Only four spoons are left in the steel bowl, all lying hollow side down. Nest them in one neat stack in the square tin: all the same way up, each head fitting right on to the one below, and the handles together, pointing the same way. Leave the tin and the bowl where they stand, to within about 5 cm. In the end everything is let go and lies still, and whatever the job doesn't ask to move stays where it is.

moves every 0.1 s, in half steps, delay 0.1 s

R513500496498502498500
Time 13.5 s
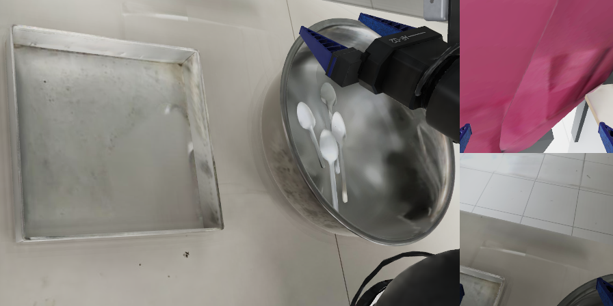C552 R615613348463559572588499547104e662614260 L485646321496527596600497505103e497637190

R527502489496506499500
R548504483493514497500
R559504477491518495500e542466472
R563504477489520494500e550452471
R563508477486520492500
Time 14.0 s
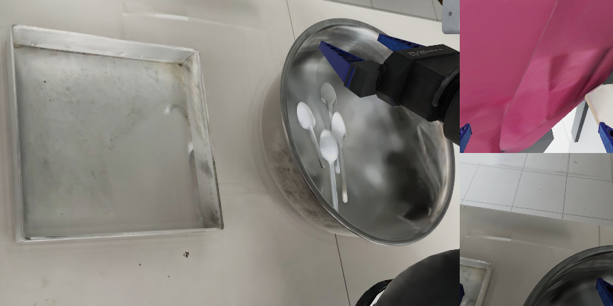C552 R625614344471564571593499538104e666610256 L485646321496527596600497505103e497637190

R557510478485520495500
R553508480487522496500e533454482
R552508483487522496500e539446477
R551510481485520495500
R547512481485522497500
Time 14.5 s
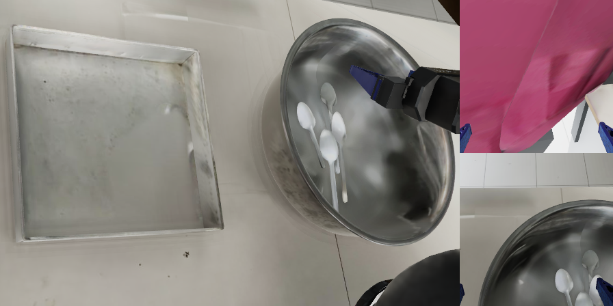C552 R638616339487573567598499520104e675600252 L485646321496527596600497505103e497637190

R546510484486522499500e522452488
R542510484486522499500e526442485
R542510484486522499500
R536512485486522500500
R534512486484522501500e514448498
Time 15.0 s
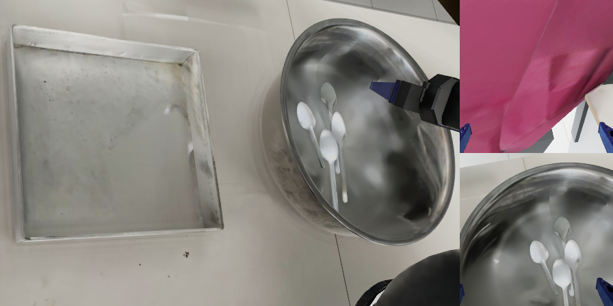C552 R649619335501581558600499500104e679589250 L485646321496527596600497505103e497637190

R530510488484520501500e516434497
R532510488486522500500
R527510489486522502500
R521508490486520502500e503450508
R513504496492512501500e504450501
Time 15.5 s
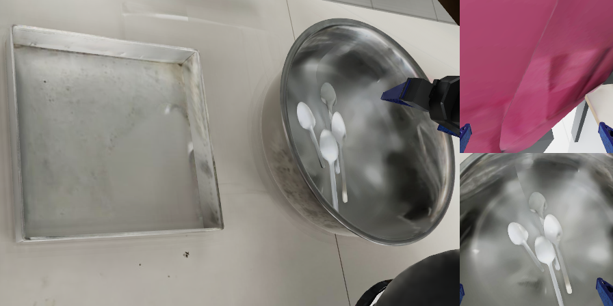C552 R656622332509588546598500481104e681579251 L485646321496527596600497505103e497637190

R515506495492512499500
R513504494490516502500
R509502496490514502500
R509502496491514504500
R511502496489518504500e495454509
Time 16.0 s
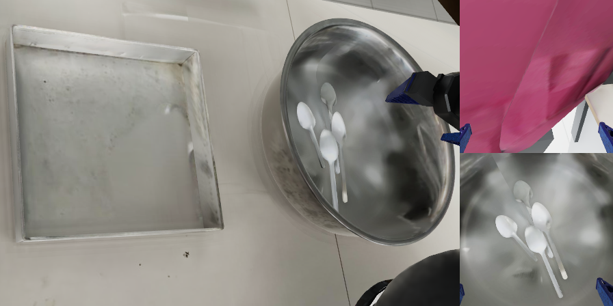C552 R659623330512592538595500469104e681570253 L485646321496527596600497505103e497637190

R508502499492512503500e495458505
R510502498496508501500
R508504497496508501500
R504500499
hold
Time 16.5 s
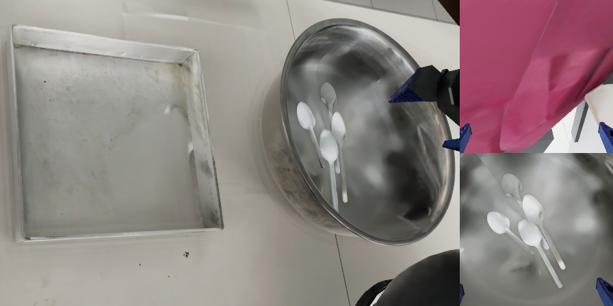C552 R661623330514594532592500460104e680563254 L485646321496527596600497505103e497637190

hold
hold
R502512498500500502485
R506524497500500500485
R509542492496494501477
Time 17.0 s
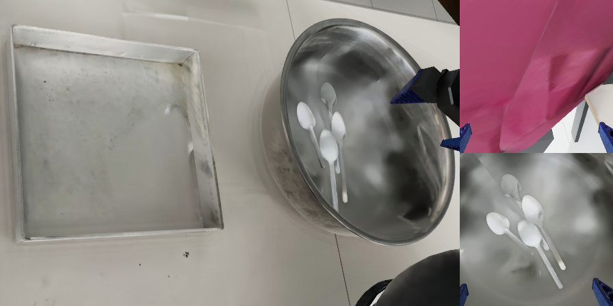C552 R661625330514594532592500460094e680564254 L485646321496527596600497505103e497637190

R510552490494490503484
R514556487492488503476
R514552489492486503484
R514550489492486501476
R514548489492486501484
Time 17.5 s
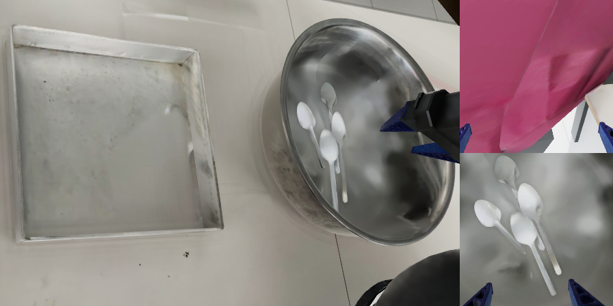C552 R664636328508596528595500470057e681570252 L485646321496527596600497505103e497637190

R514544489492484501476
R512542490491486504484
R510540490491486504476
R509536494492484501484
R509534492492484501491
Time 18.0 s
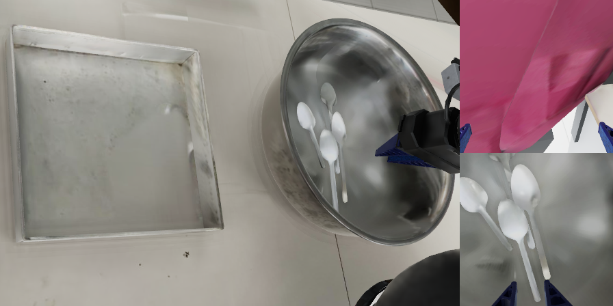C552 R667647325503598522599500484019e681573252 L485646321496527596600497505103e497637190

R507532493492486501500
R507530495490486502500
R505528495490484502500
R503524495492486501500
R501522496494488501500
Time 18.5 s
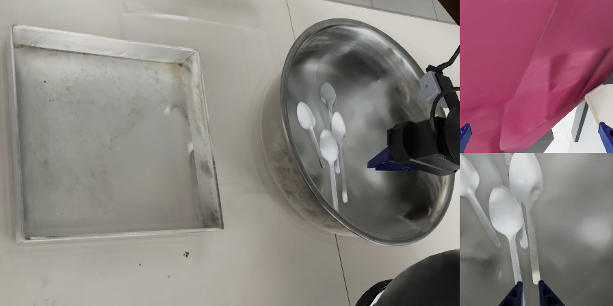C552 R669654324500599515600500499015e680576254 L485646321496527596600497505103e497637190

R502514498496492501500
R502512498
R502510498
R502512498
R504512497
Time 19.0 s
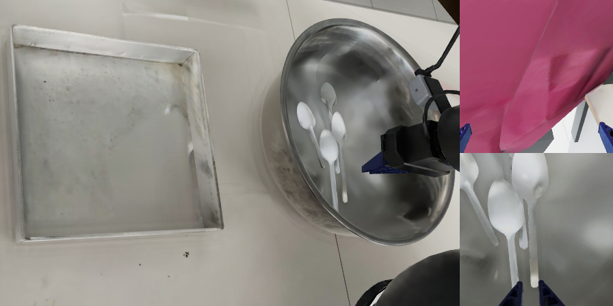C552 R669657324499599513600501503015e679578256 L485646321496527596600497505103e497637190

R502514498
R502512498
R502510498
R502506500
R500504498
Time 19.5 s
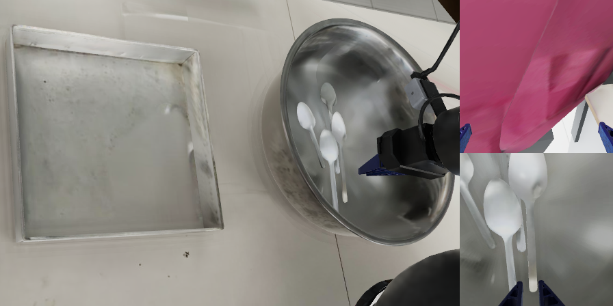C552 R669659323499599513600501503015e679579255 L485646321496527596600497505103e497637190

hold
hold
R500514498
R502528498
R501536496498498500500
R502538498
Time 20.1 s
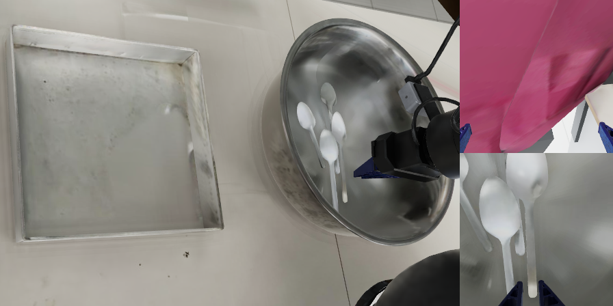C552 R670663323499599512600500503015e679581255 L485646321496527596600497505103e497637190

R500534500
R498528500
R498520502
R500514500
R500508500
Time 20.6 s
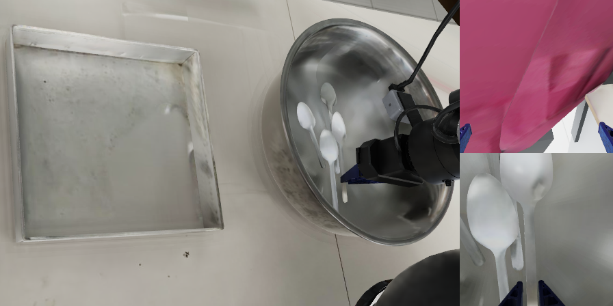C552 R670670323499599512600500504015e678585256 L485646321496527596600497505103e497637190

R500506500
R500506500
R500504500
R500504498500500500495
R500504498500500500495
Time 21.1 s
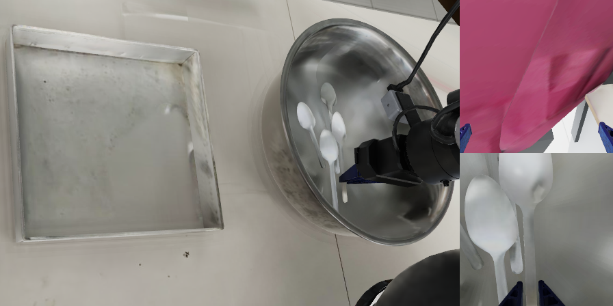C552 R670670323499599512600500504014e678586256 L485646321496527596600497505103e497637190

R500504498498500500493
R497504496498500500495
R497504496498500500495
R497504496500500502495
R497504496500500502495
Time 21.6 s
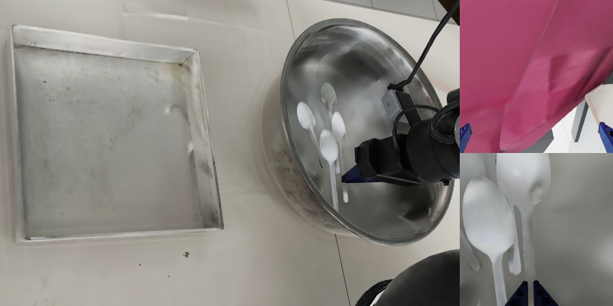C552 R670670323500599512600500504007e678586256 L485646321496527596600497505103e497637190

R497494496498498500504
R497484496
R500466500
R500452502
R500440502
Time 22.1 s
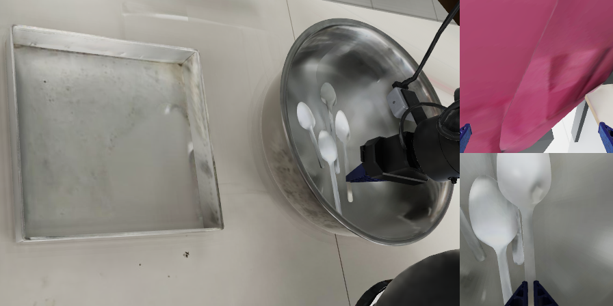C552 R670666323499599511600501504007e678583256 L485646321496527596600497505103e497637190

R500434500
R502436502
R502442500
R500468500
R500490500
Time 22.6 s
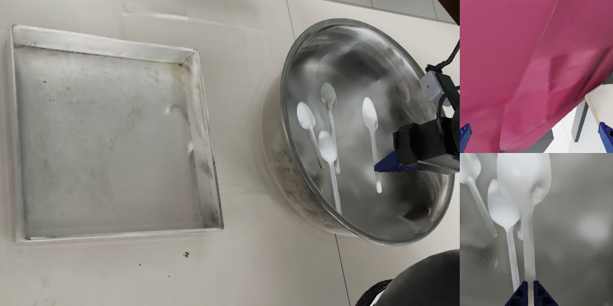C552 R670652323499599511600501504007e680575256 L485646321496527596600497505103e497637190

hold
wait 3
R488490500
R477480498
R459464497
R446456495
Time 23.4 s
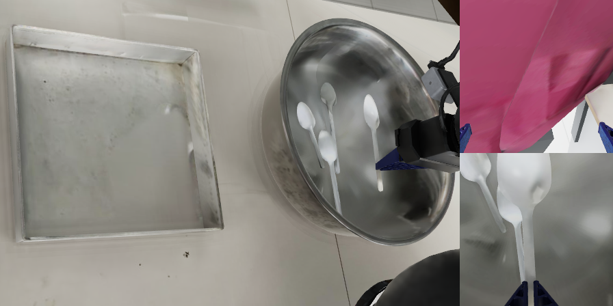C552 R667649322499599511600501504007e680574256 L485646321496527596600497505103e497637190

R438458495
R436462495
R442468494
R440474494502496498500
R433478492e490482522
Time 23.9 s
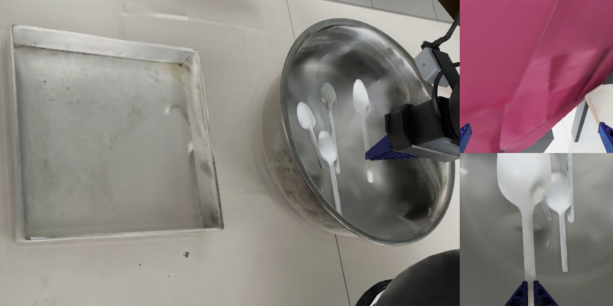C552 R651639320499599511600500504007e679571259 L485646321496527596600497505103e497637190

R438482495e490482522
R440488494
R433492492
R440494494502496498500
R440496494
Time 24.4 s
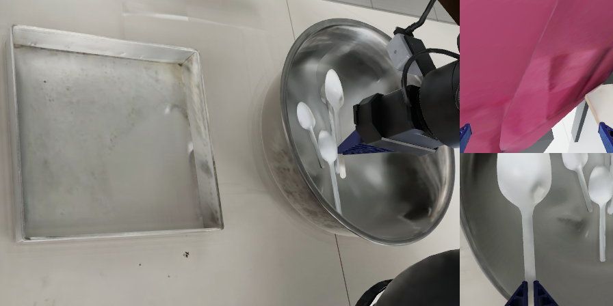C552 R636636318500599511600499504007e675571266 L485646321496527596600497505103e497637190

R432500492e476502539
R444502494e481490530
R448504495
R438508493500498498500
R448508495
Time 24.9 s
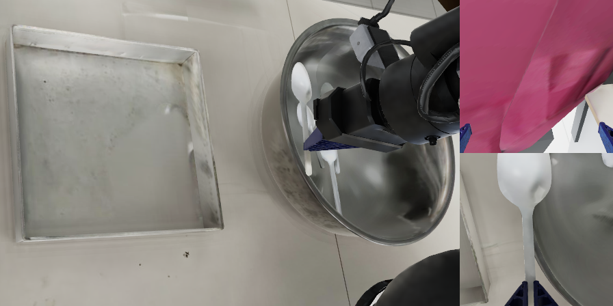C552 R621637317501599512600498505007e670573274 L485646321496527596600497505103e497637190

R448508495e475492531
R440512494e466490537
R457510496
R457512496502496498500
R446518493
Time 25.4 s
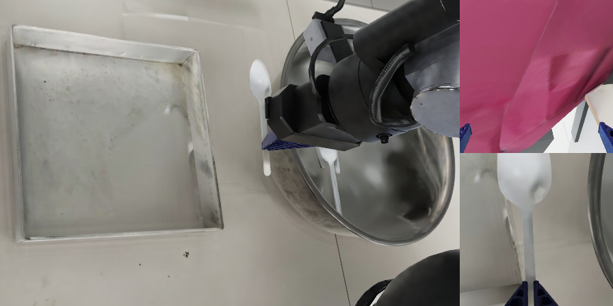C552 R608639315502599512600498506007e662575283 L485646321496527596600497505103e497637190

R433522490e454500539
R440524492500496498500e455490534
R444524496
R446528495
R452528494
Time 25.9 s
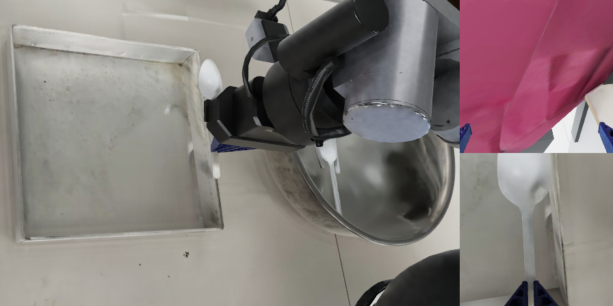C552 R593645313502599512600497508007e651577291 L485646321496527596600497505103e497637190

R455528496500498498500e458498524
R459528497e459492522
R461528499502498498500
R465532496
R467530496500498498500
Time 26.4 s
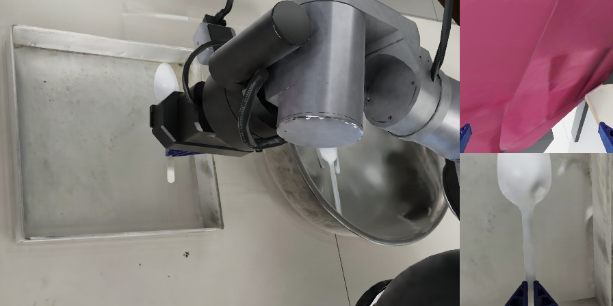C552 R582653312503599512599495509007e642580296 L485646321496527596600497505103e497637190

R473530497e468500512
R476530500e470496512
R480528502502498498500
R480528500
R484526499
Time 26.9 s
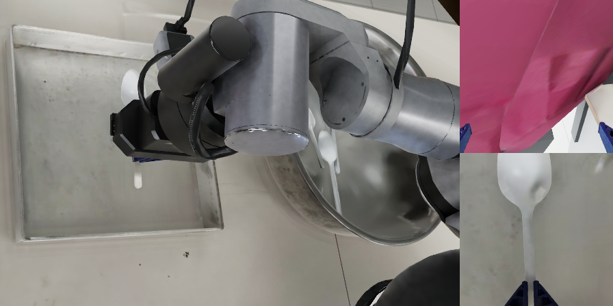C552 R576660311504599513599494510007e635582298 L485646321496527596600497505103e497637190

R488526500
R490524500
R492522499
R496514501
R498512500
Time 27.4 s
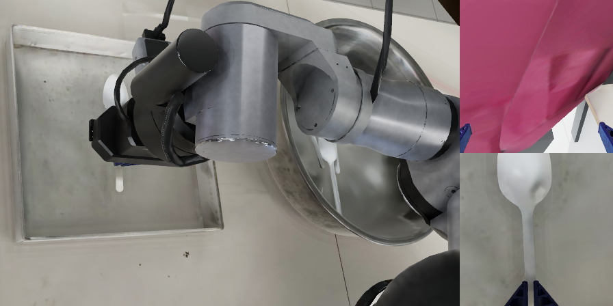C552 R573665310504599513599494511007e631585299 L485646321496527596600497505103e497637190

R496512501e492496503
R498512498e492496503
R498510502
R498510502
R498508502
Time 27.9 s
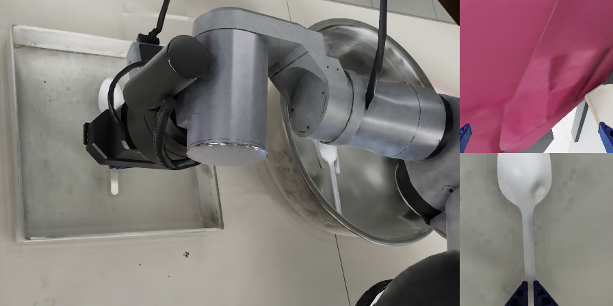C552 R572668310505599513599494510007e631585299 L485646321496527596600497505103e497637190

R500508500
R500508500
R500506500
hold
hold
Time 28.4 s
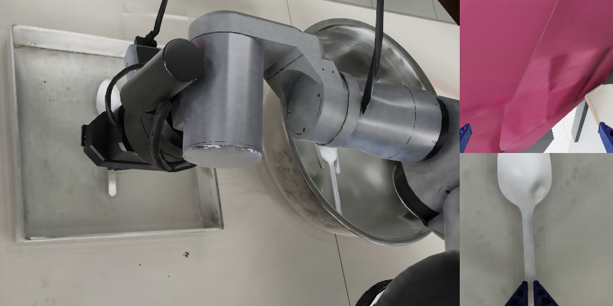C552 R572669310505599513599494510007e631586299 L485646321496527596600497505103e497637190

hold
hold
hold
R500502500
R500504500
R500504500500500500514
R500502500500500500508
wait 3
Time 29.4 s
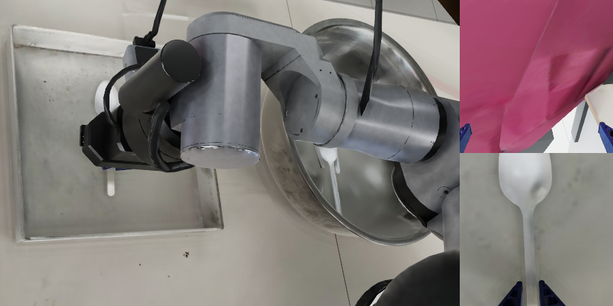C552 R572670310504599513599494510015e630586299 L485646321496527596600497505103e497637190

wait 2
R500492500
R500482500
R498464500500500500506
R499452504500500500506
R499450504
R499452504
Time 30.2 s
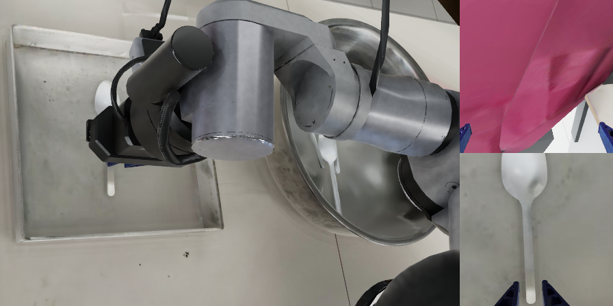C552 R572664310505599512599494511020e630583299 L485646321496527596600497505103e497637190

R498470502
R498488502
hold
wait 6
R511488502
R519478503
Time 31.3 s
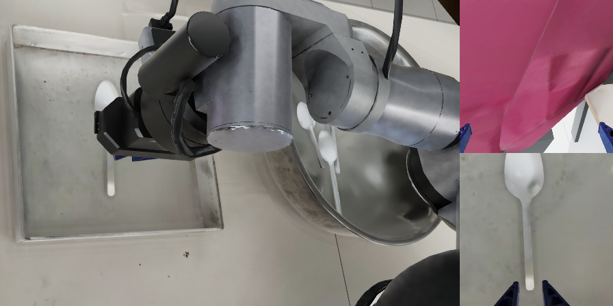C552 R572659310505599512599494510020e632580299 L485646321496527596600497505103e497637190

R538466507
R552460507
R561460510
R560464508
R554472507e551464477
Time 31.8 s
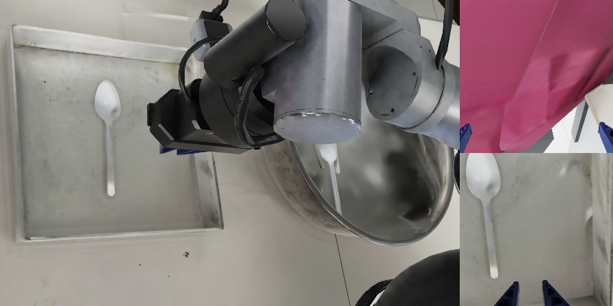C552 R584650312505599512599494510020e642574296 L485646321496527596600497505103e497637190

R554474507500500502500e552464472
R560474508
R552478507
R552482505
R560480506
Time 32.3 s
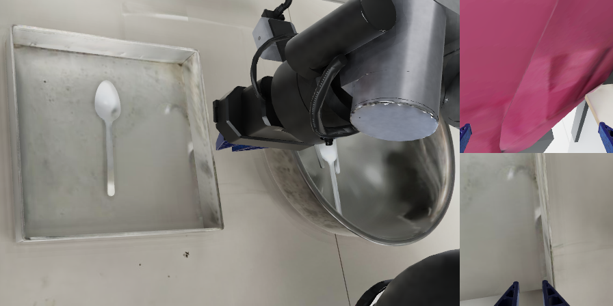C552 R598643314504599513599494510020e655566289 L485646321496527596600497505103e497637190

R552484505
R550488505500502502500
R560488506
R550490505
R548492506
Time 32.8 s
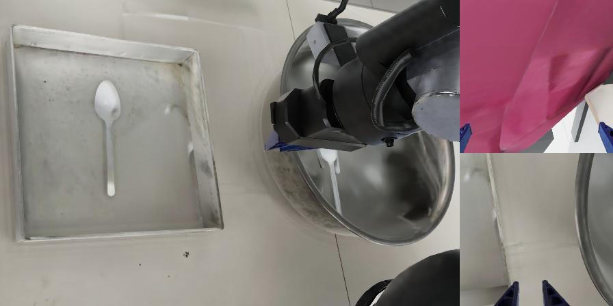C552 R613639315504599513599495510020e665560279 L485646321496527596600497505103e497637190

R560492508
R546494508
R544500506500502502500
R556500508
R571502510
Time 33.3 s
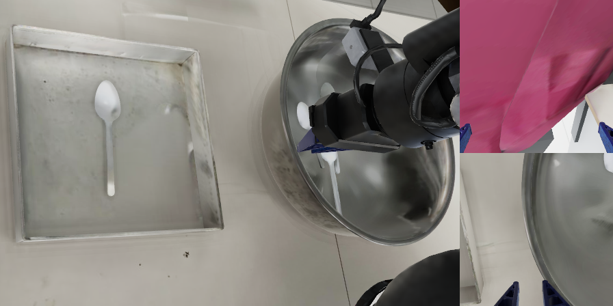C552 R625637317503599513599496510020e670556271 L485646321496527596600497505103e497637190

R567508508498502502500
R564514507
R562518507
R556522504
R554524505
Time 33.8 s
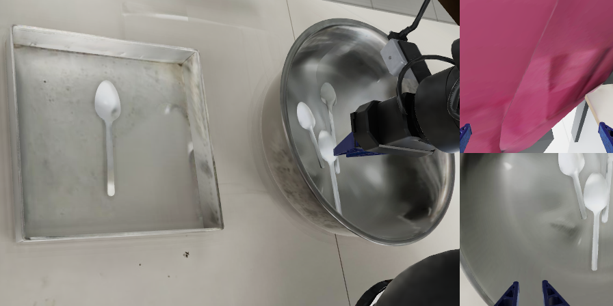C552 R641640319501599513599497510020e674553263 L485646321496527596600497505103e497637190

R550528505498502502500
R545528504
R543528502
R539530503
R537530502
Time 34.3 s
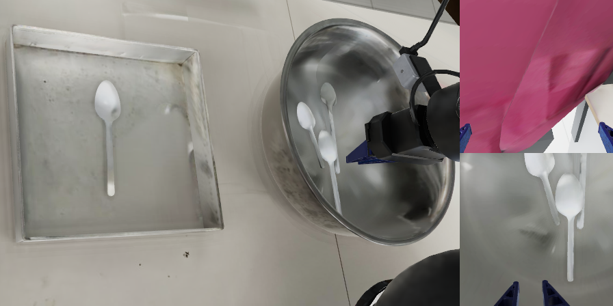C552 R651646321500599512600498510020e675552260 L485646321496527596600497505103e497637190

R533528502500500502500
R529528501
R529528501
R525526502
R520524500498502502500
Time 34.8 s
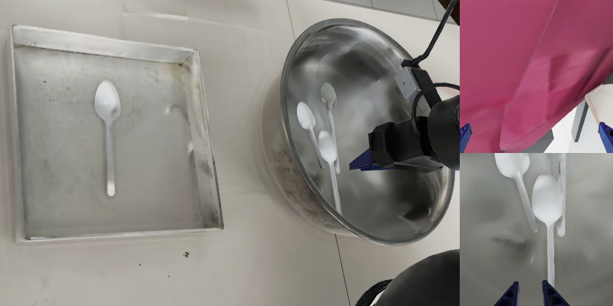C552 R659652321500599513600499510020e676553260 L485646321496527596600497505103e497637190

R518522501
R516522501
R508516499
R506512499
R508512501
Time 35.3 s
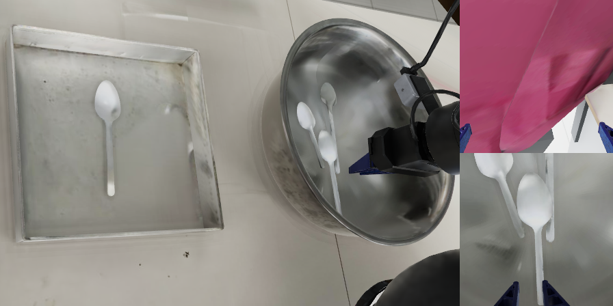C552 R662656322499599513600500509020e676555260 L485646321496527596600497505103e497637190

R508514501
R506512499
R506512499
R504510499
R504510499
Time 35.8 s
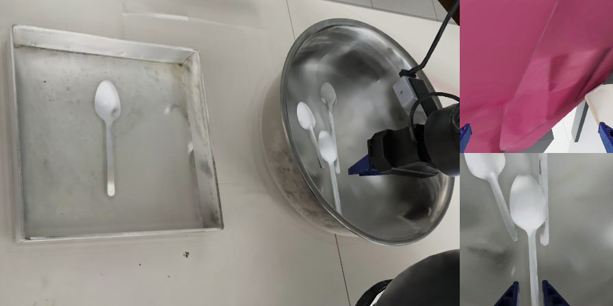C552 R664658322499599513600500509020e676556261 L485646321496527596600497505103e497637190

R504508499
R504508497
R502506500
R500504500
hold
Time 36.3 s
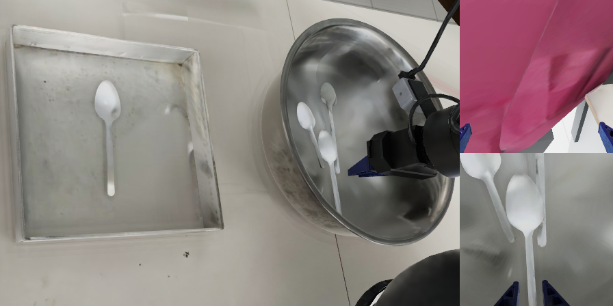C552 R664659322499599513600500509020e676556261 L485646321496527596600497505103e497637190

hold
hold
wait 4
R502514498
R502526500
R502534498
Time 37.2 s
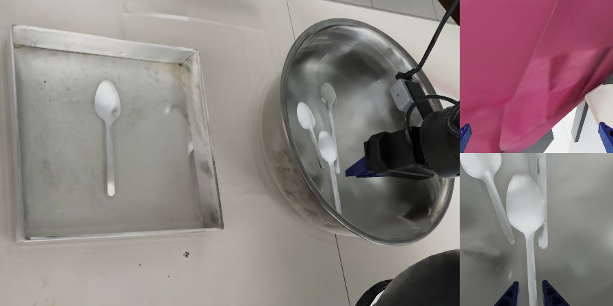C552 R664661322498599512600500509020e676557262 L485646321496527596600497505103e497637190

R502536500500498500500
R502534500
R502530500
R500520500
R500514500
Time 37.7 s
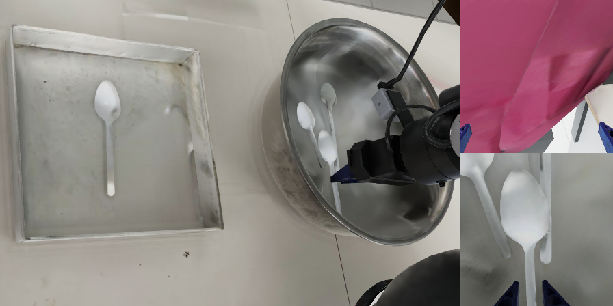C552 R664669322498599512599501510020e676561264 L485646321496527596600497505103e497637190

R500508502
R502506500
R502504500
R500504500
R500504498500500500494
R500504498500500500494
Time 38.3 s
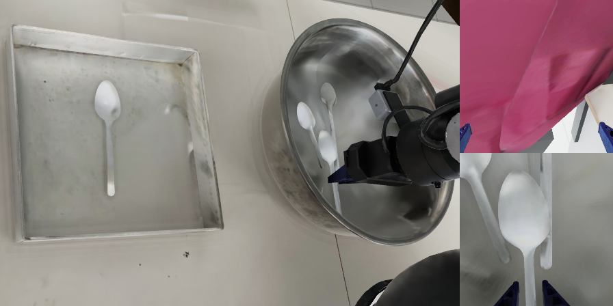C552 R665670322498599512599500510020e675562264 L485646321496527596600497505103e497637190

R500504498498500500490
R499504496498500500492
R495504497498500500493
R495504495500500500495
R493504495500500500495
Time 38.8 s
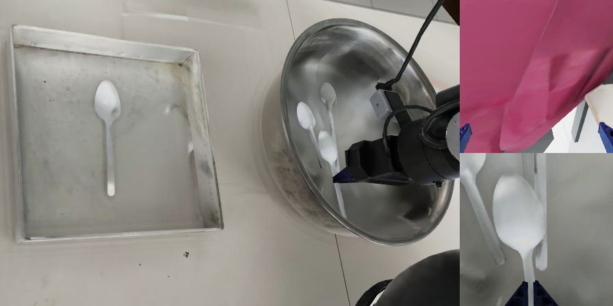C552 R665670322499599512600500510007e675562265 L485646321496527596600497505103e497637190

R495504495498500500495
R495504495498500502495
R495494495498500502504
R497484494
R500466498
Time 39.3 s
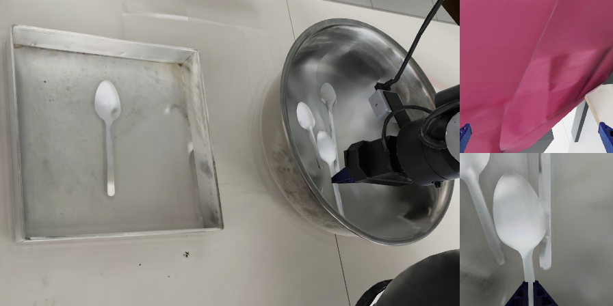C552 R665670322498599512600501510006e675561264 L485646321496527596600497505103e497637190

R499450504
R499438504
R499430504
R499434504
R497440505
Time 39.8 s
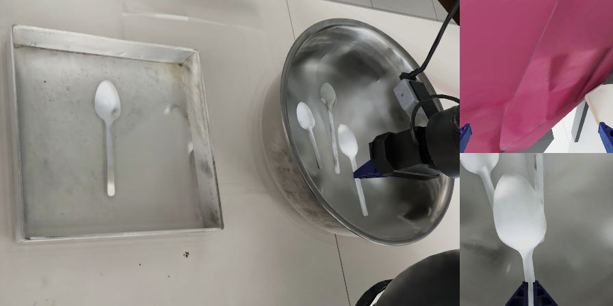C552 R665657321498599511600501509006e676556261 L485646321496527596600497505103e497637190

R496464503
R497484505
hold
hold
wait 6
R490490500
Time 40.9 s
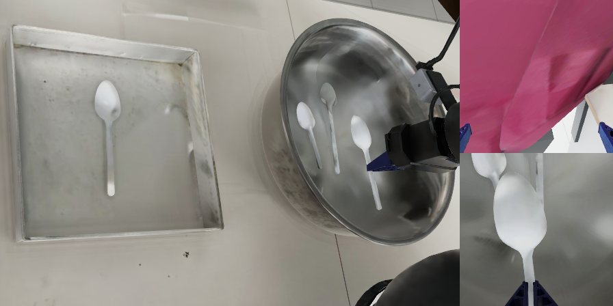C552 R664651322498599512600501510006e676553259 L485646321496527596600497505103e497637190

R480480500
R460466501
R447458499
R437460501
R435466499
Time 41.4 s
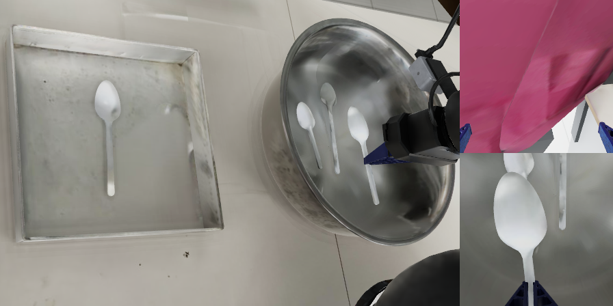C552 R656644321498599512600501509006e676552259 L485646321496527596600497505103e497637190

R441474498
R437482499500498502500
R431486500
R439490501
R439496501500498502500
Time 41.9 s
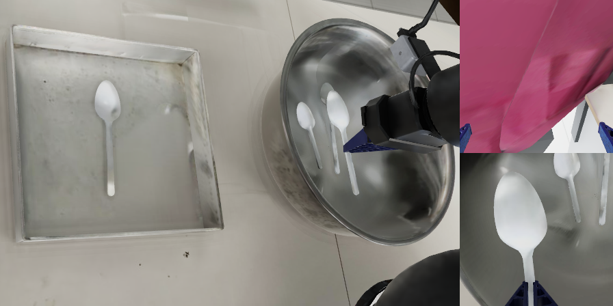C552 R640638321498599512600501509006e674553263 L485646321496527596600497505103e497637190

R433500498
R441502498
R443506500498500500500
R435510499
R447508499
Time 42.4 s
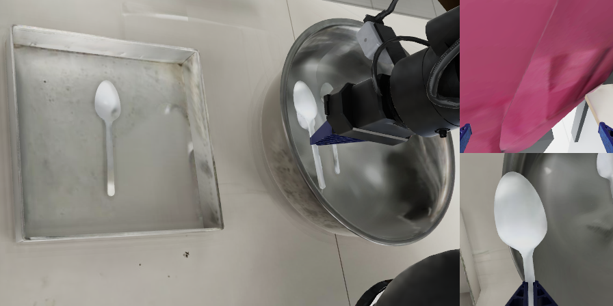C552 R625638320497599511600502507006e671557271 L485646321496527596600497505103e497637190

R449510499
R439516499500500502500
R453514496e485530527
R457516498e482534526
R443522498
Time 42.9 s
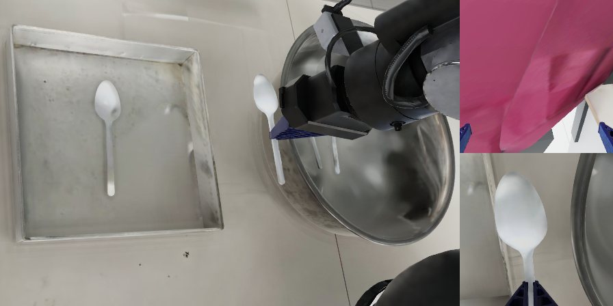C552 R612641320496599511600503508006e665563279 L485646321496527596600497505103e497637190

R432526496498500502500
R438526497
R443526498
R443526498498500502500
R447528499
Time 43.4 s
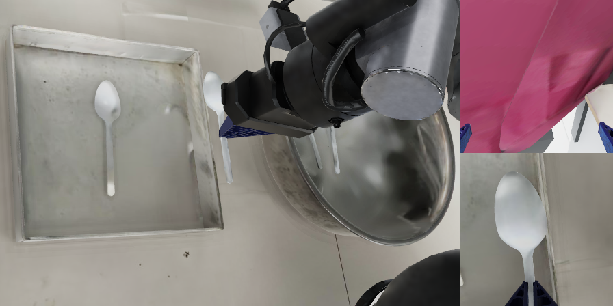C552 R597647319495599510600504507006e657570288 L485646321496527596600497505103e497637190

R451528499
R453528498
R455526500500502502500
R459526499
R461528499e472532511
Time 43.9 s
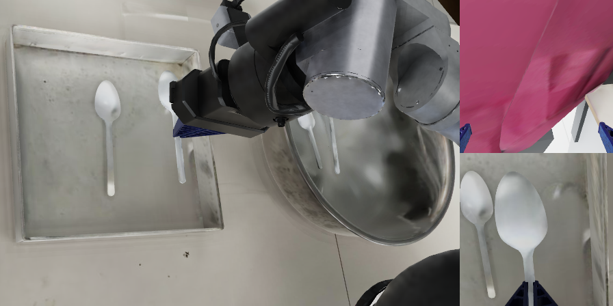C552 R585653319494599510600506506006e648576293 L485646321496527596600497505103e497637190

R465528498498500502500e473532511
R469526497
R472526501
R473528499
R477526498
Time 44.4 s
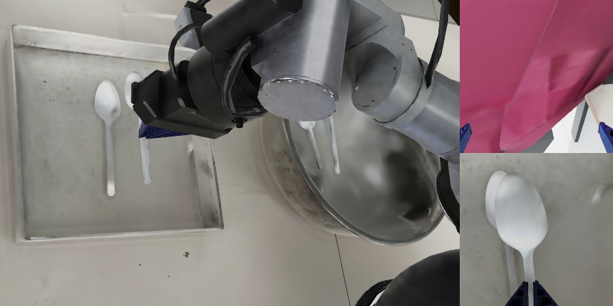C552 R577659318492599510600507506006e642582296 L485646321496527596600497505103e497637190

R482524499
R486524499
R489524498
R493516497
R496514499
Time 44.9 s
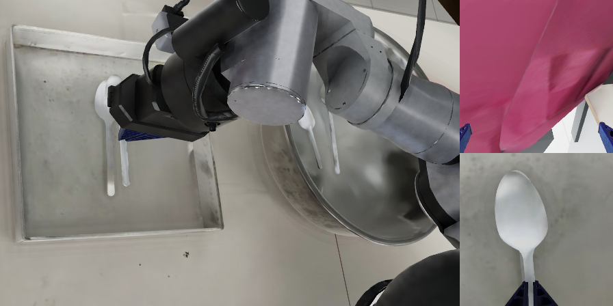C552 R573664318492599510600507507006e638585297 L485646321496527596600497505103e497637190

R496514501
R496516499
R496514499
R498514498
R498512498
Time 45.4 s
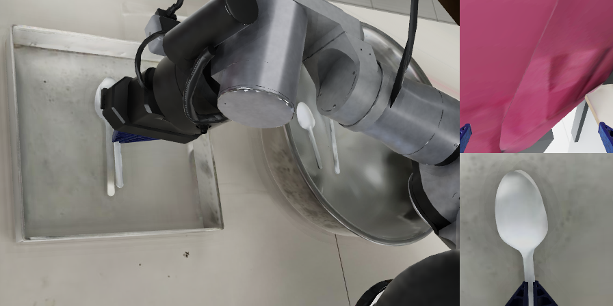C552 R572667318492599510600507506006e637586297 L485646321496527596600497505103e497637190

R500510498
R500510498
R500508500
R500506500
R498504498
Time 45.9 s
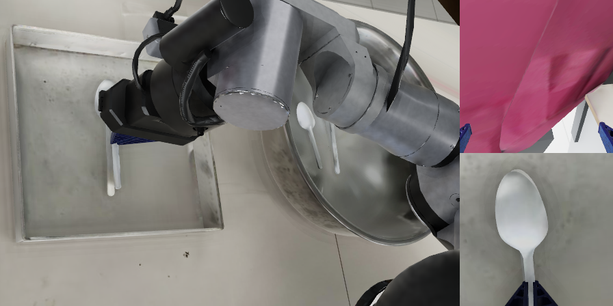C552 R572668318493599509600507506006e637587296 L485646321496527596600497505103e497637190

R498504498
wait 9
R498502500
R498502500500502500514
R500500500500502500509
R500500500500500500505
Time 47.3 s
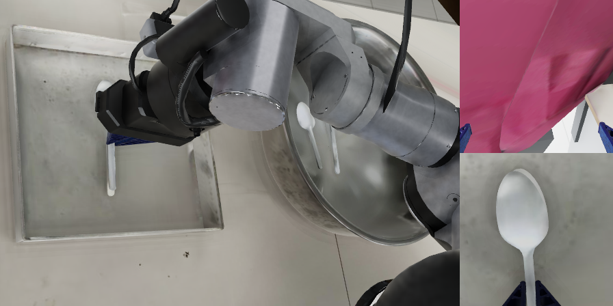C552 R571669318493599509600507506013e637587297 L485646321496527596600497505103e497637190

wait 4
R500490500
R500482500
R500464502500500502505
R501454504500502502505
R501450504
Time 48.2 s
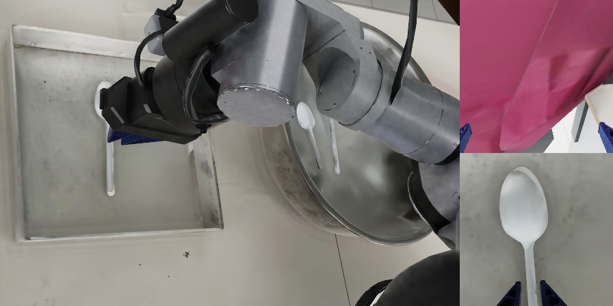C552 R572665318492599509600507506018e637586297 L485646321496527596600497505103e497637190

R500452502
R500470502
R500488502
hold
hold
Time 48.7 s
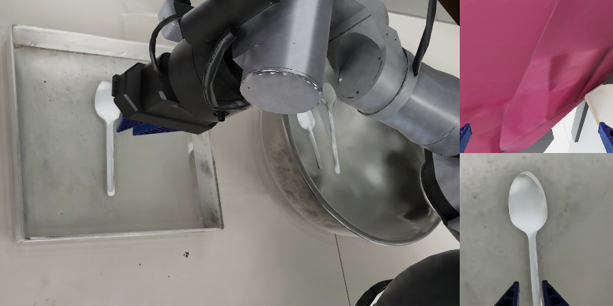C552 R571658318492599509600508506020e638582297 L485646321496527596600497505103e497637190

R511488502
R521478504
R538462509502498500500
R553454513
R560456516502496500500
R562460515
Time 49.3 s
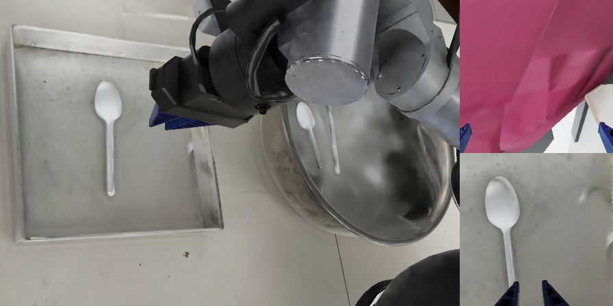C552 R580651320492599509600507507020e645577295 L485646321496527596600497505103e497637190

R553470511500498498500
R555472513500496498500
R559472512
R553478513502498500500
R553480513502496500500
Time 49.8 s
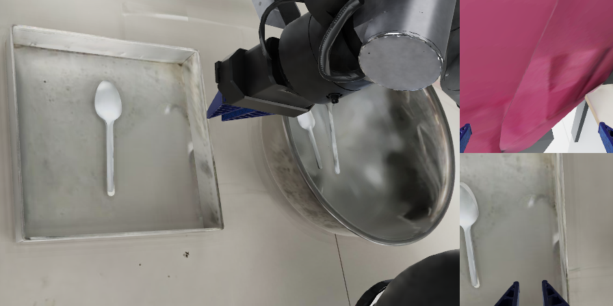C552 R595643323493599509599506510020e655571289 L485646321496527596600497505103e497637190

R561478513500496498500
R549482512
R549486512500498500500
R561486513500494500500
R549490512
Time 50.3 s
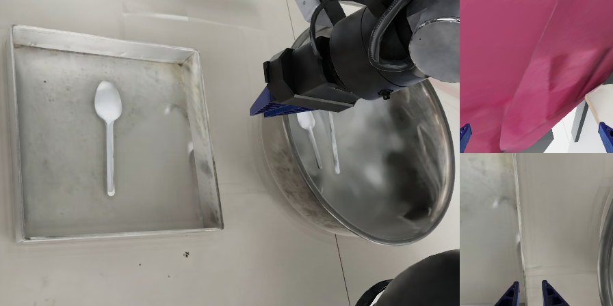C552 R608639326493599509599505515020e661567284 L485646321496527596600497505103e497637190

R546492510502498500500
R559492514502494500500
R572496518502496498500
R566502515
R563506513500496500500
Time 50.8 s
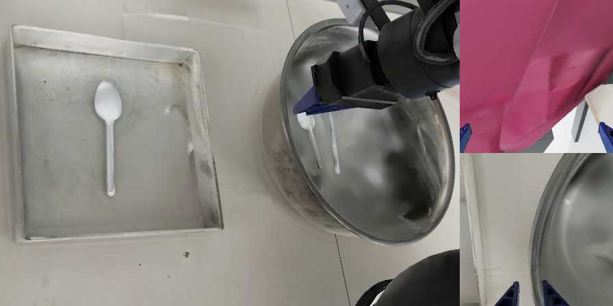C552 R623638329494599510598504520020e667564277 L485646321496527596600497505103e497637190

R561510513500496500500
R557516512500496498500
R555520513502496498500
R551524511502496498500
R548526510500496498500e508514490
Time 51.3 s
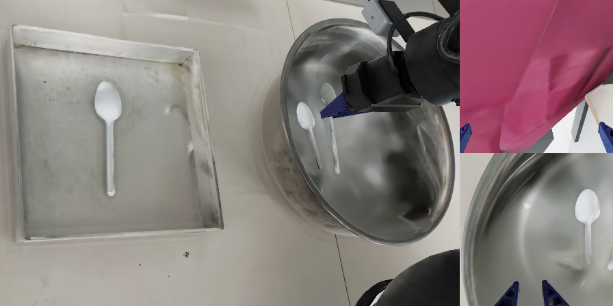C552 R637641333494599510597503525020e670563273 L485646321496527596600497505103e497637190

R542528507500496498500e507516493
R536528508500496500500
R532528507502494500500
R530528507502494500500
R529528503500494498500
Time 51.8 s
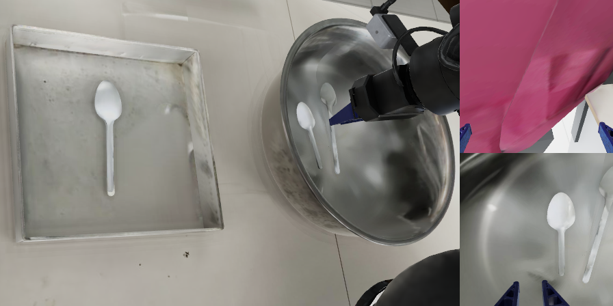C552 R646648335494599511595502530020e672566272 L485646321496527596600497505103e497637190

R527526505500496498500
R521526504500494498500
R519524505502494498500
R517522503
R514520501500496500500
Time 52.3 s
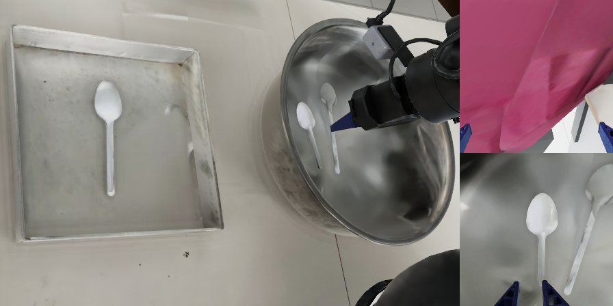C552 R652654336496599511594500535020e672568272 L485646321496527596600497505103e497637190

R508512501
R506510501
R507510503
R506510501
R506510501
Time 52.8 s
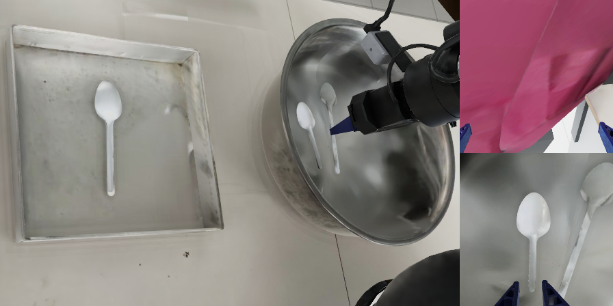C552 R654657336495599511593500537020e672569272 L485646321496527596600497505103e497637190

R506510501
R504508499
R504506501
R504508501
R502506500
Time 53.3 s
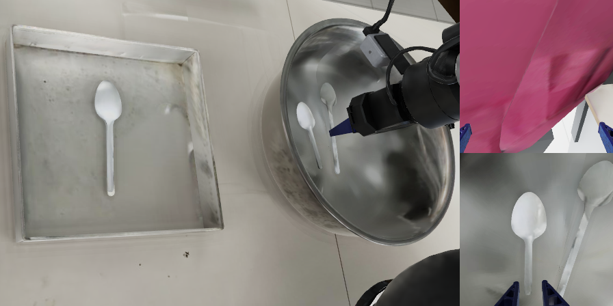C552 R656659337495599511593500537020e672570272 L485646321496527596600497505103e497637190

hold
hold
hold
R498514500500502500500
R496526501500506500500
R496536499500508500500
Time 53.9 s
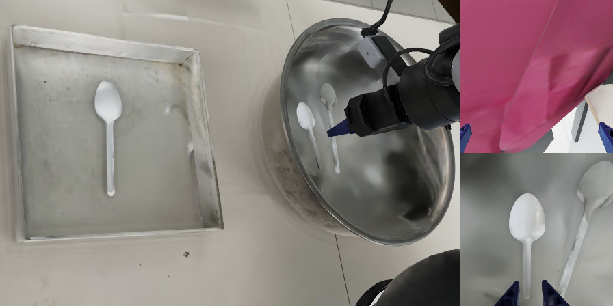C552 R656661337495599511593500536020e672571272 L485646321496527596600497505103e497637190

R500536498500506500500
R500534498
R500530500
R500520500
R502514498
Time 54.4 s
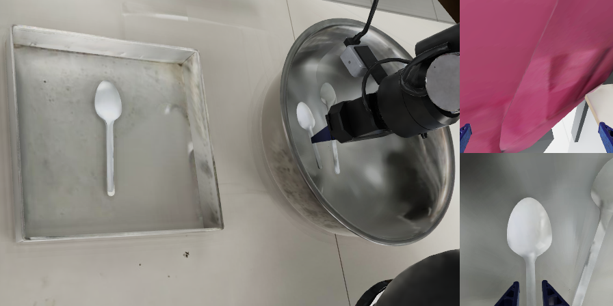C552 R655669337496599511594500533020e671574273 L485646321496527596600497505103e497637190

R502508500
R502506500
hold
R500502500
R500502500500500500494
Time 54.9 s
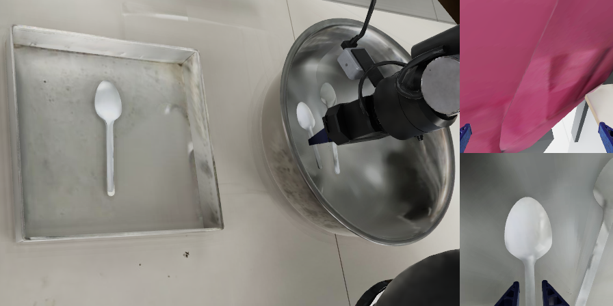C552 R655670336496599511595500532020e671575273 L485646321496527596600497505103e497637190

R500502500500500500494
R500502500500502500490
R500502498500502500492
R500502498500500500494
R500502498500500500495
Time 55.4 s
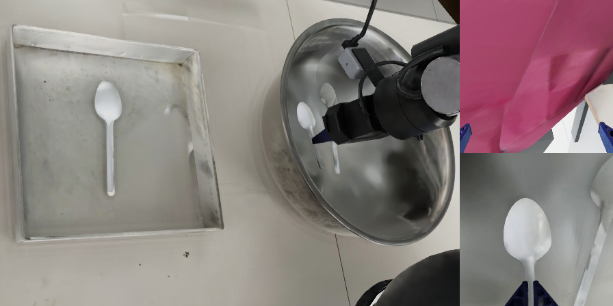C552 R655670337496599512595500532006e671575273 L485646321496527596600497505103e497637190

R500502498498500500495
R500502498498500500495
R498492498500500500504
R498482498
R500464498
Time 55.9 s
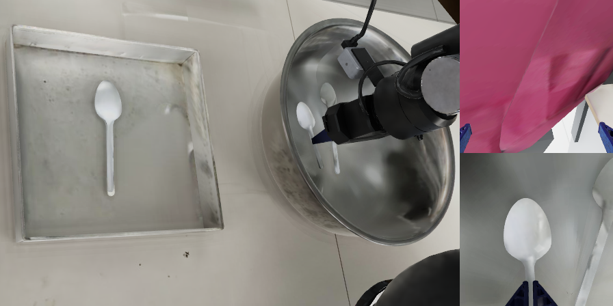C552 R655670336496599511595500532006e671575273 L485646321496527596600497505103e497637190

R500452502
R499438504
R499430504
R499432504
R499440504
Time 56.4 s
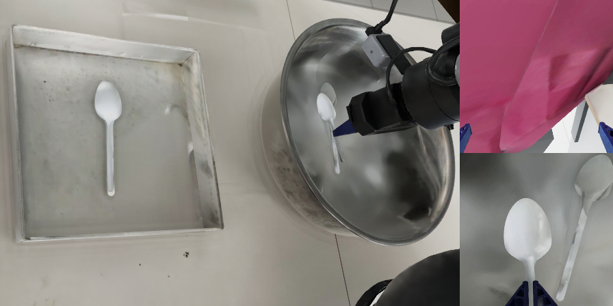C552 R655657336496599511595500532006e672569271 L485646321496527596600497505103e497637190

R496464503
R496486503
hold
hold
hold
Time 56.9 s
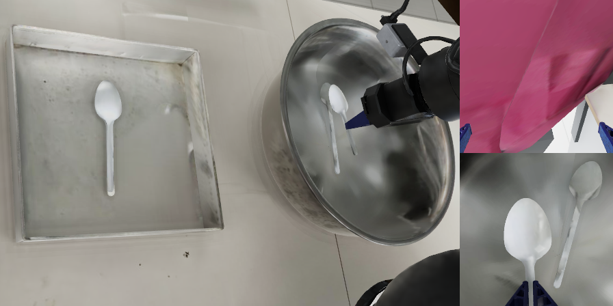C552 R655651336496599512595500532006e672566271 L485646321496527596600497505103e497637190

hold
R490486500
R479478498
R459462495
R446454491500502500500
R436454493
R433462492502502500500
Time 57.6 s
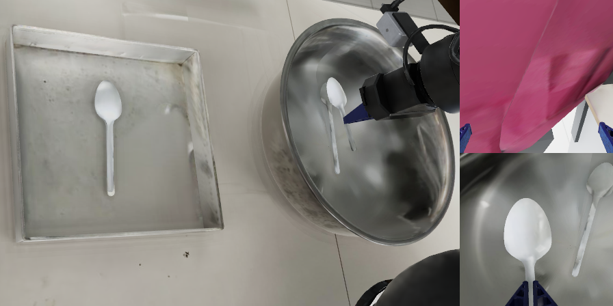C552 R647643334496599511595500530006e672564271 L485646321496527596600497505103e497637190

R442472492
R440480492500500502500
R432486492500502502500
R440490492
R442496492502500500500
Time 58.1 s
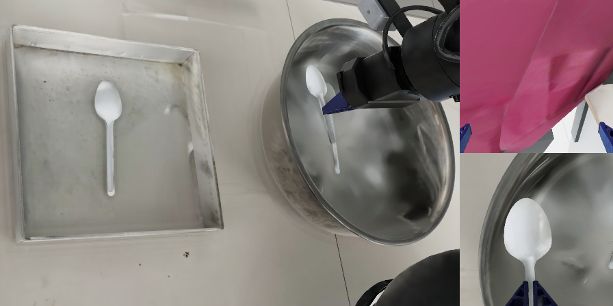C552 R631638332496599511596501527006e669564275 L485646321496527596600497505103e497637190

R435500489502504500500
R443502490
R448508491500500500500
R437512491500504500500
R450510491
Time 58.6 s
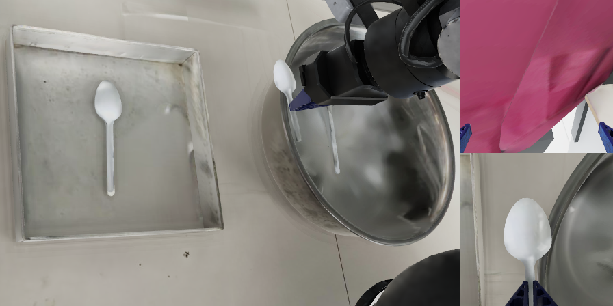C552 R617638330496599512597501523006e664567281 L485646321496527596600497505103e497637190

R454512492502500500500
R443518490502504500500
R428524486500502500500
R435524489500504500500
R439524489
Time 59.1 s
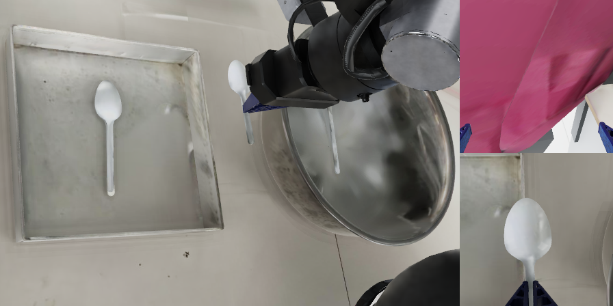C552 R602643327497599513598501519006e657572287 L485646321496527596600497505103e497637190

R443524490500502500500
R445526489502504500500
R448526491502504500500
R452526490500504500500
R456526492
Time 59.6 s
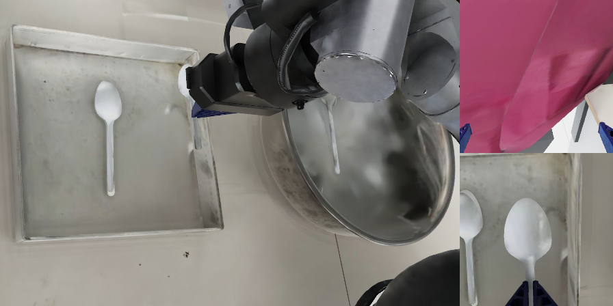C552 R588649324497599514599501515006e648578293 L485646321496527596600497505103e497637190

R460526495500504500500
R460526495500506500500
R464526494502506500500
R467524496502504500500
R471524495
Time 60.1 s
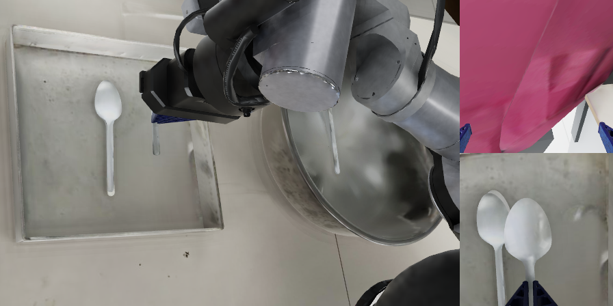C552 R579656323498599515599501511006e640582296 L485646321496527596600497505103e497637190

R473524497500504500500
R477524498e481504505
R479524498e483504505
R486522499
R487520498
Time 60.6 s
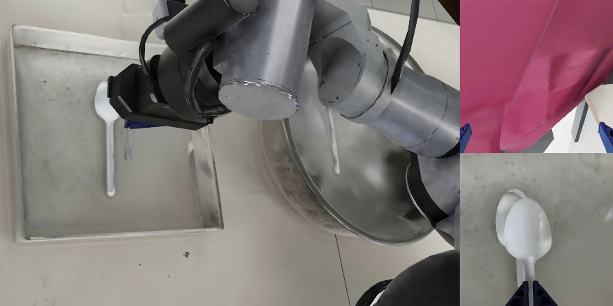C552 R573662322498599515600501509006e635585298 L485646321496527596600497505103e497637190

R494514499
R494512499
R496512501
R496512499
R498512500
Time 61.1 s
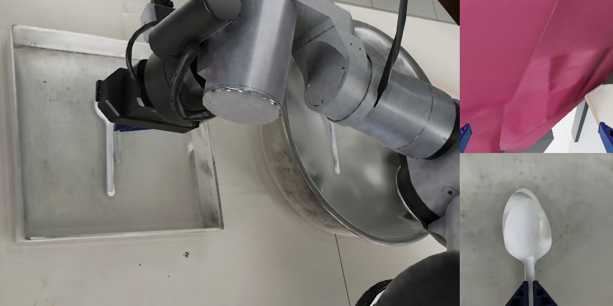C552 R571665321498599515600501509006e633587298 L485646321496527596600497505103e497637190

R496512499
R498510500
R498508500
R500508500
R500506498
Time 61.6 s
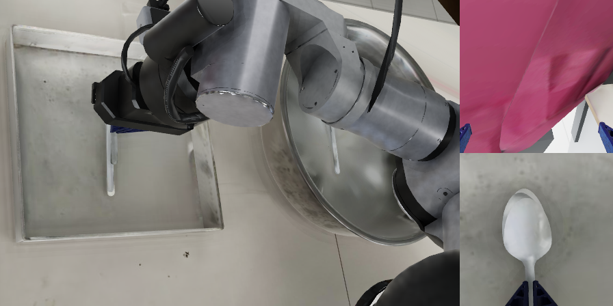C552 R571667321498599515600501508006e633588298 L485646321496527596600497505103e497637190

hold
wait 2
R496504501
R494506501
R498504500500500500514
R500502500500500500509
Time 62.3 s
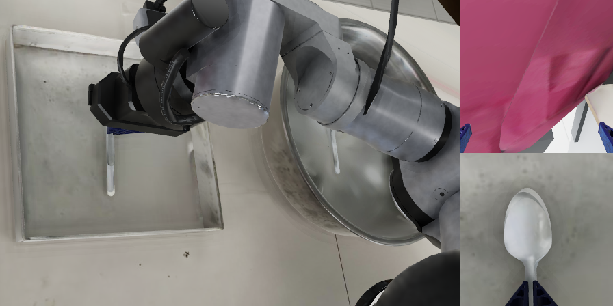C552 R571668321498599515600501509008e632588298 L485646321496527596600497505103e497637190

R500502500500500500505
hold
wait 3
R500490500
R500482500
R500464502500500500506
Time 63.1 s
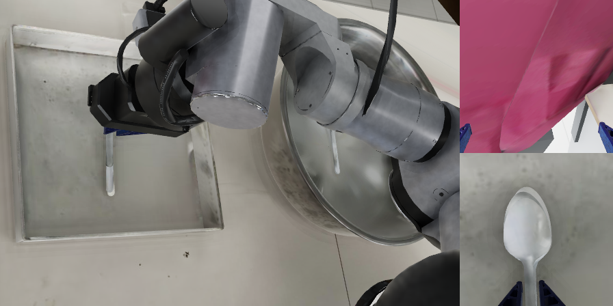C552 R571667321498599515600501509015e632588298 L485646321496527596600497505103e497637190

R501452504500500500506
R499450504
R500454502
R500472502
R500488502
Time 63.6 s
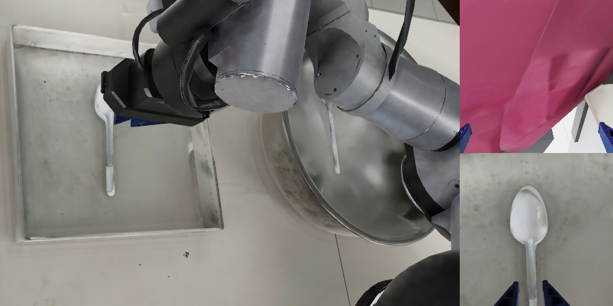C552 R570658321498599514600501509021e633584299 L485646321496527596600497505103e497637190

R502496500
R502496500
R502496502
R502496502
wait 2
R511488504
R519480507
R539468513
R554460517
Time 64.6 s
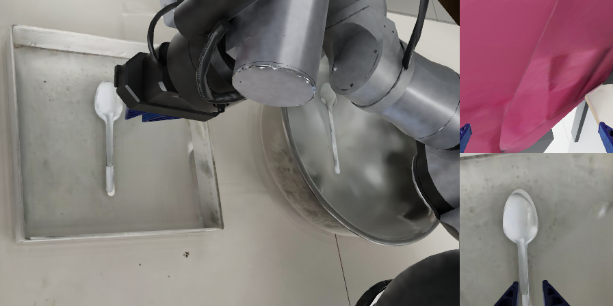C552 R574654322498599514600501509021e636581298 L485646321496527596600497505103e497637190

R565462521
R562468519
R558474516
R558476516
R562478515
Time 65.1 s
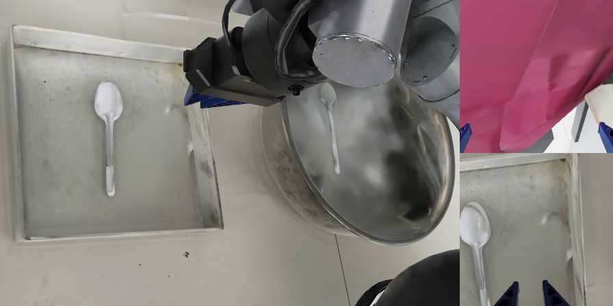C552 R589645327498599515600501509021e647575294 L485646321496527596600497505103e497637190

R555480514
R556482516e535474478
R562482519
R554486519
R552490517
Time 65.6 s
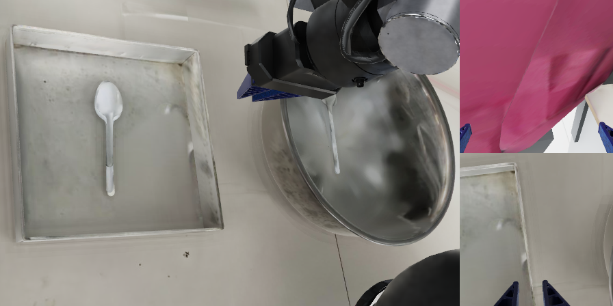C552 R604640331498599515600500509021e656569288 L485646321496527596600497505103e497637190

R560488518
R552490517
R550494516
R560494518
R550494516
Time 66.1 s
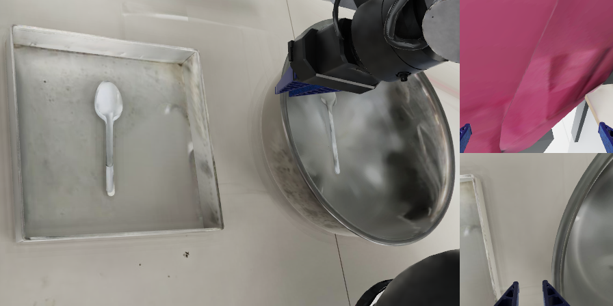C552 R617638335498599514600501510021e662566283 L485646321496527596600497505103e497637190

R547498514
R558502518
R573504522
R566508519
R564512517498502500500
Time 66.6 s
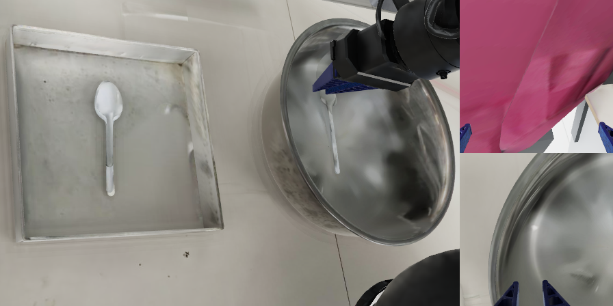C552 R632638340498599515600500510021e666565279 L485646321496527596600497505103e497637190

R560516518
R558520518
R555524514
R551528511
R546528510
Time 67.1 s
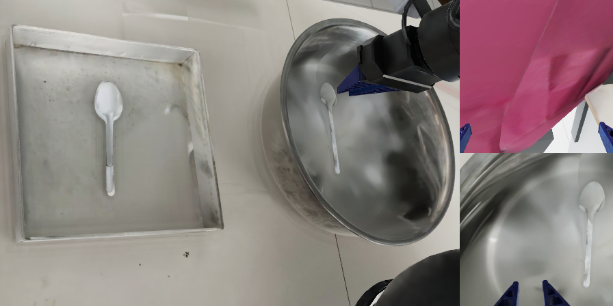C552 R646642344498599514600501510021e667566277 L485646321496527596600497505103e497637190

R541530511
R536532510e495526507
R532532509
R530530507498500500500
R528528507
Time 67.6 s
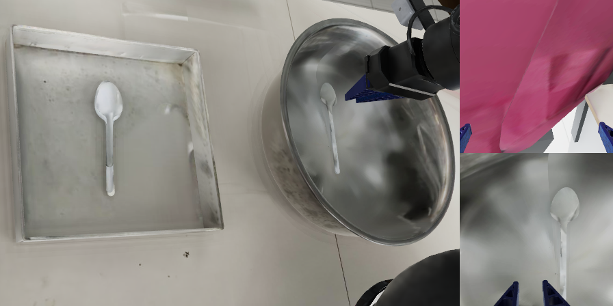C552 R655649347498599514600501509021e667570278 L485646321496527596600497505103e497637190

R526528508
R523526506
R521526504
R521524502
R517522503
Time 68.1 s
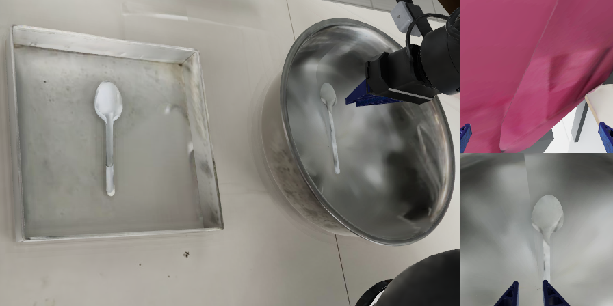C552 R661654348498599513600501509021e666573279 L485646321496527596600497505103e497637190

R511514502
R508512501498500498500
R508512501
R506512501
R507510503
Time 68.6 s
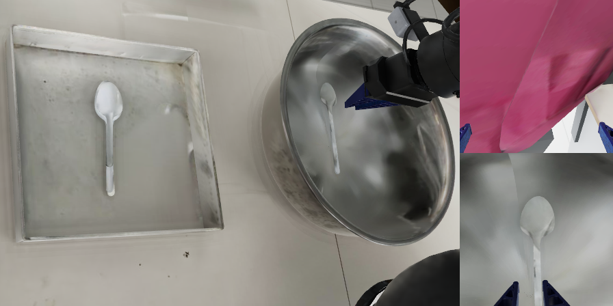C552 R664657349498599512600501509021e665575280 L485646321496527596600497505103e497637190

R507512503
R506510501
R504508501
R504508499
R504508499
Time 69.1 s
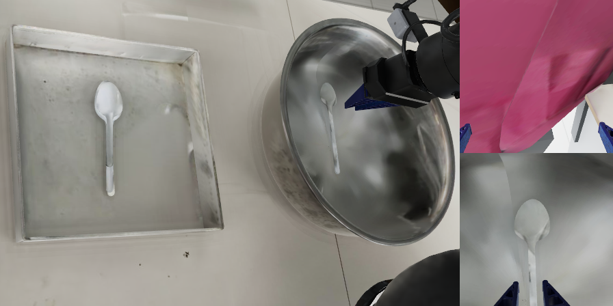C552 R665659350498599513600501509021e664576281 L485646321496527596600497505103e497637190

R504506499
R502504500
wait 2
R500504498
R500504498
R500516498
R498528498
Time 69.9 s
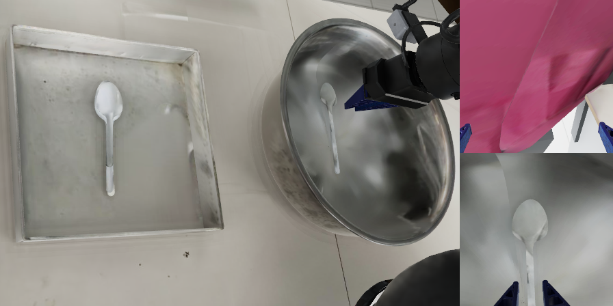C552 R665660350498599513600501509021e664577281 L485646321496527596600497505103e497637190

R497538496
R502540498
R504536497
R502532498
R502522498
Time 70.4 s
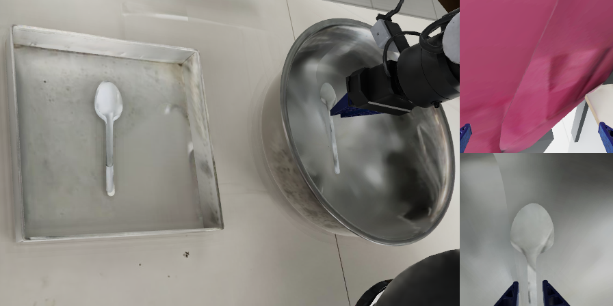C552 R665668350498599513600501509021e663580282 L485646321496527596600497505103e497637190

R502518498
R502510498
R500508498
R502506498
R502506498
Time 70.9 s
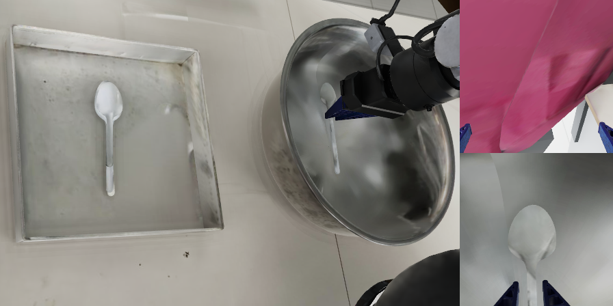C552 R665670349498599513600501509021e662582282 L485646321496527596600497505103e497637190

R500506498498500500494
R500504498498500500494
R500504498500500500490
R498506498500500500492
R497506496498500500494
R497504496498500500495
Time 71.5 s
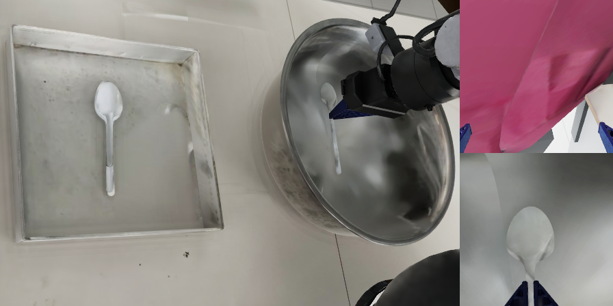C552 R665670350499599513600500509006e662582282 L485646321496527596600497505103e497637190

R497504496498500500495
R497506496
R497506496
R497494496500498500504
R497484496
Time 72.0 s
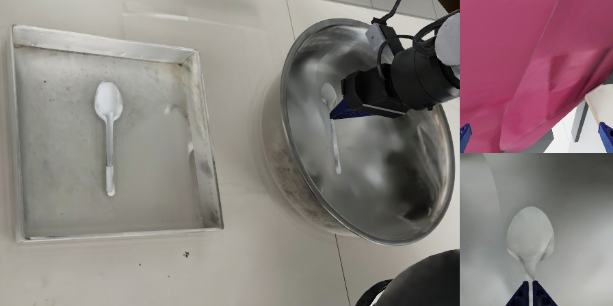C552 R665670350498599512600501509006e662581282 L485646321496527596600497505103e497637190

R500468498
R500456500
R498440502
R498432502
R497434505
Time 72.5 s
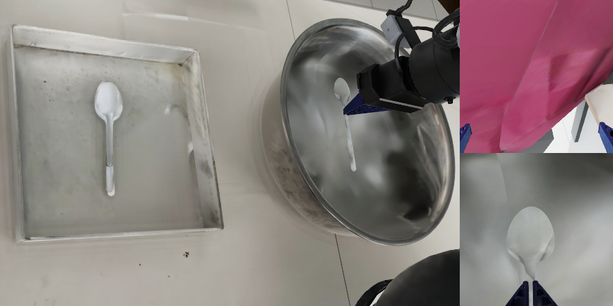C552 R665660349499599512600500510006e664577281 L485646321496527596600497505103e497637190

R496440503
R498466502
R500488502
hold
hold
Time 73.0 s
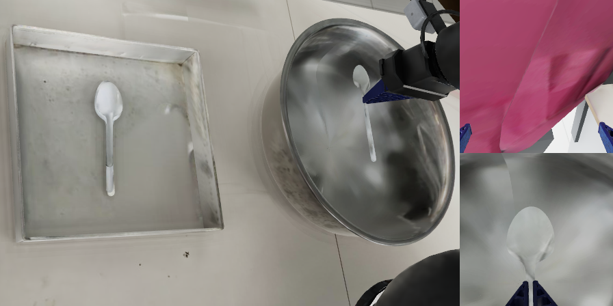C552 R665651349498599512600500510006e665572280 L485646321496527596600497505103e497637190

R489490496
R479480494
R457466489
R443456486
R434458485
R434464483
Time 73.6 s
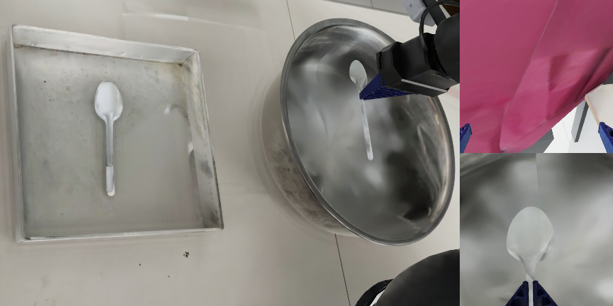C552 R656644346499599512600500509006e666569279 L485646321496527596600497505103e497637190

R440470484
R438476485
R434480481
R440486484
R438492485
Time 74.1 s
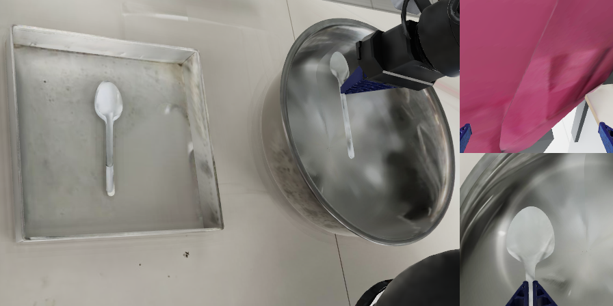C552 R640638342498599512600501509006e666566279 L485646321496527596600497505103e497637190

R432498482
R440498484
R442504484
R436508483502500500500
R447508485
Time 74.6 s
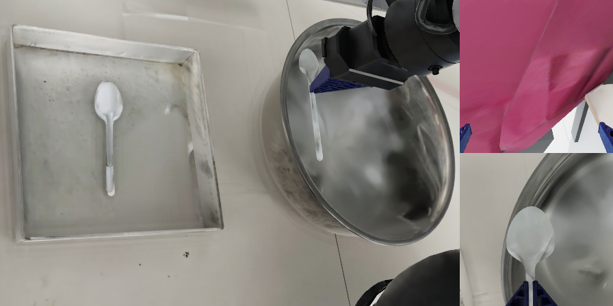C552 R625638338498599513600501508006e664567282 L485646321496527596600497505103e497637190

R449508485
R438514483
R451512486
R453512486500496502500
R442516484
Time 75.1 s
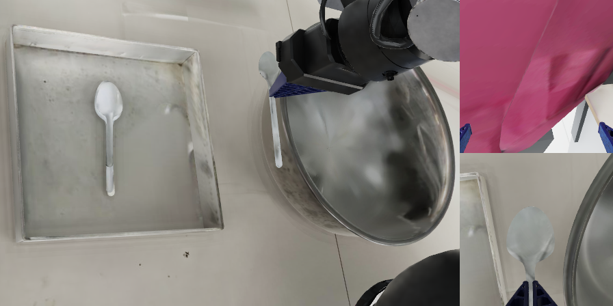C552 R612641334498599513600501509006e659570286 L485646321496527596600497505103e497637190

R455512488
R461512489
R451518486
R436524481502498500500
R440524484
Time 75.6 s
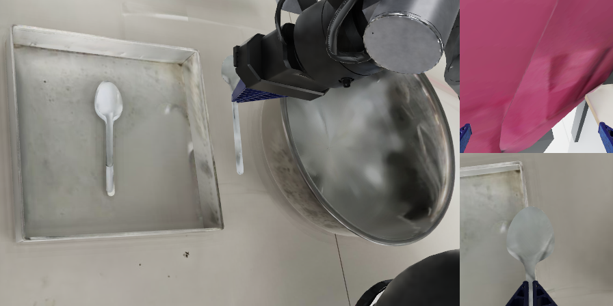C552 R600645331497599513600502509006e654574290 L485646321496527596600497505103e497637190

R444524484
R448522483
R452522484
R455522486
R457524487
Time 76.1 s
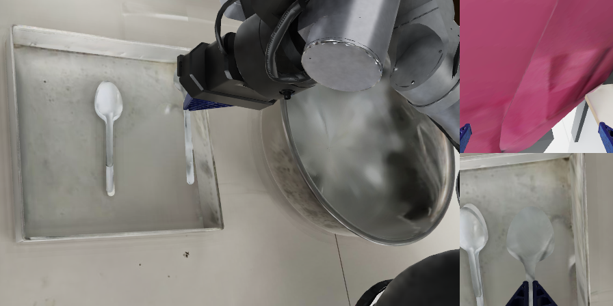C552 R586651327497599514600501509006e646578294 L485646321496527596600497505103e497637190

R459524489502500502500
R464522490
R466522490
R468524491
R472522493
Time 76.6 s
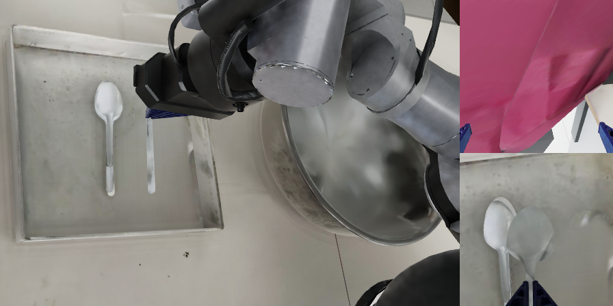C552 R577656324497599515600502510006e639583297 L485646321496527596600497505103e497637190

R477522494
R479522496
R483522495
R487520494
R493514497
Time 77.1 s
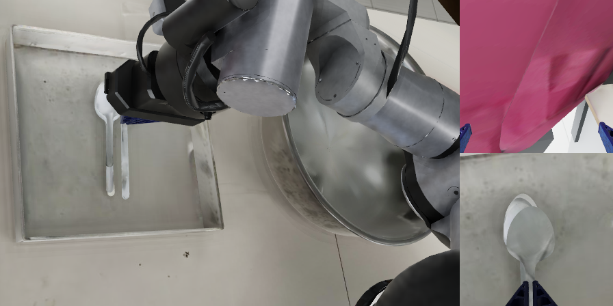C552 R572661323497599515600502510006e635586298 L485646321496527596600497505103e497637190

R496512499
R496512499
R496514499
R496512499
R498512498
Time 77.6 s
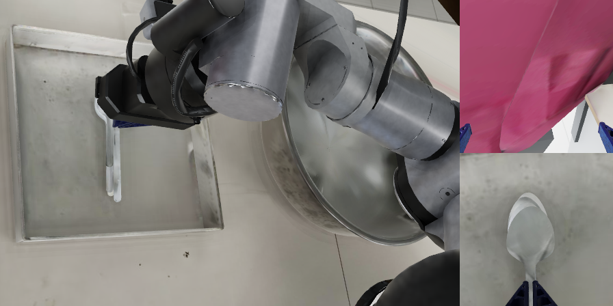C552 R571664322497599515600502510006e633588298 L485646321496527596600497505103e497637190

R498510498
R500508500
R498508500
R498506500
R500504498
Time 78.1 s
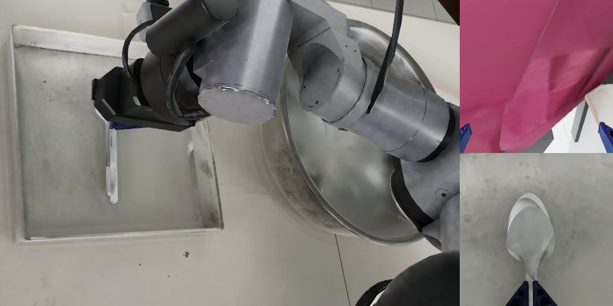C552 R570666322497599515600502509006e633588297 L485646321496527596600497505103e497637190

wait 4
R500502500
R500504500
R500504498500500500514
R500502498500500500509
R498500500500500500505
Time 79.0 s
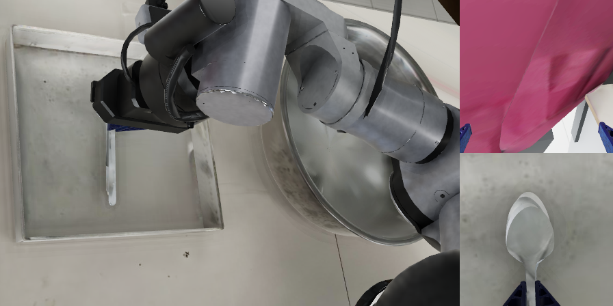C552 R570667322497599515600502509013e633589297 L485646321496527596600497505103e497637190

hold
hold
hold
hold
R500490500
R500482500
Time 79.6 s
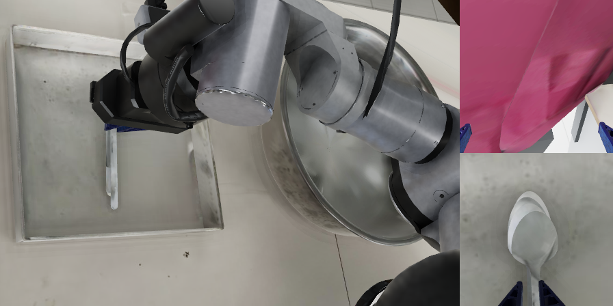C552 R570667322497599515600502509015e633589297 L485646321496527596600497505103e497637190

R500464500500500500506
R500450502500500500506
R498436502502500502534
R500428502502500502531
R500432502500500500518
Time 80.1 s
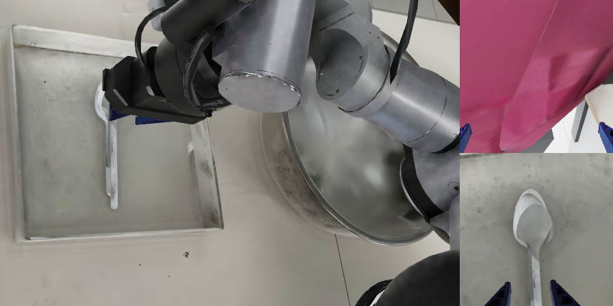C552 R570656322497599515600502510041e633584298 L485646321496527596600497505103e497637190

R499438504
R501456504
R501470504e506464501
R502486502e506472501
R503494504
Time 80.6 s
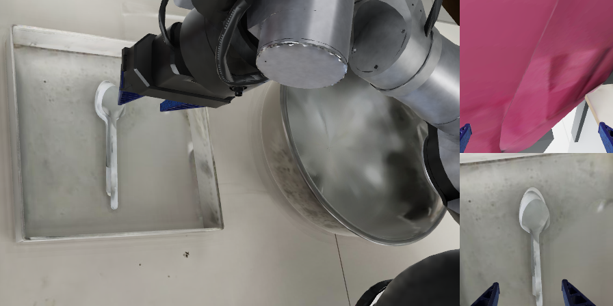C552 R570645322497599515599502510050e633577299 L485646321496527596600497505103e497637190

hold
hold
hold
hold
hold
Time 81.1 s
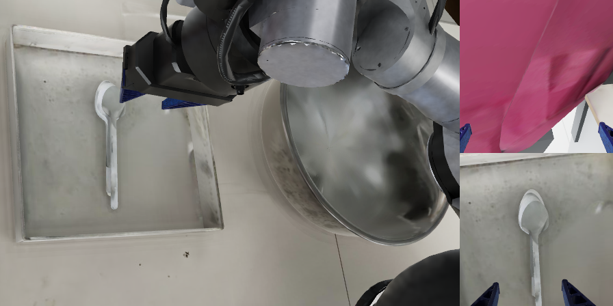C552 R570644322497599515599502510050e633575300 L485646321496527596600497505103e497637190

hold
hold
hold
hold
hold
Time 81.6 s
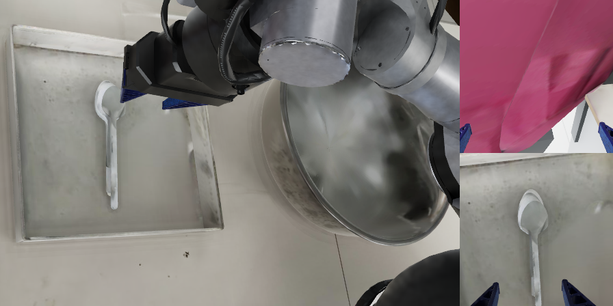C552 R570644322497599515600502510050e633575300 L485646321496527596600497505103e497637190

hold
hold
hold
hold
hold
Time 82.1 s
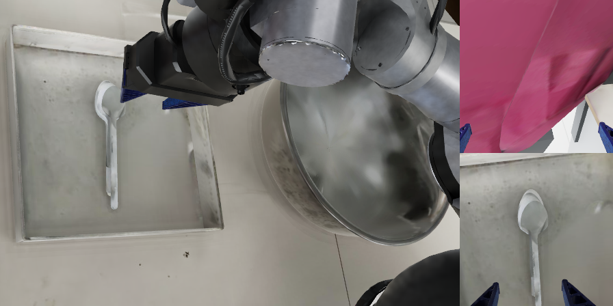C552 R570644322497599515600502510050e633575300 L485646321496527596600497505103e497637190

done
